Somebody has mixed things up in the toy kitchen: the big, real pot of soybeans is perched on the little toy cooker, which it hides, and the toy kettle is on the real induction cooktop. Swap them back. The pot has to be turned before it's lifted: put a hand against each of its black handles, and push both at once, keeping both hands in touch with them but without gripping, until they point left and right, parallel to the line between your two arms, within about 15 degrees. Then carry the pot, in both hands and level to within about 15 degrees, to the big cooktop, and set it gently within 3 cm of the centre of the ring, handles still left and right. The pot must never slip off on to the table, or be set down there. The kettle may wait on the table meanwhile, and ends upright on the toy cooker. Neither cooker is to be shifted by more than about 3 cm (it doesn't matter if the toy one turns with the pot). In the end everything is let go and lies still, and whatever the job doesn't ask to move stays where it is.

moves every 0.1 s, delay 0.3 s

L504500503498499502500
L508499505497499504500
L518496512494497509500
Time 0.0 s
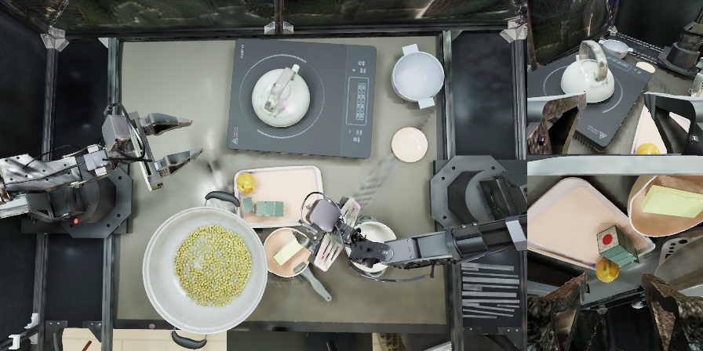C586 R510691235435571527447484417055 L458662276592526530464524590056

L526492517492496513500
L531490521491495515500
L533490523491494516500
L534489524492492516500
L533489525493492517500
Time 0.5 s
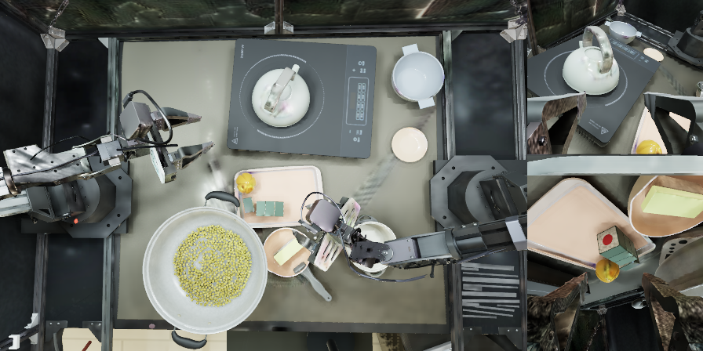C586 R510691235435571527447484417055 L465663281584545529456527586056

L534487523494492517500
L535486521494491516500
L535488519495490515500
L534488518496489514500
L532492517497489513500
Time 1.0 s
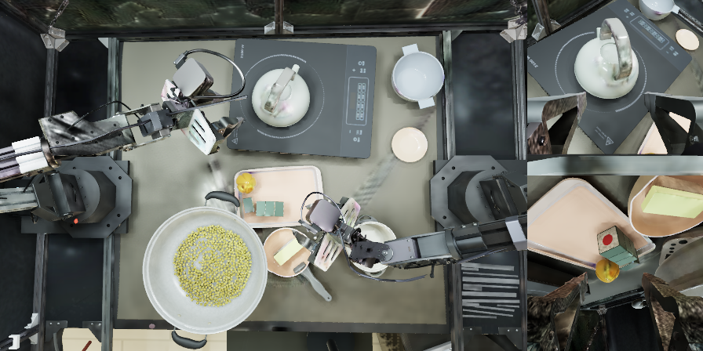C586 R510691235435571527447484417055 L479663292562572531436524573056

L528494514498490512500
L521492509500493508500
L518491507501494506500
L516490506501494504500
L514490505501494503500
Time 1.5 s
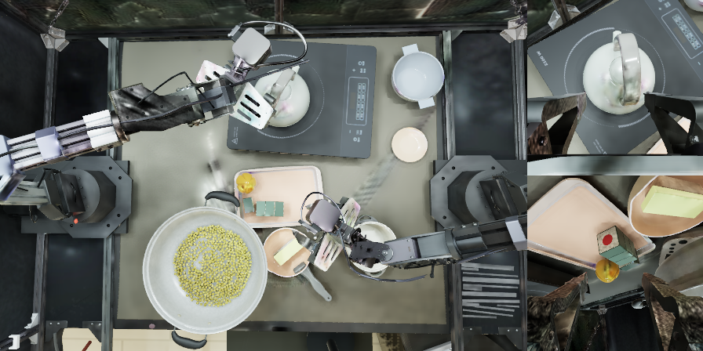C586 R510691235435571527447484417055 L490666299537586535420511559056

L513488504501496501500
L511487503501497501500
L509485501
L509485501502498499500
L509486501502497499500
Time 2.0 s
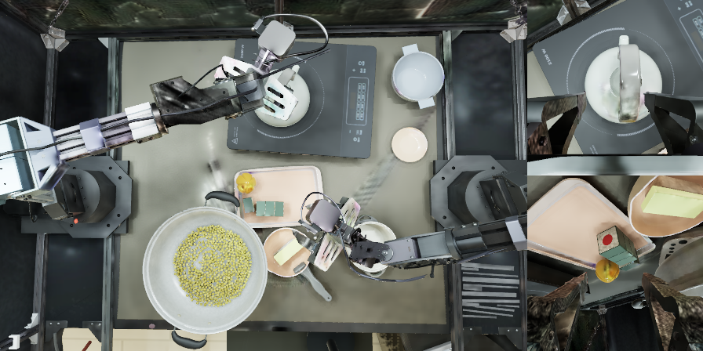C586 R510691235435571527447484417055 L495668302526590536415504552056

L510487501502497500500
L508485500
L507482498502500497500
L505482498502500496500
L505482498502501496500
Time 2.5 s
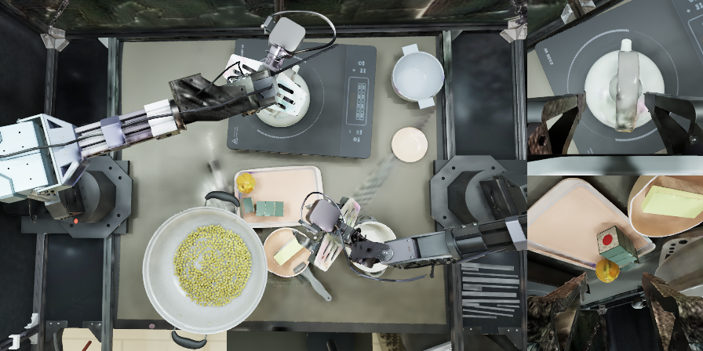C586 R510691235435571527447484417055 L497670304520591537412500548056

L504482498502501496500
L504482498502501496500
L503484498501501497500
L502486498
L500490499
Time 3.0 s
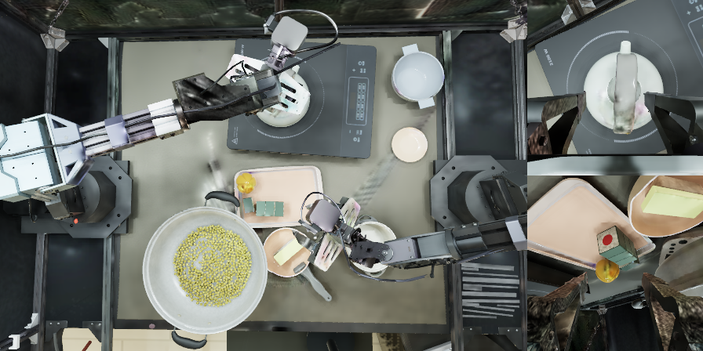C586 R510691235435571527447484417055 L498669304520590538412500547056

L500494499
L500497500
hold
hold
hold
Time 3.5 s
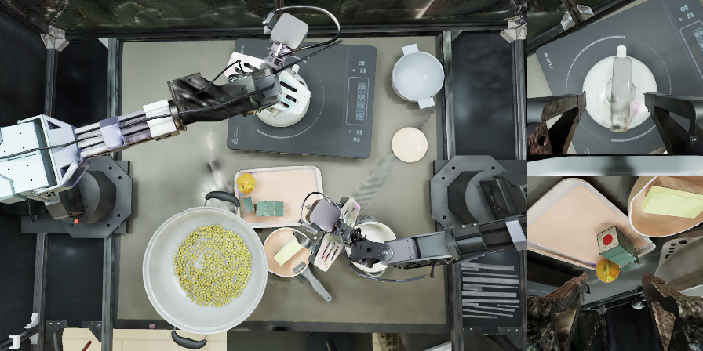C586 R510691235435571527447484417055 L499666304522590538412502547056

hold
L501506501
L502513503
L502524505500500500494
L502535507500500502494
L500538508500499503495
L498536508500498503500
L496527507499498503460
L495520507499498503460
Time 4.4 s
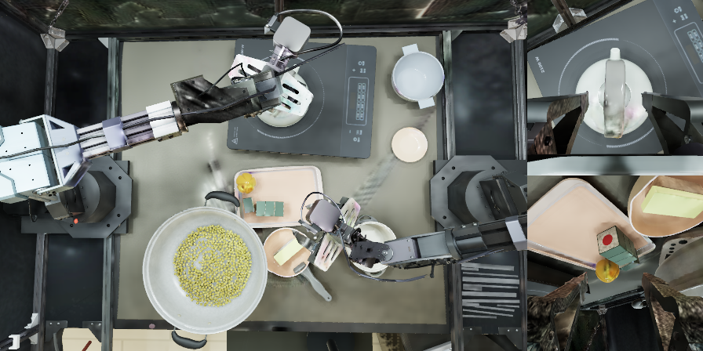C586 R510691235435571527447484417055 L501670304526589539413503549050

L494516506499498503465
L494516505499498503479
L494516505499498503479
L494516504499498503479
L493508504499499503490
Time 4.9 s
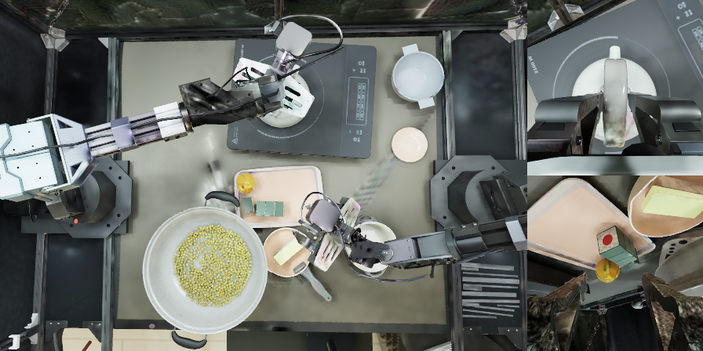C586 R510691235435571527447484417055 L502673304526588539413504549023

L493501504499501503490
L487486506499502503490
L481473508499504502490
L472471511499504500490
L466472514500505498490
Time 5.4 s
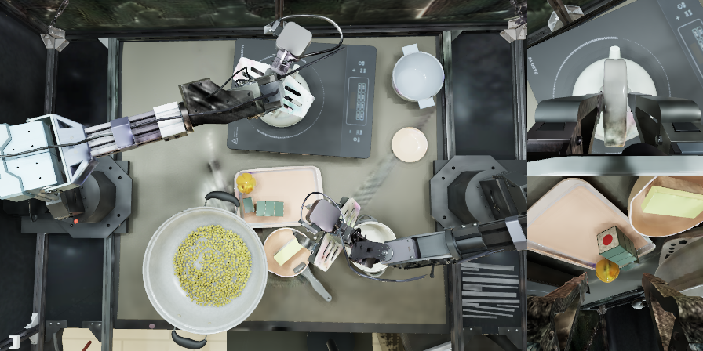C586 R510691235435571527447484417055 L501673305525589538414502551023

L469481511500504498490
L468489511501503498490
L465493510501504499490
L461494512501505499490
L472496509
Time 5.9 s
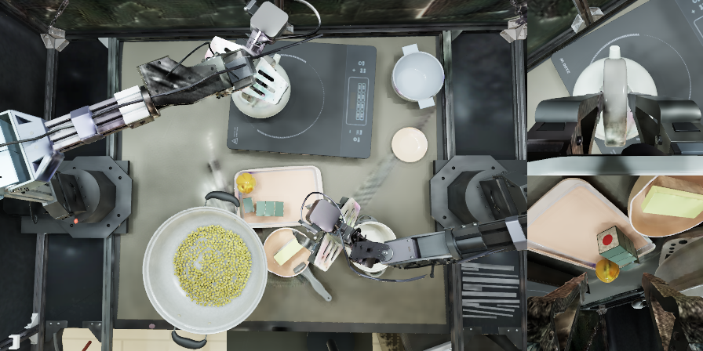C586 R510691235435571527447484417055 L486666310526590535418501557022

L472497509500502498490
L468498509500504499490
L462497511500504499490
L472498510
L473498509500502498490
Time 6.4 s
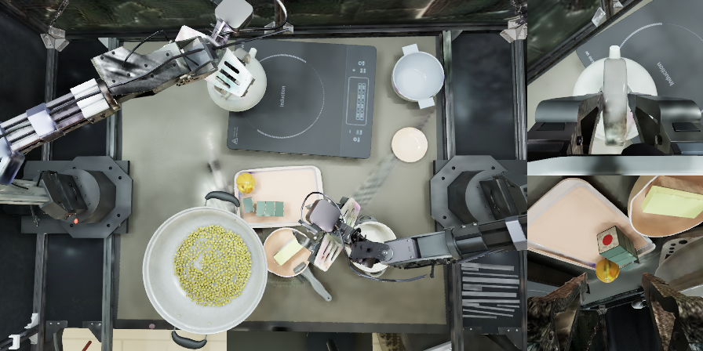C586 R510691235435571527447484417055 L473665313528590533422502562022

L469500508500504499490
L462499512500504499490
L472499510
L473502509500502499490
L471506507500504499490
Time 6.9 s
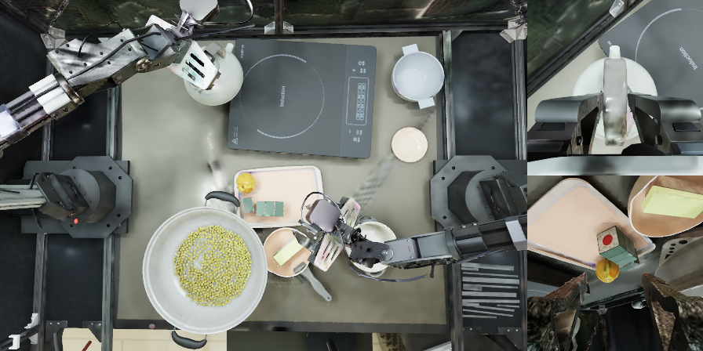C586 R510691235435571527447484417055 L458665318530590531425502566022

L463507511500504499490
L474504510
L475507508499501498490
L473512507499503499490
L465515511499503499490
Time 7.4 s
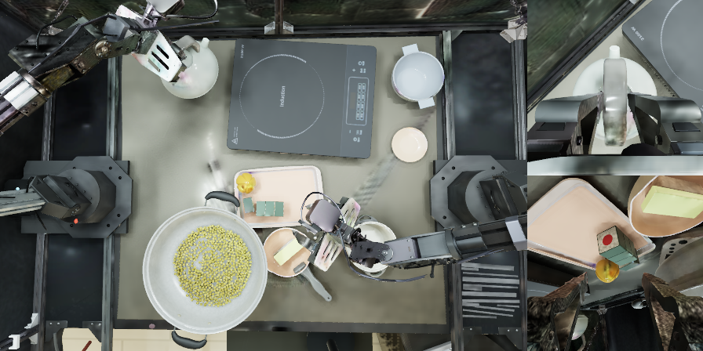C586 R510691235435571527447484417055 L444667323532590530428502569022

L475510509
L477513508500501499490
L475517507500503499490
L471518509500503499490
L476521508
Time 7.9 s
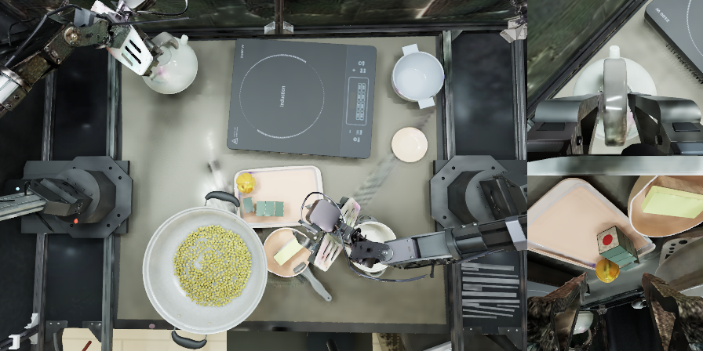C586 R510691235435571527447484417055 L433671326534590528433503574022

L485524505
L492525502
L494521501
L495518502
L498517500
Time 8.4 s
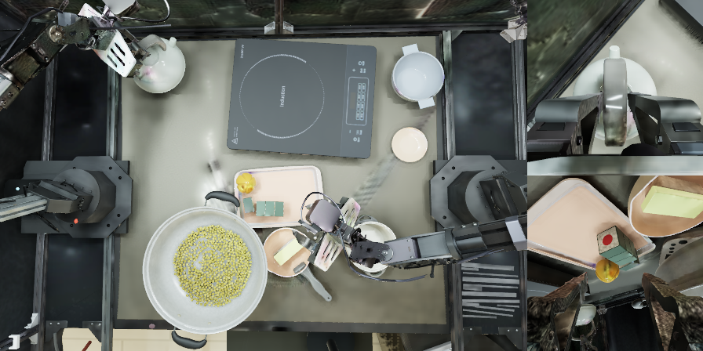C586 R510691235435571527447484417055 L424679328536589527435503576022

L499516500
L499515499
L499513501
L498513500
L499512500
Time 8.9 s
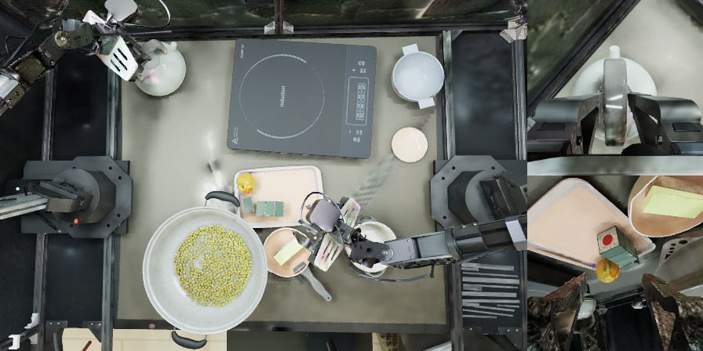C586 R510691235435571527447484417055 L423684329536589527435503576022

L499512500
L499511499
L499511498
L498511497497500500490
L499510497497501501490
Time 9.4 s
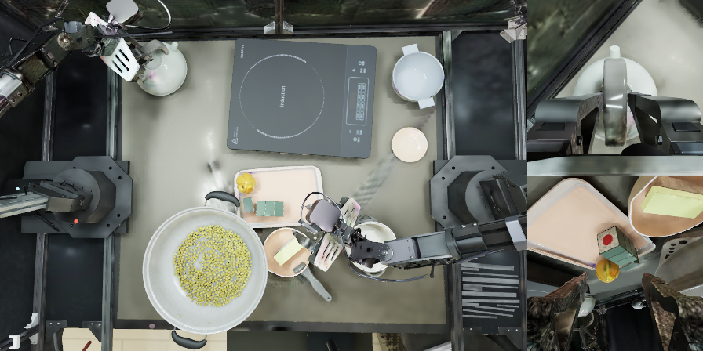C586 R510691235435571527447484417055 L423686330537588529435503576022

L499511496497500501490
L498510496497500501490
L499510497497500500490
L499511496497500500490
L498510497497500501490
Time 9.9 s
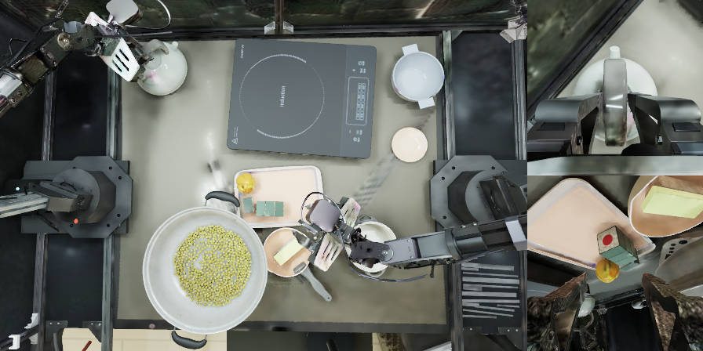C586 R510691235435571527447484417055 L423686330537588529435503576022

L499510497497500501490
L498511496496499501490
L499510497497499501490
L499510496497500501490
L499510496497500501490
L499510496497500501519
L499510496497500501519
L499509497497500500515
L500505498
L500502499
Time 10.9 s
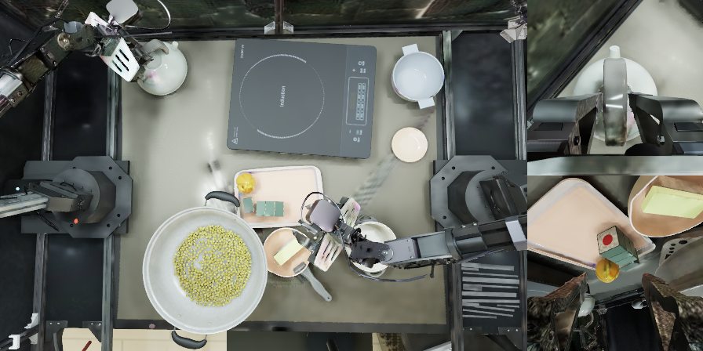C586 R510691235435571527447484417055 L423688329536589527435503576039

hold
hold
R500499500501499499500 L500493500498496499500
R499498500501498498500 L500487500497493499500
R499496500503495494500 L502472498499489495500
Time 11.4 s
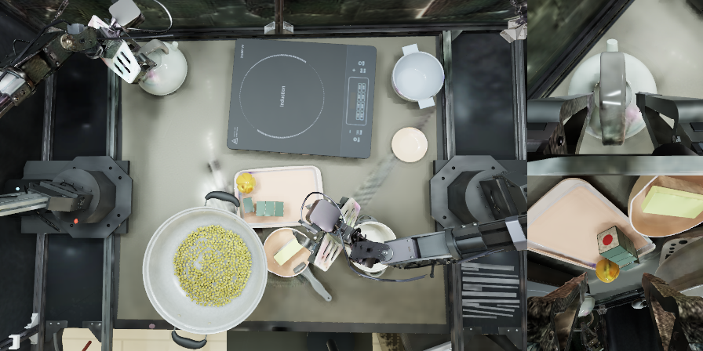C586 R510691235435571527447484417055 L422689329537589526435505576039

R496492500505493491500 L505459496502487492500
R494490500503495494500 L504465497503491494500
R494491499501495494500 L507470488502494494500
R494490498501492493500 L511473477501494493500
R494490499501492492500 L512474470500494493500
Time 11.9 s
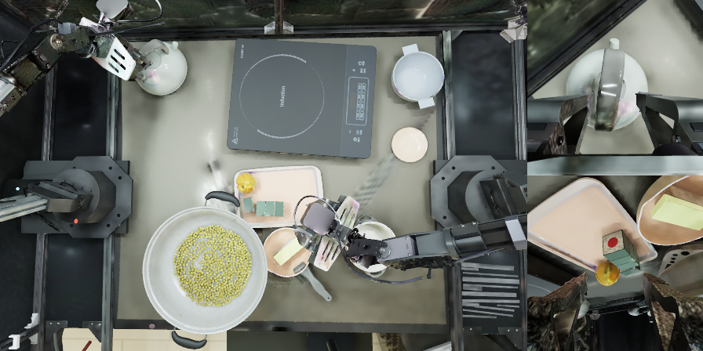C586 R510690236441576527454496411055 L422680326538588529423512563039

R494489499500491493500 L511482463498496494500
R493490498499491493500 L510487461497497494500
R493489498498490494500 L510491458496497494500
R493490497497494496500 L508494470497499496500
R493491497497493497500 L508497470496500496500
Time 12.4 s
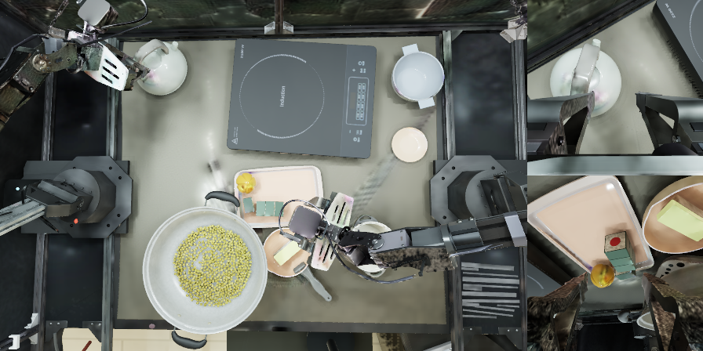C586 R510688236448582522467504406055 L425672314543585531419520555039

R494490497497491496500 L508499465495499496500
R493489498496490496500 L510499459494500495500
R493490498496493498500 L508500469496501497500
R492490498496493499500 L507499469496502497500
R493490497496490498500 L507500464495502496500
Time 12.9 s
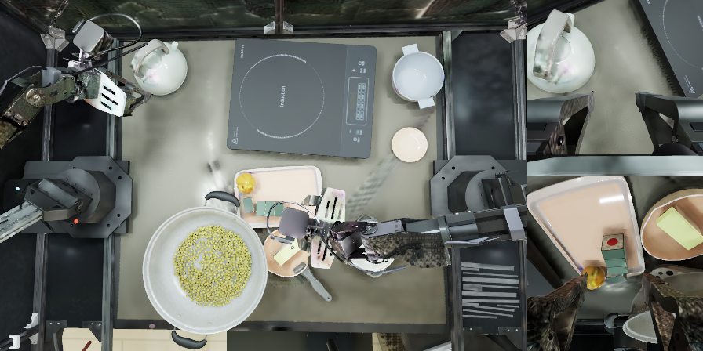C586 R510686236454588513482505402055 L428670299548584527419530550039

R492489497495488498500 L509500458493502496500
R493490498495492500500 L507500470495503497500
R493490497495492501500 L506501469495504498500
R492489496494490501500 L506502465493504498500
R492488497494489501500 L509501457492506498500
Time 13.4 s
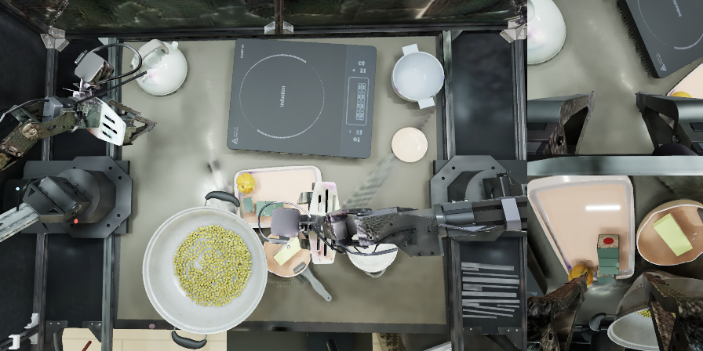C586 R509684236457590503498502400055 L431669284553582520422539550039

R493490498495493501500 L507501468494506499500
R493490497495492502500 L506501469494507501500
R493490497494490502500 L506501466492507501500
R492488498493488503500 L507502457491509502500
R492489499494492503500 L506501468494507502500
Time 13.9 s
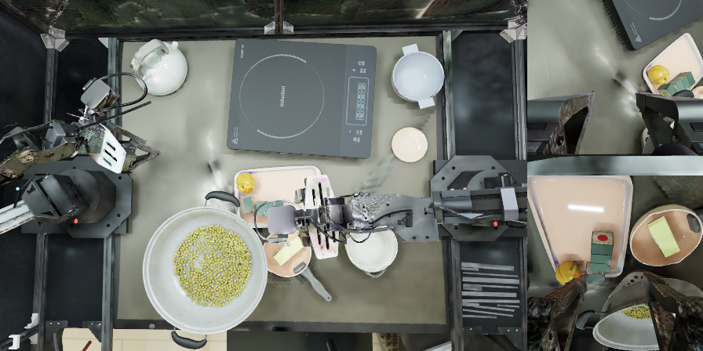C586 R509682236459591491514497401055 L433669271557582509426546549039

R492489498494493504500 L506501469494508504500
R491489497494491505500 L506501466493508506500
R490488498493489506500 L508500459491510507500
R491489499494493505500 L508496472495508504500
R488489499494493506490 L507496473496507505500
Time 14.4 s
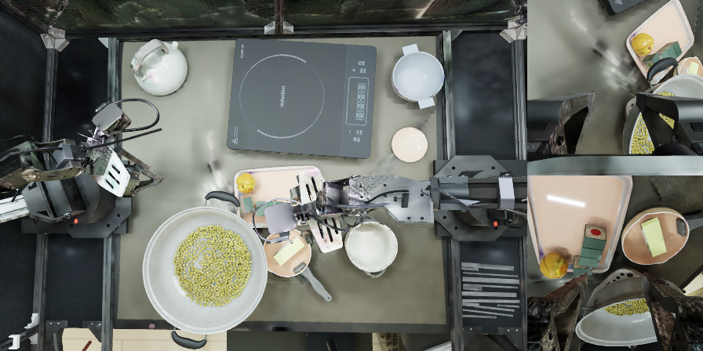C586 R508680236460589478531491405055 L435669256553585493428549550039

R484488500494491507490 L508496469495507508500
R482486501493490509494 L509496460494510510500
R480487503493491510486 L510497458495509511500
R478486503493491511486 L510497458496507511500
R477486503493491511492 L509497457498507511500
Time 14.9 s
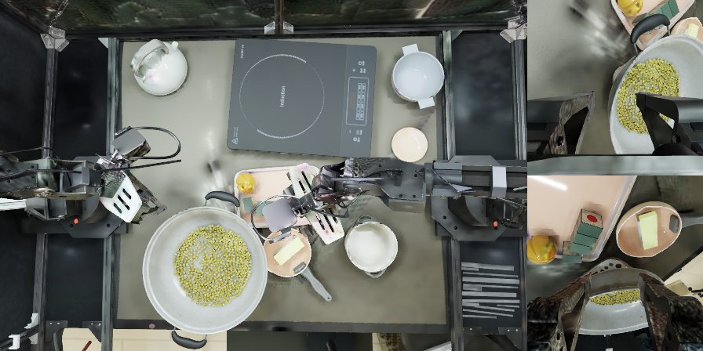C586 R505678236459585466546487412046 L437669241542589479429546553039

R483488501495494508500 L507496470499506507500
R483488501495495508488 L508496470500505507500
R482487501495494510488 L510496467500502508500
R480486503495493512493 L510497458500503510500
R483487503496495510500 L508496468500503506500
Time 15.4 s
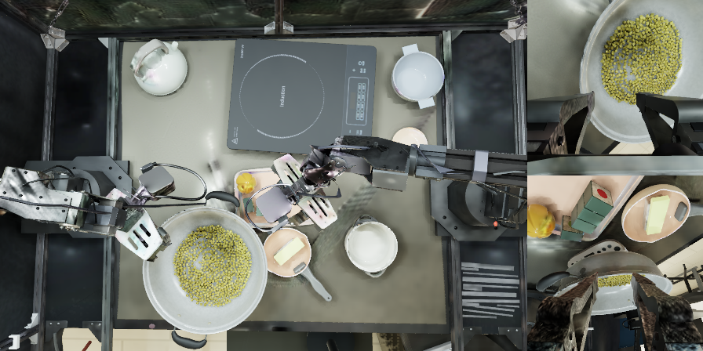C586 R499676238455577455559487420028 L439669226525593472426537557039

R483487502495495510488 L510497469501501506493
R482487502495494511488 L514497466502499507493
R480485504495494513493 L516496459503499507495
R484486502496496510500 L511497469502500505500
R481487503497497509500 L513497470502498504489
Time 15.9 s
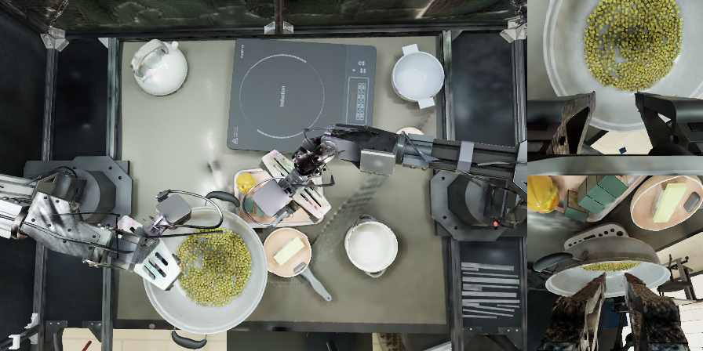C586 R493674239451568445570493429010 L444670210511596474421524557034

R477488505497497510500 L517496467502495504489
R474488506497496510500 L519496461503495504494
R479488505497498508500 L513496469502497502500
R474490508497499506490 L514496469502496502488
R466490510498500505490 L517496466502494502488
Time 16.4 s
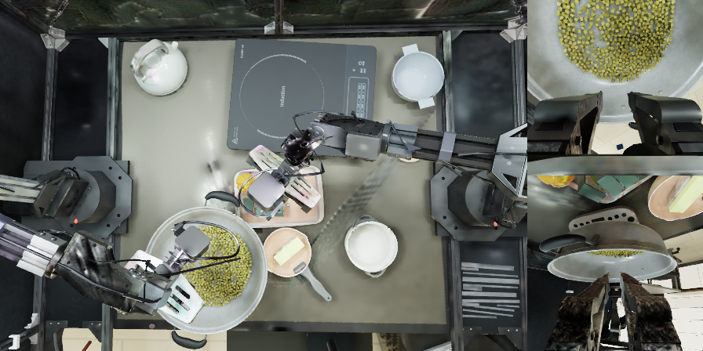C586 R486673241448561440575499434010 L450670198504597477416516552023

R461492513498500504500 L519495460502493502493
R470491510499500503500 L514495470501495500500
R469491511499500503500 L513496471501494500495
R464492511499501503500 L515498468501492500495
R459493513499501503500 L517500463502491501500
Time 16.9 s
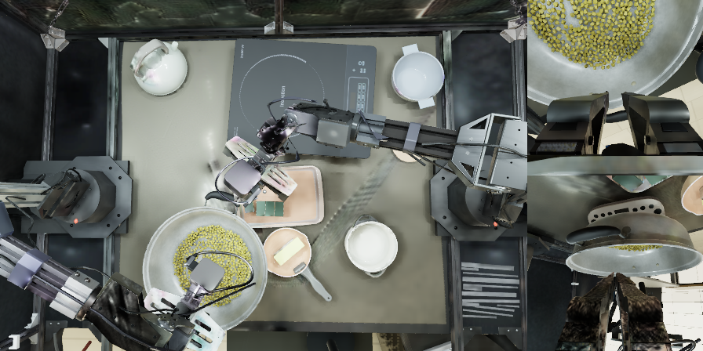C586 R475674246447558438576501435000 L456671185501598481411509544012

R470490509499501503500 L511497471501494500500
R474494506499500503500 L510501476502494500496
R475496505499500504500 L510504480502494500500
R475498504499500503500 L508507482503494501500
R479496503499501503500 L507504483502495501500
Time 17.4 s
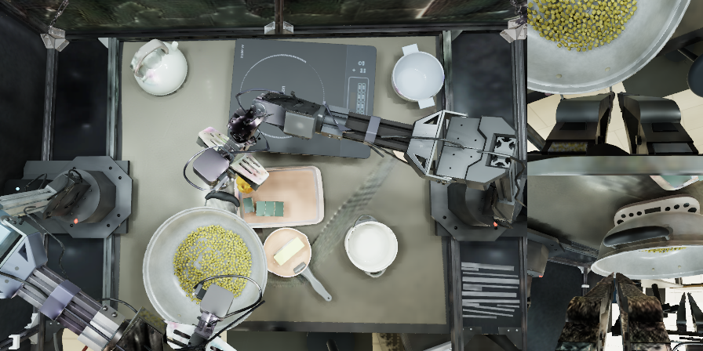C586 R462677251447559438576500435000 L462673174500599484405505532000

R482493501499501503500 L505502485501496500500
R486489500499500504500 L503499488501497499500
R488489499499500504500 L502497490500498499500
R490490498499500504500 L502496491500498499500
R490490498499500503500 L502496490500498499500
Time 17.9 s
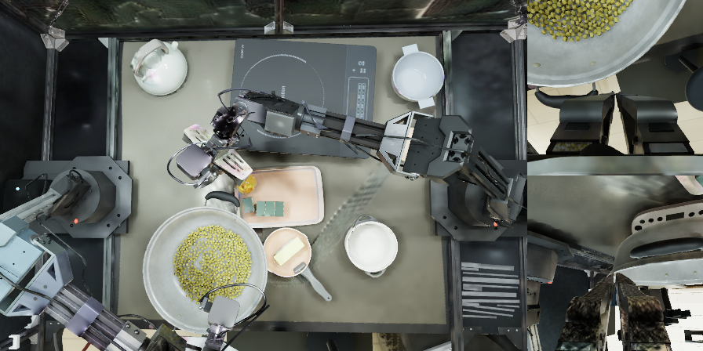C586 R455682253447559438576500435000 L466679169498599489403500524000

R490490498499500503500 L502497491501498499500
R491490497499500503500 L501498491
R491489497499500504500 L501496491500499499500
R493486497499500504500 L500495493
R495484497499500504500 L501492494
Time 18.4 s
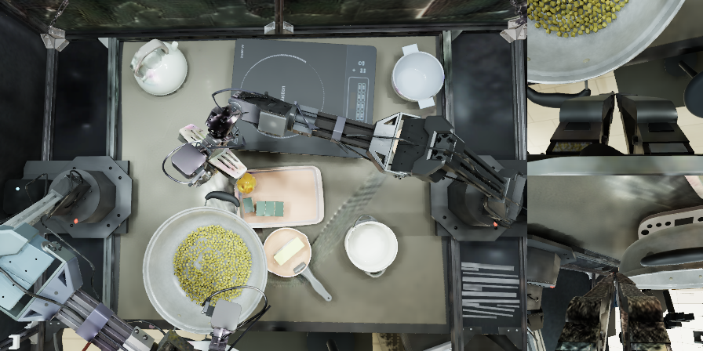C586 R452685253447559438576500435000 L467681167496599491402498520000

R495482497499501504500 L500491494
R495482497499501504500 L500491495
R496483496499500503500 L499492495
R496482497499500503500 L499492495
R497484496499500503500 L499492496
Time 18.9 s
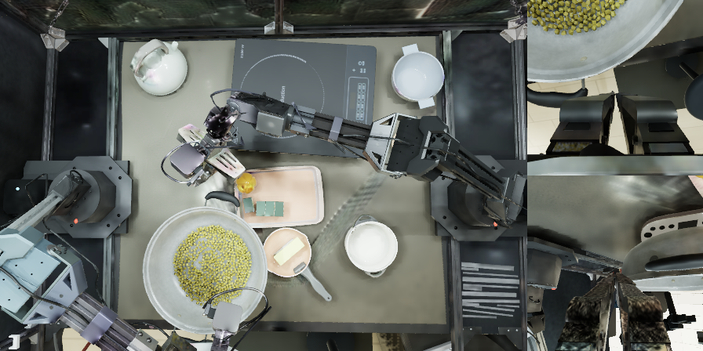C586 R451686254447558439576500435000 L467682167496599491402498520000

R498488497 L499494497
R498490497 L500495499
R500492498 L501495500
R500493498 L500496500
R499495498 L500497500
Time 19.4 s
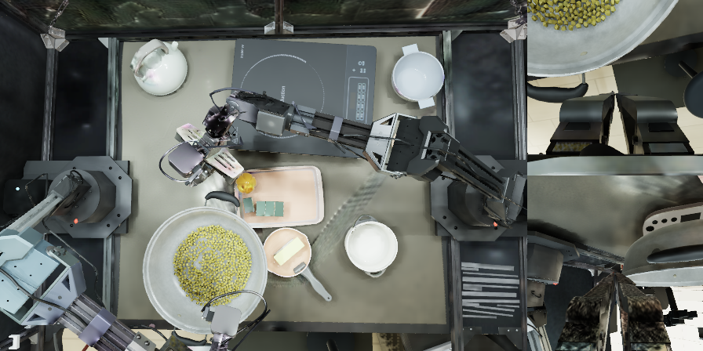C586 R450683253446557438576500435000 L467681165497599491402499520000

R500498499 L500498500
hold
hold
hold
hold
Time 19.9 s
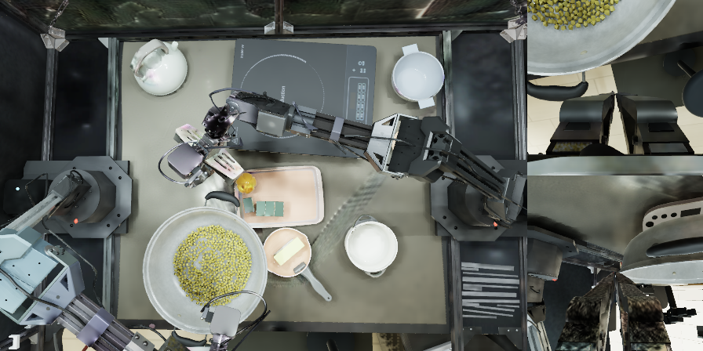C586 R450682253446556438576501435000 L467680165497599490402499520000

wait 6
R498507499 L499509500
R497513497 L499517499
R496523495 L499528500
R496532492 L498537500
R502534489 L493531501
R507529489499500497500 L488523503
R511521490499500496500 L485513503
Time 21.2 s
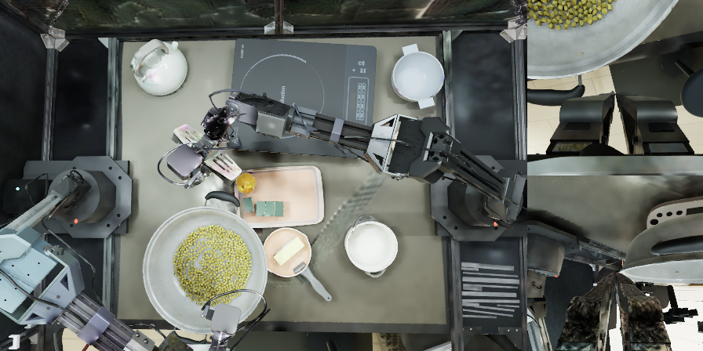C586 R448682252443555439575505435000 L467685165499599489402501519000

R512510492500501498500 L484506504501502501500
R514505494501503498500 L484501502500505500500
R515504497502505497500 L483501501500509500500
R517506498502506496500 L482502501501512500500
R519507499503507496500 L480503501502514500500
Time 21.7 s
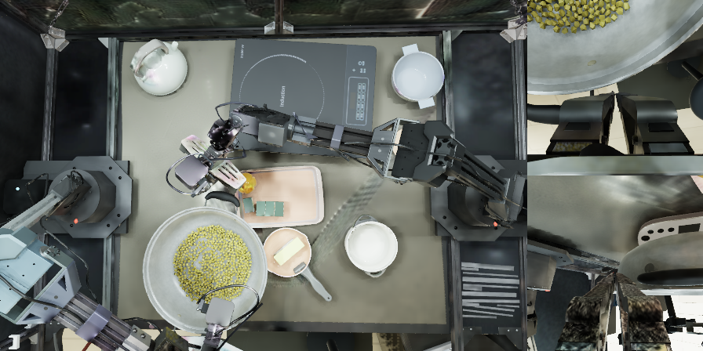C586 R452689248444557440574503433000 L461690166498599490403500523000

R521509498503508495500 L479504501502516499500
R522508498503508495500 L479504502502518498500
R523509497503509494500 L479504503502519497500
R523509496503509494500 L478504504503520497500
R524510494503509494500 L476503506503520496500
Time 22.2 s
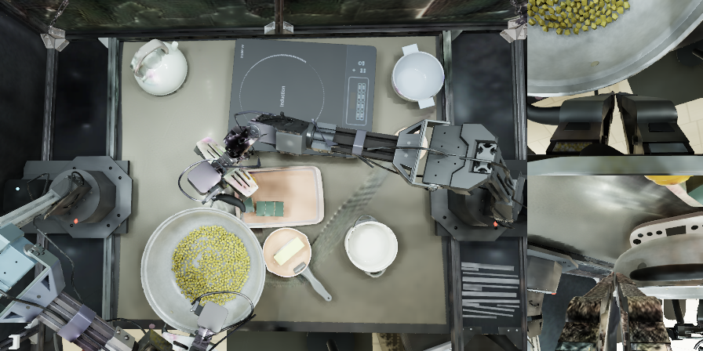C586 R459688248440561449567503426000 L453690165498600491409502542000

R526511493504509494500 L476504507503521495500
R526511492504509494500 L476505508504522494500
R525511491505509494500 L477505509504522493500
R525512490505508494500 L478506511505522493500
R524512489505507494500 L479505512505521492500
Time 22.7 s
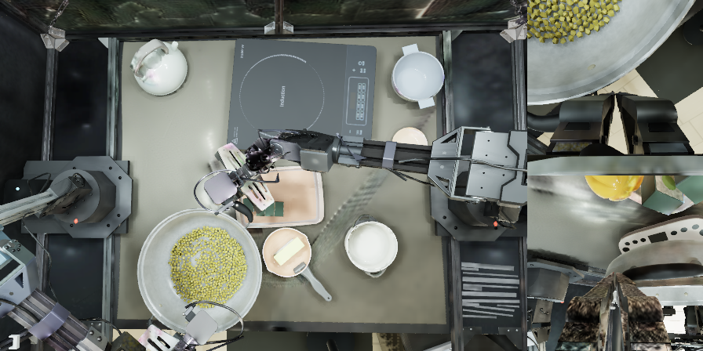C586 R468688245437567461555503417000 L443689167503600493427507568000

R523513488505506494500 L480506514505521492500
R523513488505506494500 L482505515506521491500
R522514487505506493500 L483507516507521491500
R521514487505506493500 L484506517507521490500
R521515487506505493500 L484507519508521490500
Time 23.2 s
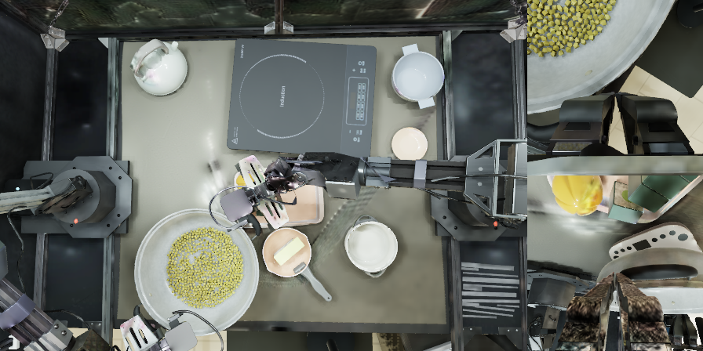C586 R476688241436572473544506411000 L434689171514599495453511588000

R520514487506505494500 L485506519508520489500
R519514487505505494500 L486507520509520489500
R518514486505505495500 L487508521510520489500
R517514486504505496500 L488507521511519489500
R515514486504505498500 L489508523511519488500
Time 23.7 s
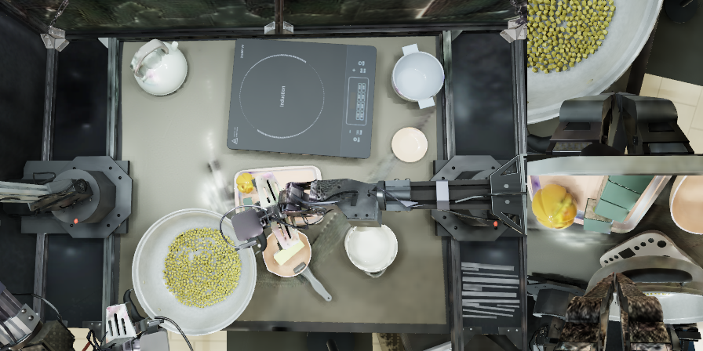C586 R483688235439577484534507406000 L426688177529596496483509598000

R515514486504505499500 L490507524512518488500
R514513486504505499500 L492507523512516489500
R511514490504502498500 L496508518510511492500
R509514493504501498500 L498507517509509493500
R507514495503502498500 L499507517509507493500
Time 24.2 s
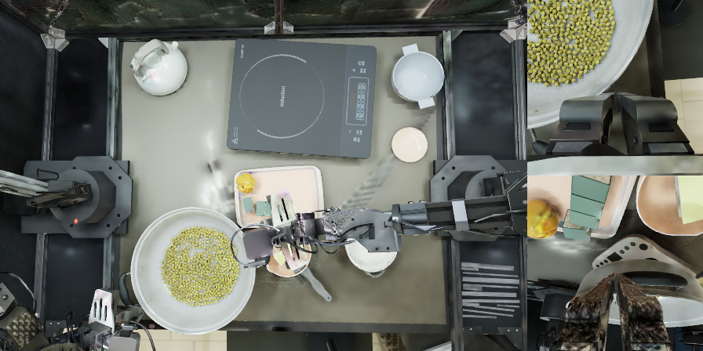C586 R488688227437578492523509403000 L420688185545589497513497599000

R507514494503502498500 L499507516509507494500
R507513495503502498500 L499507515508506495500
R507513496503501498500 L500507512507504496500
R507513497503500498500 L501507512507504496500
R506515497503501498500 L500507513507504495500
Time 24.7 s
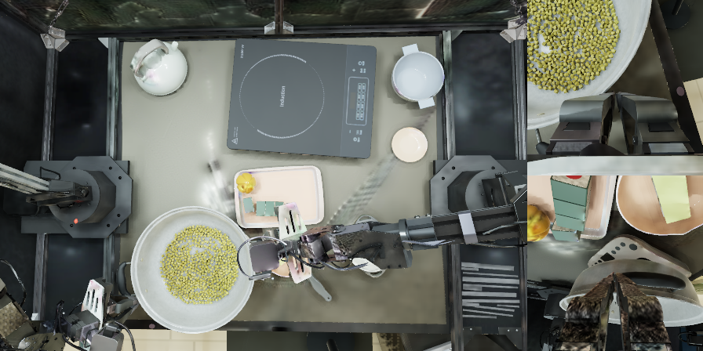C586 R490688224436577496519510402000 L418688190553585497524488596000

R506514496503501498500 L500507514508505495500
R506514498503500497500 L501507511507503497500
R505514500503500497500 L502507508505501498500
R504514503502500497500 L503507507504500499500
R503513503502500497500 L503507506504500499500
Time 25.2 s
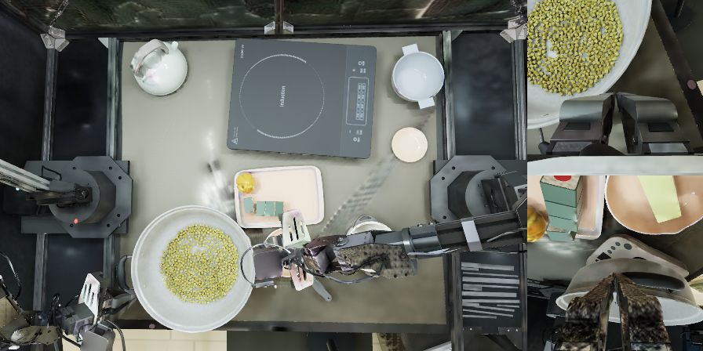C586 R491688221436577499516512402000 L417688193557582497530483594000

R503513502502499497500 L502507506504500500500
R503514503502499497500 L503507506505500500500
R503513502 L502507505504500500500
R502512502 L502505504
R501508502 L501503503
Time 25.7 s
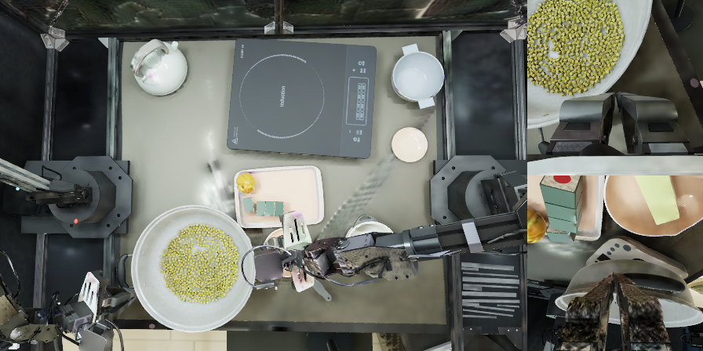C586 R492688221436577499516512402000 L417689193558581497531481593000

R501505501 L501501501
R501503501
hold
hold
hold
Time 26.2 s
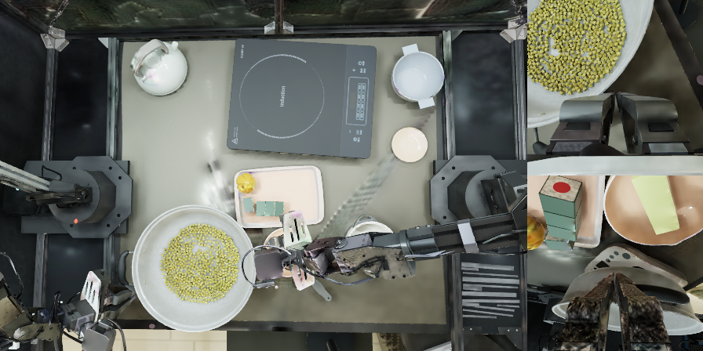C586 R492691221438578500517513402000 L417690194558582499531479593000

hold
R501498501502498501500 L498499499502502499500
R501496503505496502500 L496498499504503498500
R503492505510492504500 L490496498509507496500
R504487508513488506500 L485493494511511495500
R504482507515486507500 L481491491512514494500
R504481506515485508500 L480490489512515494500
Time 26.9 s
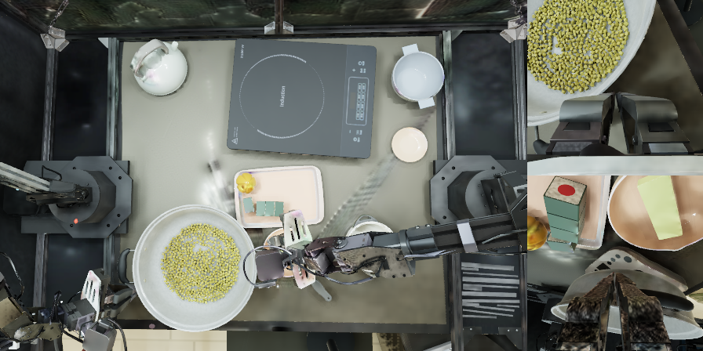C586 R493692223437578502521519404000 L417690196559580504532473591000

R504482503515485508514 L480490490512514494500
R505483501515485508506 L480490489512514494500
R505486495516485507507 L481490491512514495514
R505488490516486507500 L482490493511514495506
R505490485516485507511 L485492499511513495508
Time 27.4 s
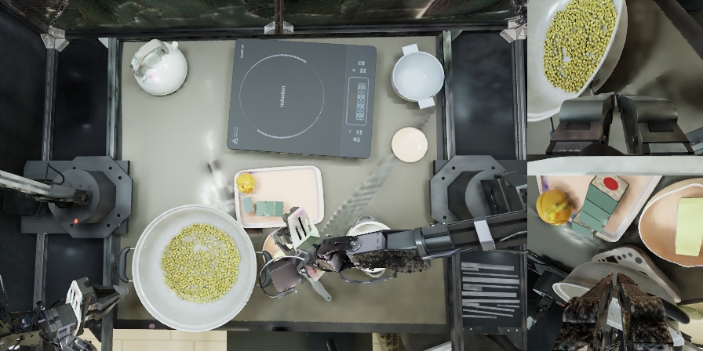C586 R495687227430571505538544418008 L410688195567574509545451575000

R505490485516485507509 L486492503511514494500
R506491486516486507513 L489493508512514494514
R505490486516486508509 L490495512513514494511
R505491485516485507513 L491495514513513494515
R504491486516486507509 L491494514512514494511
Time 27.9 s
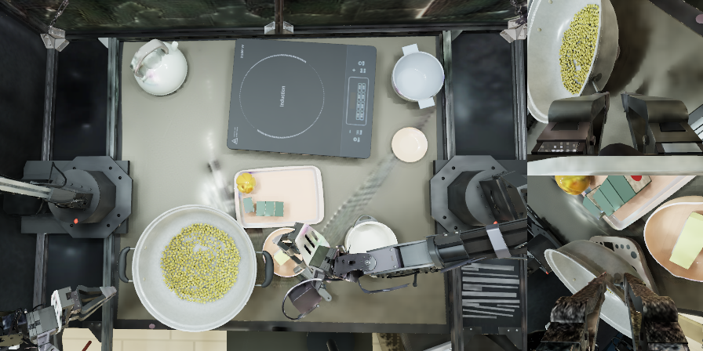C586 R497685222423563505549565442020 L405685196574567510553434553015

R501493487515486507511 L493496515512514494514
R499494486515486508506 L496497514512514494509
R497497486516486507509 L500499514513514495511
R496500486516486507506 L503501515513513495507
R494503487515487506508 L506503513511512495508
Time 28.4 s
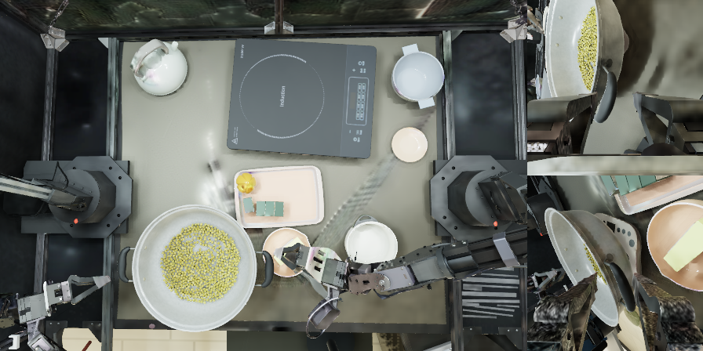C586 R497682215415553501551582474039 L403684204582557508554419524039

R492505488514488505505 L508505511509511495505
R489506492509493504500 L509506506505508497500
R487506495505497503500 L509506502501504499500
R486502497 L509506500
R486500498 L509505500
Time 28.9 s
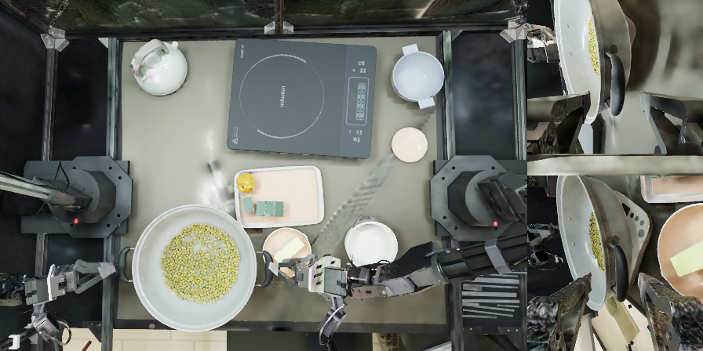C586 R495685211413549496549587499048 L406685210586551506551414504048

R487497499 L507505500
R488497501 L506504499
R487497502 L506504500
R487497502 L506504500
R488496502 L504504500
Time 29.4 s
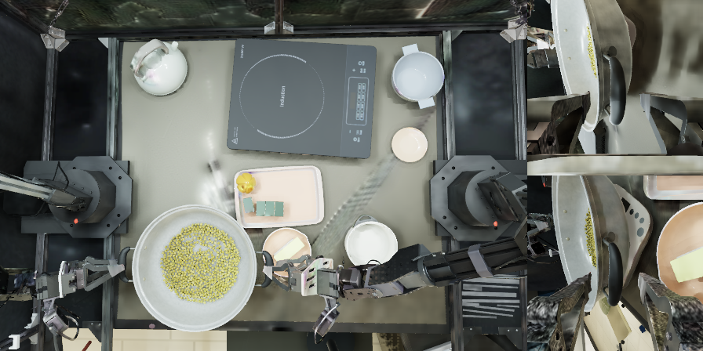C586 R492688209412548496548588502048 L410687210586551504551414503048

R491495502 L502503500
R493495502
R494495502
R495494502
R495494502
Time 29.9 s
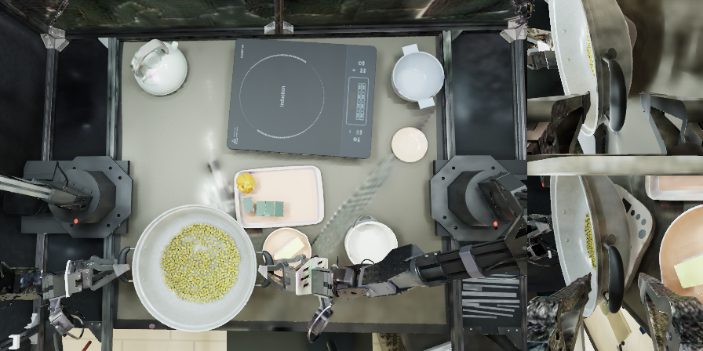C586 R490689209412548496548588502048 L411688210586551504551414502048

R494493502
R495494502
R498497501
R499498500
hold
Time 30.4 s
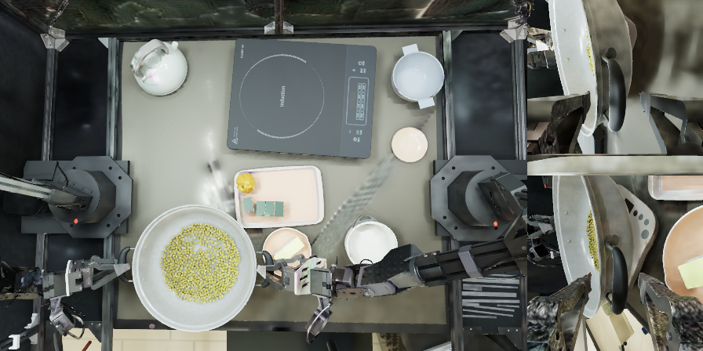C586 R489688210412547496547588501048 L412689210586551504551414503048

hold
R500500500500499500460 L500500500500501500460
R500500500500499500460 L500500499500501500460
R500500501500500500466 L499499499500501500466
R500499500500500500485 L500499500500500500486
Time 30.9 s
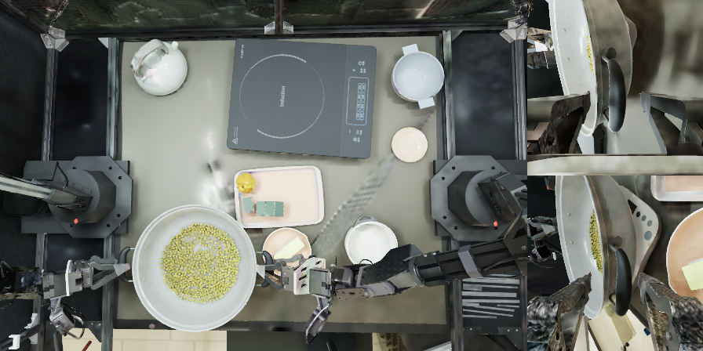C586 R488687210412547496547588501025 L412689210586551504551414503025

R500500501500500500485 L500499500500500500489
R500499501500500500485 L500498500500500500489
L500498500500500500489
R500496501 L501495500
R501492500 L501492500
R502482500 L502483500
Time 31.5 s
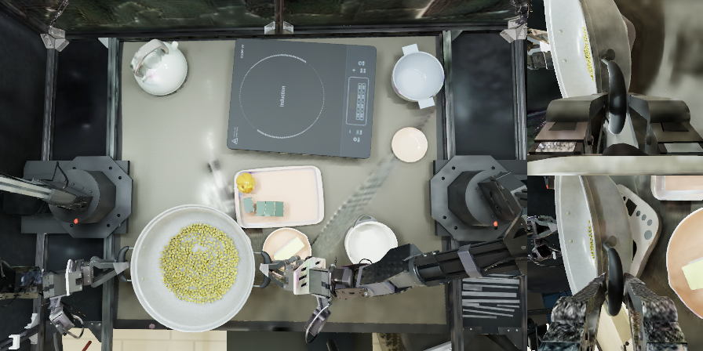C586 R488687210412547496547588501016 L411689210586552504552414503012

R502472498 L502475499
R506467498 L506471498
R510466497 L510471498
R521472498 L520477498
R530478500 L529482500
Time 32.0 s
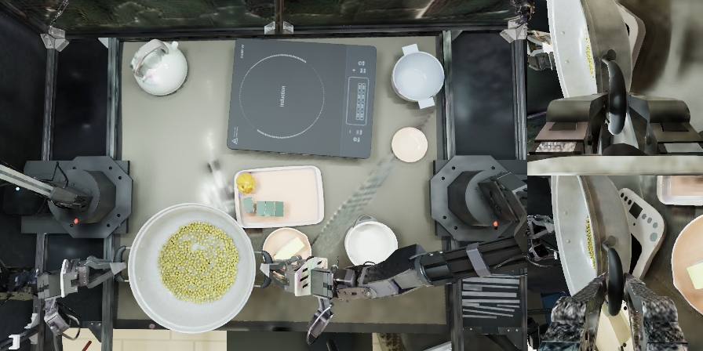C586 R489681211412548497548588503016 L412682211586551504551414501012

R538485501 L537488502
R541489503499501501490 L540493503499500500490
R530493503 L529498502
R530495504 L529499504
R535496506 L533499508
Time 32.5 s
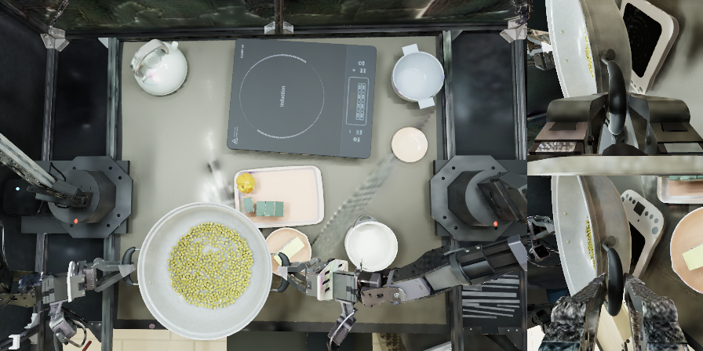C586 R502674211412547497547588500016 L425675212586552504552414502012

R530496506 L529499507
R530498508500500501490 L528501510500502500490
R533499511 L531502514
R532500511 L530502513
R531500513501500500490 L529503515
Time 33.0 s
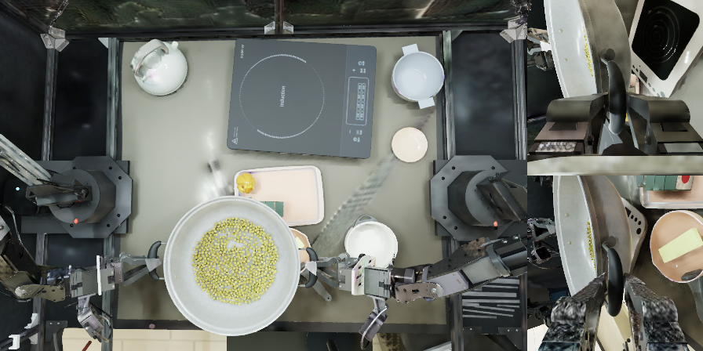C586 R515673216412547498547588499016 L439674217586551503551414502012

R532502516 L530503519
R528503515 L525503518500502501490
R524503521 L521504523
R521504526 L518505527
R517505522 L513505523
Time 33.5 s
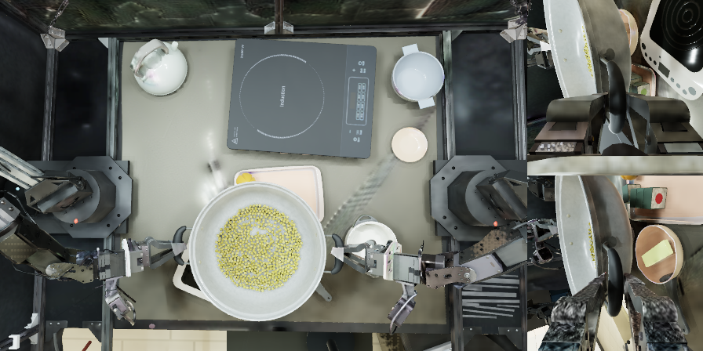C586 R527673223412547499547588498016 L450674225586551503551414501012

R513506525 L509505525
R511506530 L508505529498502502490
R509507525 L506505526
R507507527 L503506527
R506507530 L501506530
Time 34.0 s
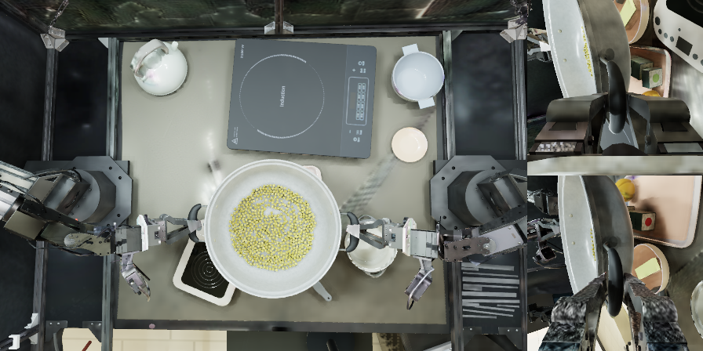C586 R533672235411546499546589498016 L456674237586551502551414501012

R505508526 L501505527
R504508527 L500506528
R503508528 L500506531
R503507526 L500505528
R504508527 L500505529497499501490
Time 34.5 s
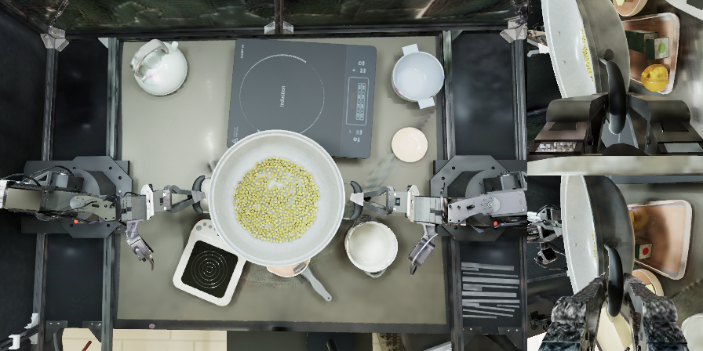C586 R535672249411545500545589499016 L458675250586552501552414501012

R504509530499498498490 L500504532497499501490
R504510528 L499505531497498502490
R504509530498499497490 L500504532497497502490
R504509533498498497490 L501502535497497501490
R504509534499499497490 L500501536498497501490
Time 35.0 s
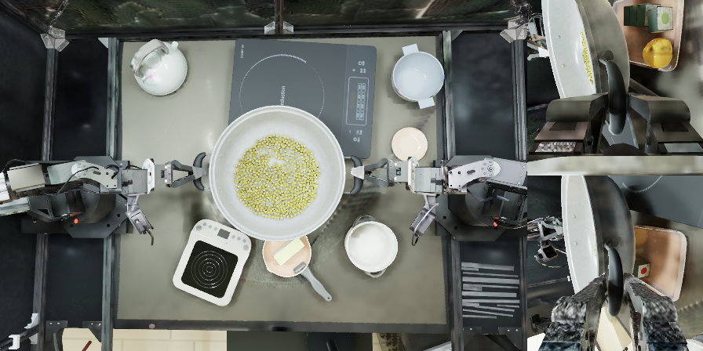C586 R535671263410544500544590501016 L458674263586552500552414500012

R504508535499498498490 L500500537498497501490
R504507538 L501500538498497500490
R505508538 L501499538498496500490
R505507540499498498490 L501499539498496500490
R505507542 L502499541497496500490
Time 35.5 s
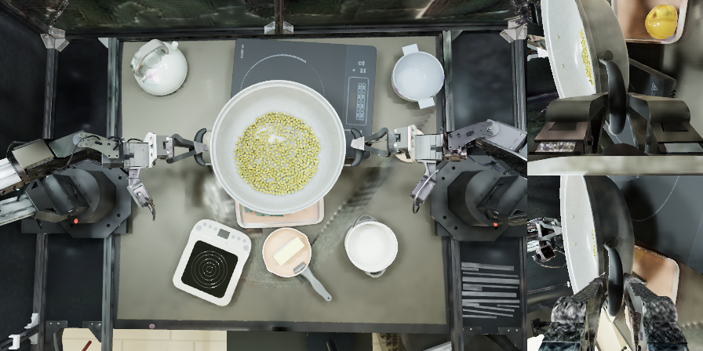C586 R536672278411545497545589502016 L459674276585553501553415502012

R505506541 L502498541498496499490
R505507541499499499490 L501499542499497499490
R504506543 L501500544498497499490
R504506536 L500498537498497498490
R504508531 L500501534499498498490
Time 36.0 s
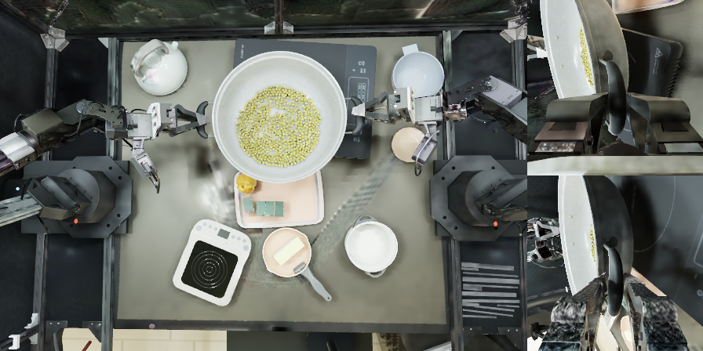C586 R537673294411546495546589503016 L460675291584554503554416504012

R504509529 L500503532499498498490
R504508523 L500502526
R504511517 L499504520499498498490
R503513513 L499506516499498498490
R503511510 L499504513499498498490
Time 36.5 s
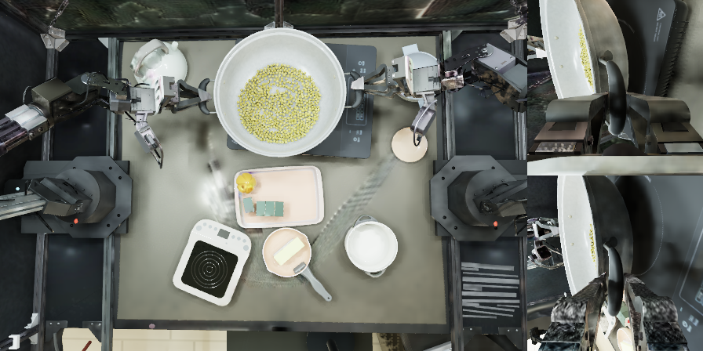C586 R537675306412547494546589503016 L460678303584554503554416504012

R503509507 L499503510499498498490
R503509505 L499504509499498498490
R504510505 L499505508499498498490
R504508503 L499502507499498498490
R503508502 L498503505499497498490
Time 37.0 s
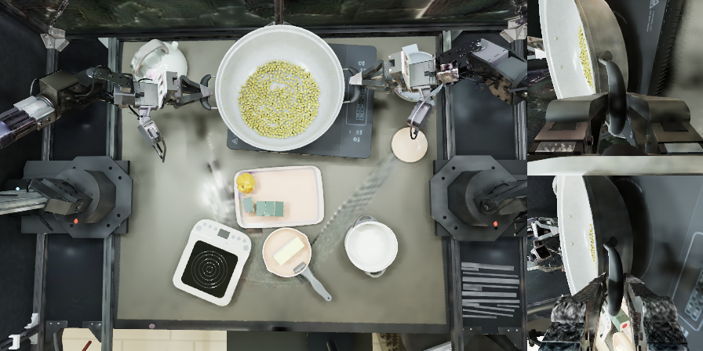C586 R537679309412547494547588503016 L460681305584555503554416504012

R503510501 L499504504498497498490
R503510501 L499504504498498498490
R504510500 L499503504498498498490
R503508499 L499502504498498498490
R503507499 L499500503498498498490
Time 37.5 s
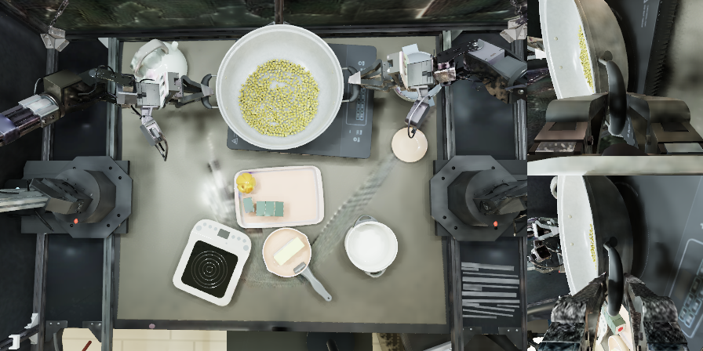C586 R537681310412547495547588505016 L460684306584554504554416503012

R503506499 L498499504498498498490
R503505499 L499498503498498498490
R503505498 L499498503498498498490
R503505499 L499499503498498498490
R504504500 L498498503498498498490
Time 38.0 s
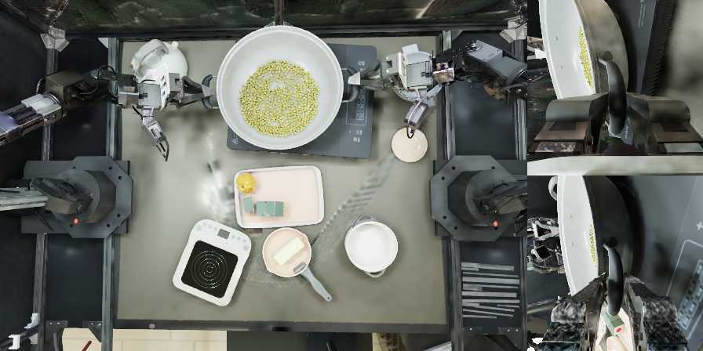C586 R537682310412547495547588505016 L460685306584554503554416503012

R503504500 L499498503498498498490
R503504500 L499498503498498498490
R503504500 L499501503
R503505500 L499502504
R503504500499500499521 L498502504500498499525
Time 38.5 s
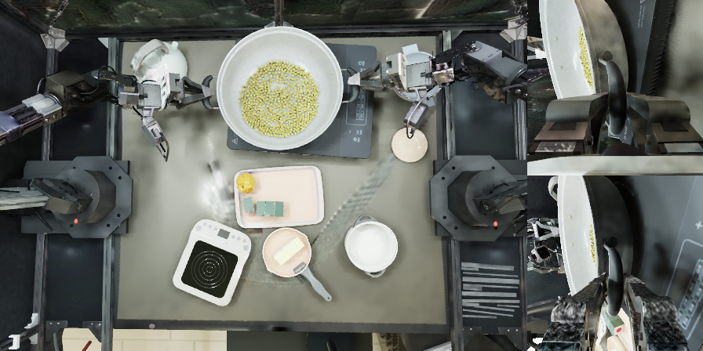C586 R537683310412547495546588504016 L460685306584554503554416504012

R502503500499500500521 L497501504499498499525
R501503500499500500517 L498501503500499500519
R497502495 L502501499
R496501495 L503501496
R497500495 L503501496
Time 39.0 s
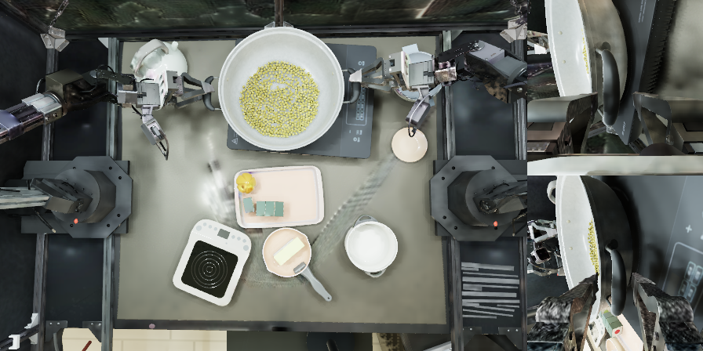C586 R539683312412547496547588503035 L459685308585553505552415507035

R497501496 L502501497
R503498497 L497498497
R508495499 L493494497
R518488501 L484488498500499499500
R527480503 L476483501500496499500
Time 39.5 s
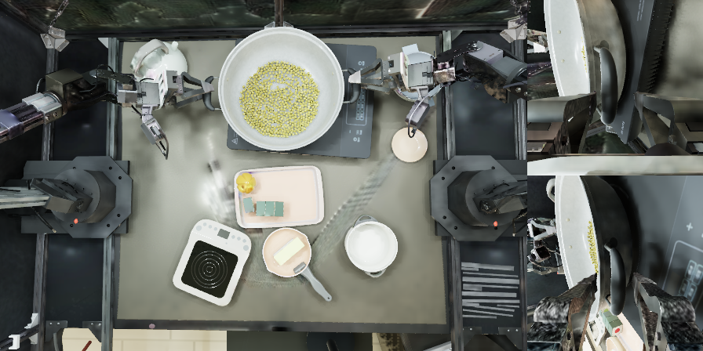C586 R538684310412547494547588503035 L459686307585553505553415506036

R531474503 L477482503501490498505
R530471502 L481482505502485497505
R528468501 L486484505502481496507
R527467502 L488484506501479495505
R522470504 L489485505500479495508
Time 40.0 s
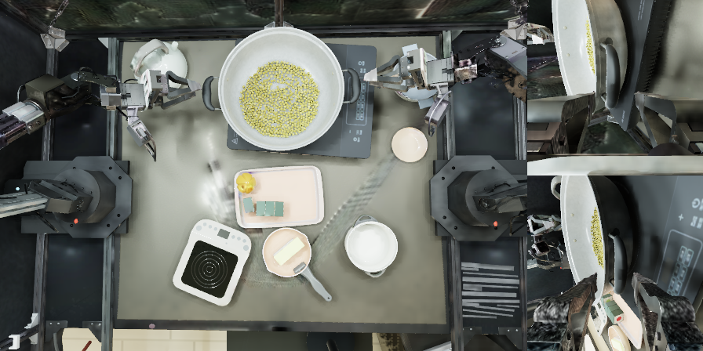C586 R548677309412547493547588502035 L452680307585551513550414509040

R518475505 L490486503500481495506
R510483505 L490486504498481494507
R506490506 L490486505498482494505
R503493505 L489489506496482495505
R503495506 L489492507495482495500
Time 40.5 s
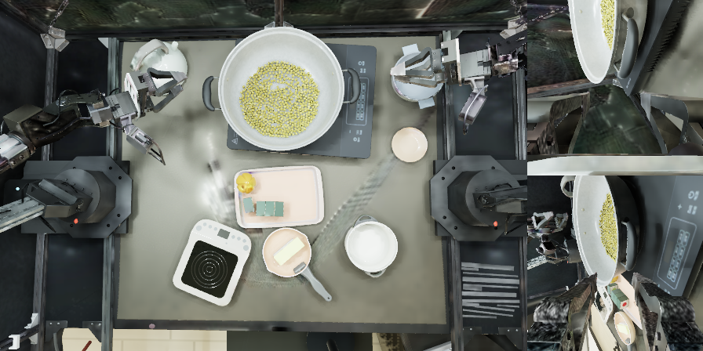C586 R556667308412547493547588502035 L446673309580545540539411522051

R502494506 L487497508492482496500
R502494506 L486500509490482496500
R502496505 L485501510489482496500
R501497503 L485503509488482496500
R501499502 L486500510488483496500
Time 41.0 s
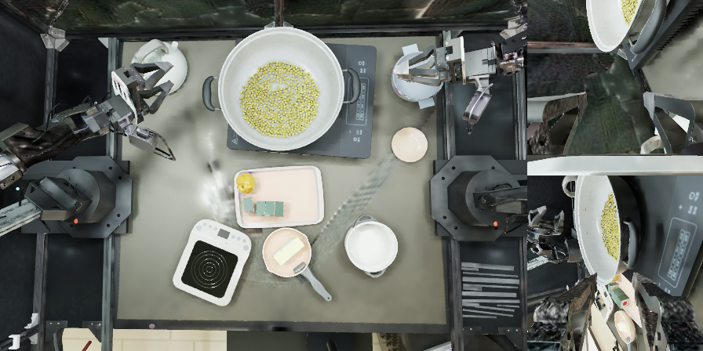C586 R556666309412547493547588503035 L440670312569544557525411538055

L487498511487482495500
L489495512487483495500
L489495512487483495500
L490494512487483495500
L490494511487483494500
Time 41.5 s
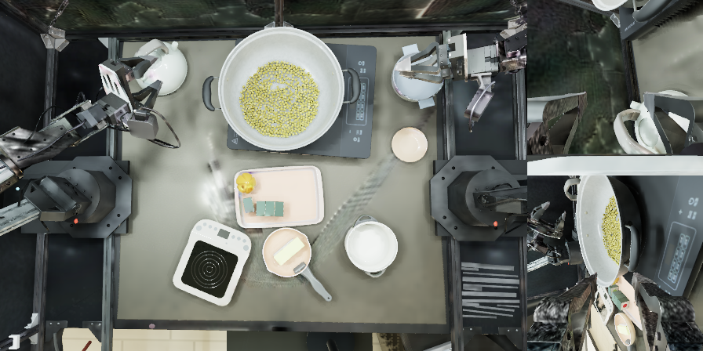C586 R557665310412547494547588503035 L432673316553555565505421562055

L491495511486484494500
L491496511486484494500
L489496512486484494500
L488496513486484494500
L488494513485484493500
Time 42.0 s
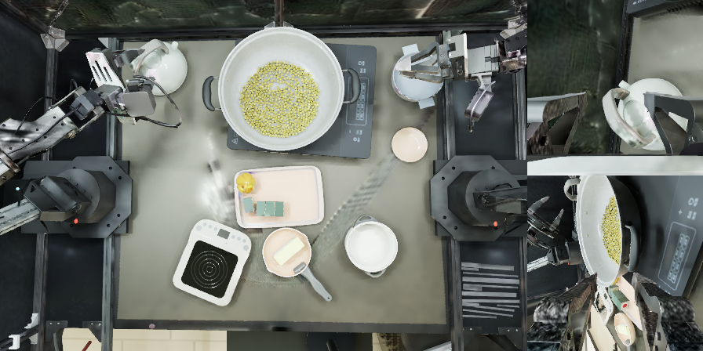C586 R557665310412547494547588503035 L428673318542565564485435575055

L489495513485484493500
L490497513485484493500
L492499513485486494500
L495501512484486493500
L496503513483487493500
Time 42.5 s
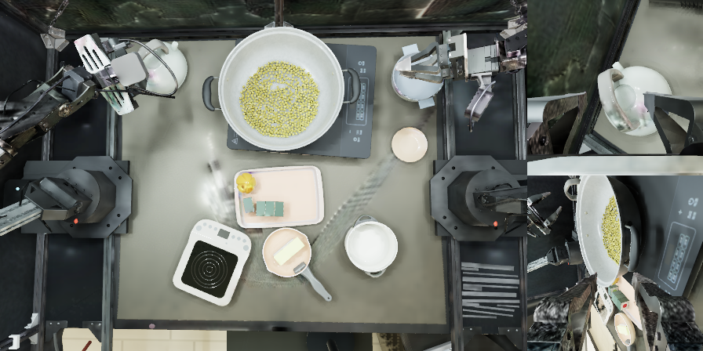C586 R557665310412547494547588503035 L423674321533576555461458582055

L497502513484488493500
L498502512486490494500
L498499511490493495500
L499499509491494495500
L498499510491493495500
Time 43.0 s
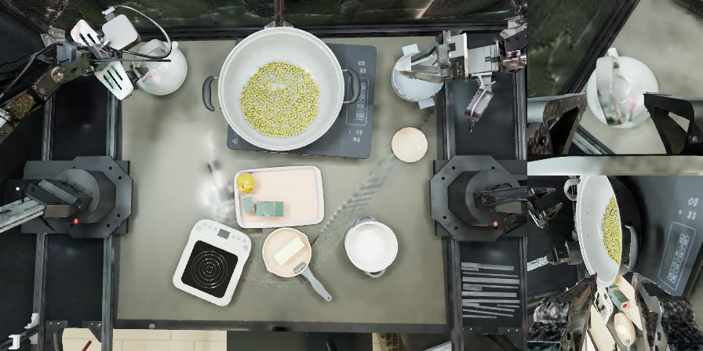C586 R557665310412547494547588503035 L422677324532586540442484580055

L499499510491493495500
L499498510493494496500
L499497509494495496500
L499496508497497498500
L499495507
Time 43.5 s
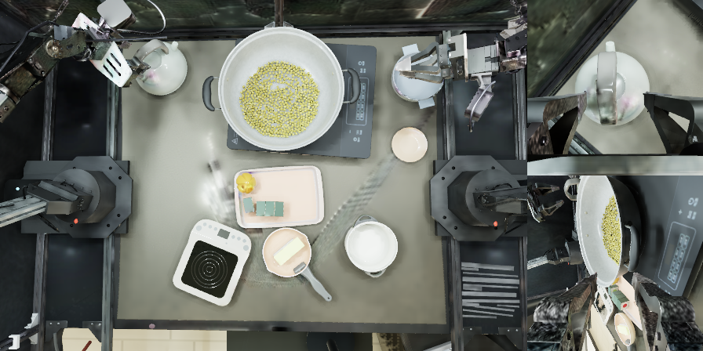C586 R557665310412547494547588503035 L421679325534590529434501575055

L499494506
L499493506
L499493506
L499494506
L499495505
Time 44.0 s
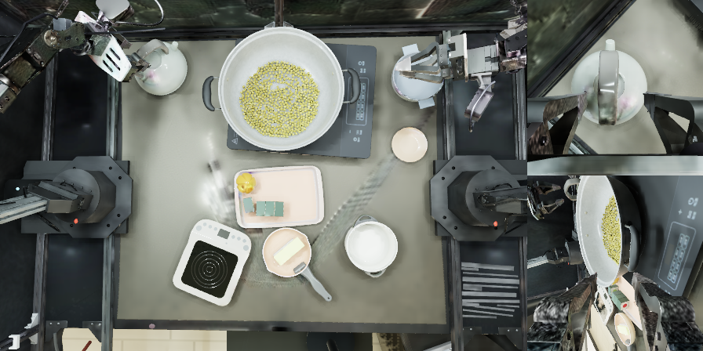C586 R557665310412547494547588503035 L421679326535590526432505574055

L499496503
L500499501
hold
hold
L501506502
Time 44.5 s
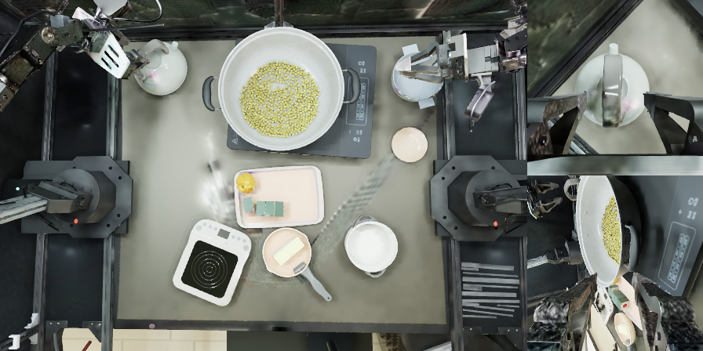C586 R557665310412547494547588503035 L421678327535590527432504573055

L503511503
L505522503500500500495
L506530502500501500495
L505531500499501500495
L505528498
L504518495498501500460
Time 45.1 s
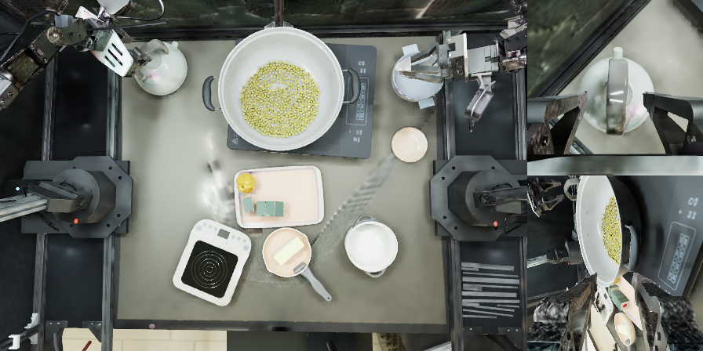C586 R557665310412547494547588503035 L422684330535589529431504572051

L503511494499502501460
L502507493499502501465
L502506494499502501482
L502506493499502501482
L502506493498502501482
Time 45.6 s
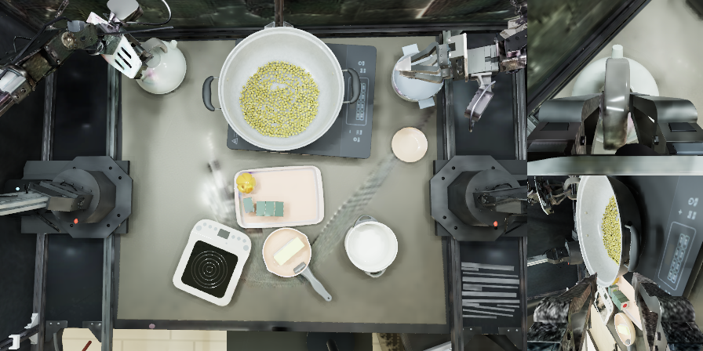C586 R557665310412547494547588503035 L422688331535589529431504572019

L502498492498503501490
L502489492498504501490
L504469489499507500490
L504451491501509499490
L506445483503511499490
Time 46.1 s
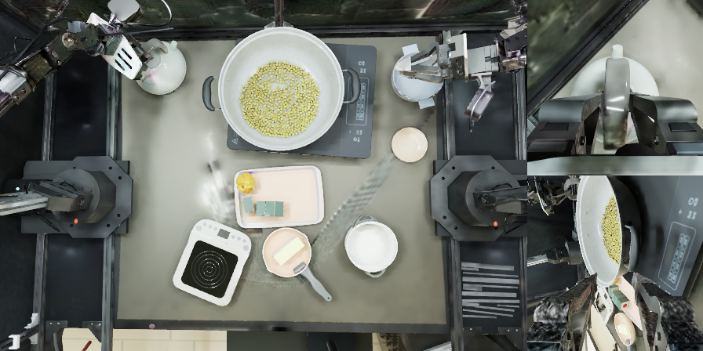C586 R557665310412547494547588503035 L422688329535590527432504573019

L506449472503511499490
L508463465503510499490
L508475463503509499490
L508485461501508499490
L505492473500505499490
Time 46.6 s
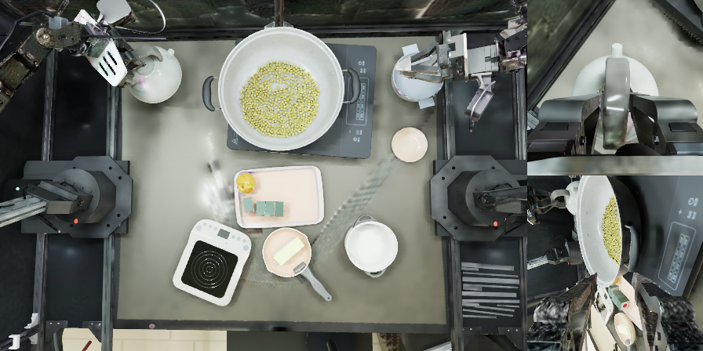C586 R557665310412547494547588503035 L424671319539590520445505583019

L505495473500504499490
L507496469500504499490
L509496461500506499490
L507497472500504500490
L507498473501504500490
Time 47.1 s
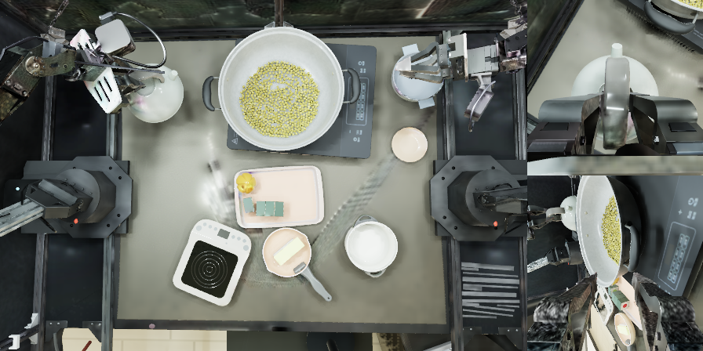C586 R557665310412547494547588503035 L427668304541590517453504588019

L508499468500505500490
L510499462500507500490
L507499473500505500490
L506500473500505500490
L507500470500504500490
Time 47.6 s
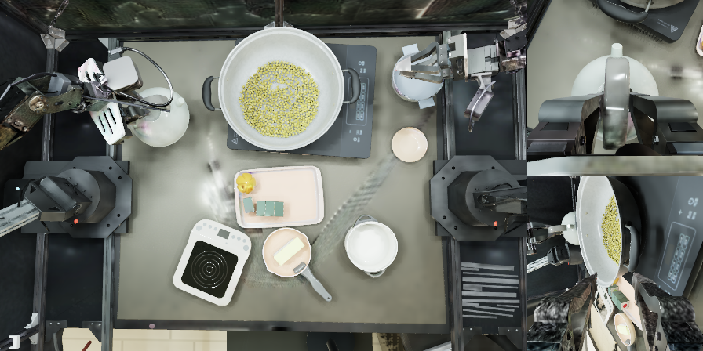C586 R557665310412547494547588503035 L431667290542589514461504592019

L510499462500507500490
L508499472500506500490
L507499473500505500490
L507500470500504500490
L510500462500507500490
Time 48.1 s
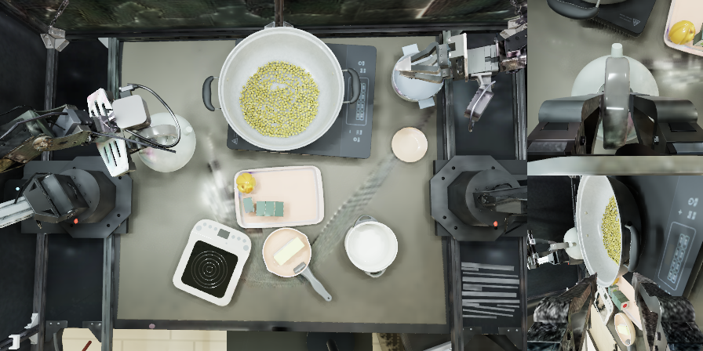C586 R557665310412547494547588503035 L434667275544589510471504596019

L507500473500506500490
L508500474501505501490
L509500472501504501490
L512498462501507500490
L509499474501505500490
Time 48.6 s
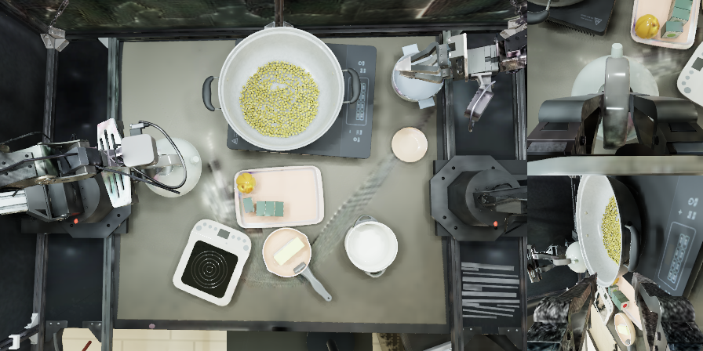C586 R557665310412547494547588503035 L438667262544589507478504597019

L510497476501505500490
L513497473501504500490
L517495463500507499490
L514493473500506499490
L515492475501505498490
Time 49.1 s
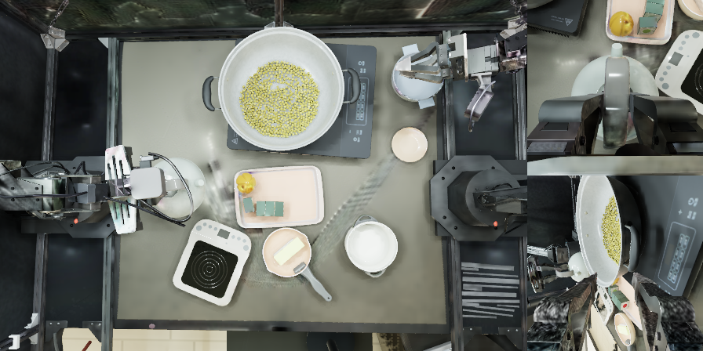C586 R557665310412547494547588503035 L440668249543590504485503599019

L517492472501504498490
L518492462500507498490
L514492472500505498490
L515492473500504498490
L517492469500504498490
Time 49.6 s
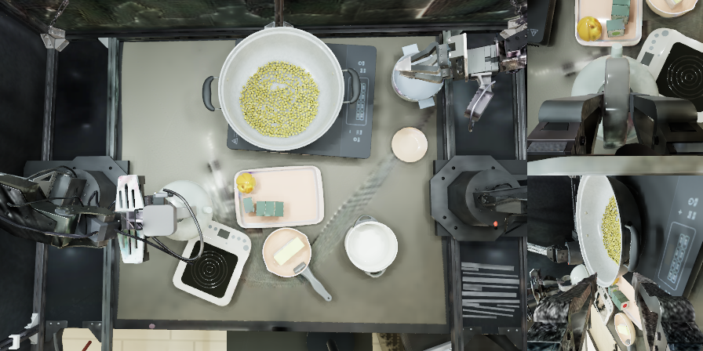C586 R557665310412547494547588503035 L445668235543590500496502600019

L519492461500506497490
L515492473500504497490
L515493472499503497490
L517494468499502498490
L516494468499503498490
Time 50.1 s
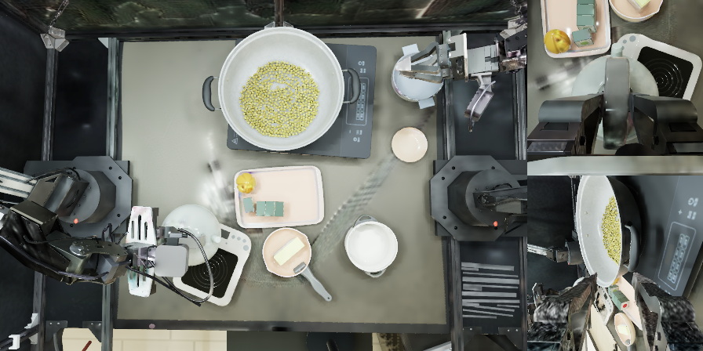C586 R557665310412547494547588503035 L449668222543590497505501600019

L515499468499502498490
L516502471
L513500478
L510504485
L509508490499499497490
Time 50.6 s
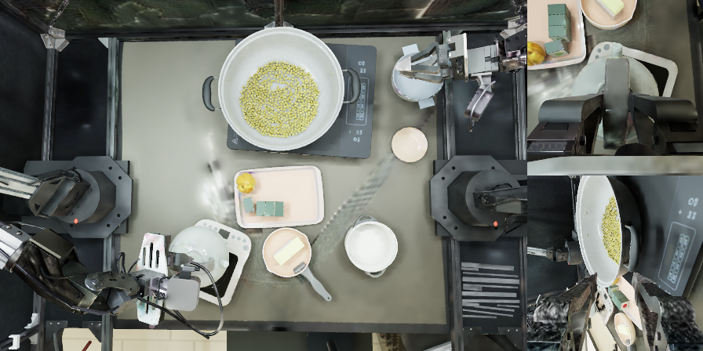C586 R557665310412547494547588503035 L454670210542591495507502600019

L508510492500500497490
L505507496
L503507499
L502507500
L502508501
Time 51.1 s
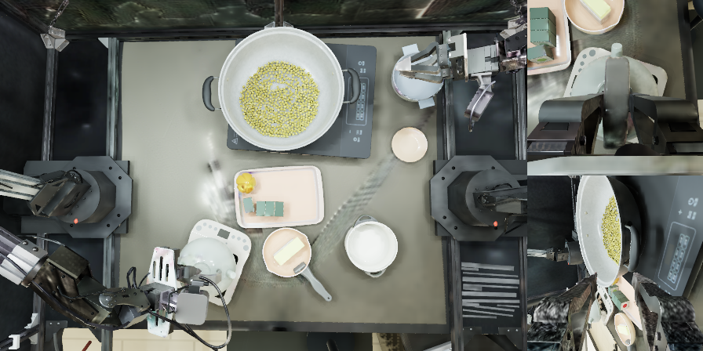C586 R557665310412547494547588503035 L456674205544590495508502600019

L502507500
L503506501
L503506501
L502506501
L502503501
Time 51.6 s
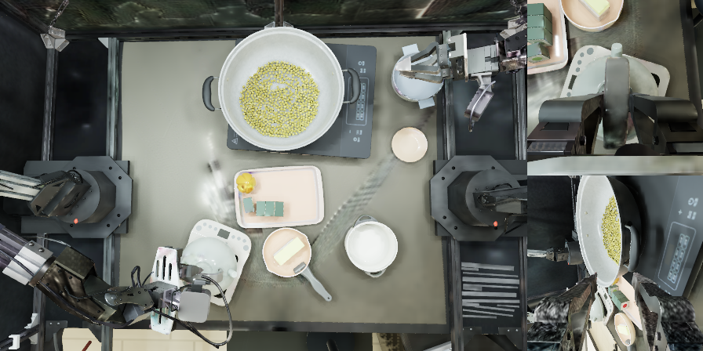C586 R557665310412547494547588503035 L456678205544590495508502600019

L503501501
L502499500
L502500501
L502500502
hold
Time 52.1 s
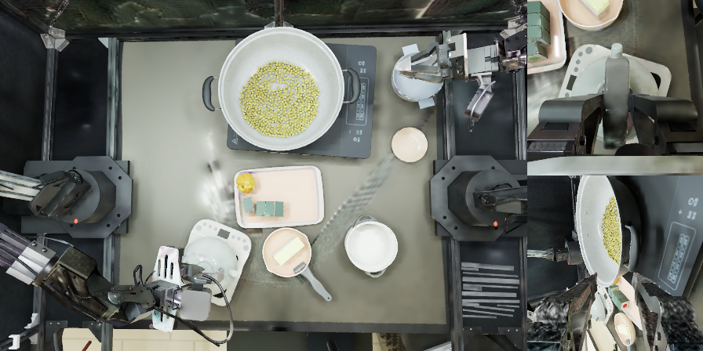C586 R557665310412547494547588503035 L456679205544590495508502600019

hold
hold
L501500501500499500527
L501500501500499500527
L500500501500500500521
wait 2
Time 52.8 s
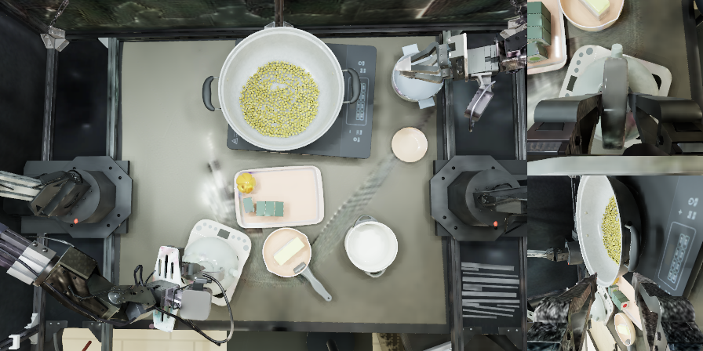C586 R557665310412547494547588503035 L456679205544589495507502600041

L500498499
L501498499
L497493500
L494487501
L485473501
L478461500
L469453498
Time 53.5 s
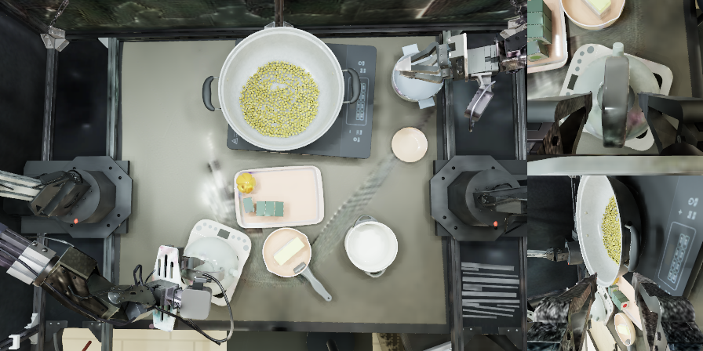C586 R557665310412547494547588503035 L455679206544590496506501600044

L463451499
L468460498
L477470499
L489482499
L497490498
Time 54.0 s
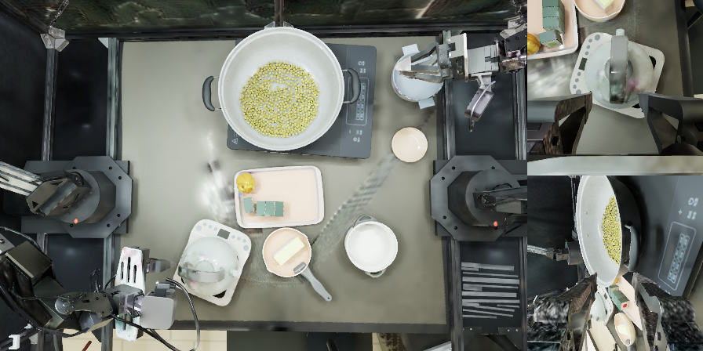C586 R557665310412547494547588503035 L442662207544590496507501600044

L501494498
L501495497
L502495497
L502495497
L501496497
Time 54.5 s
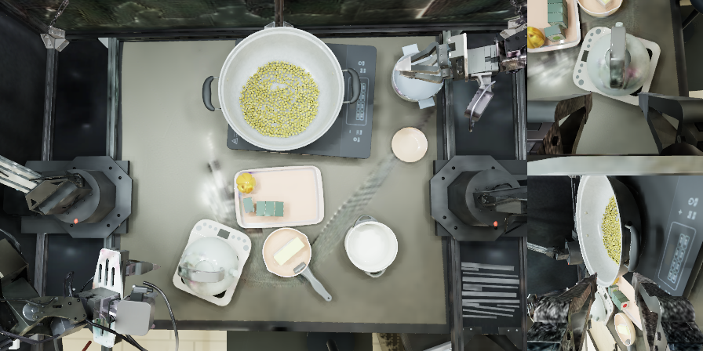C586 R557665310412547494547588503035 L439659208544590496507501600044

L501498498
hold
hold
hold
hold
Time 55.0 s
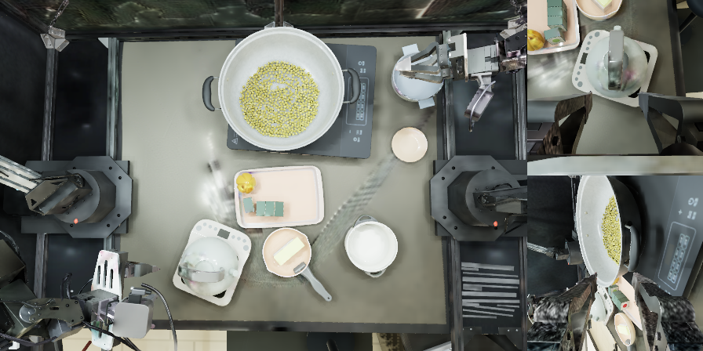C586 R557665310412547494547588503035 L439658207545589495507502600044

hold
hold
hold
hold
hold
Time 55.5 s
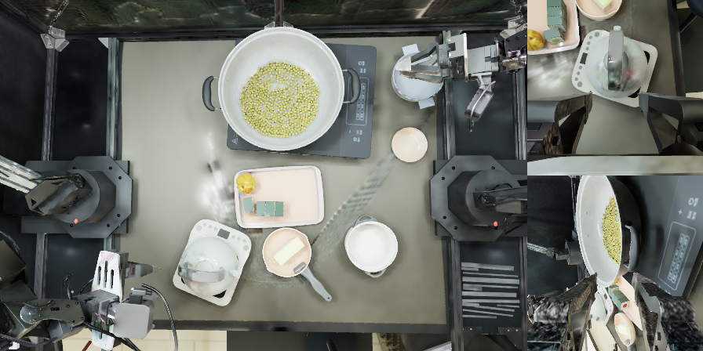C586 R557665310412547494547588503035 L439658207545589495507501600044

hold
hold
hold
hold
hold
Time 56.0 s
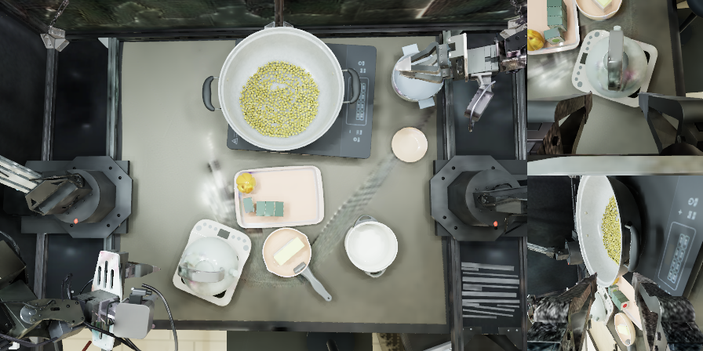C586 R557665310412547494547588503035 L439658207545589495507501600044

done
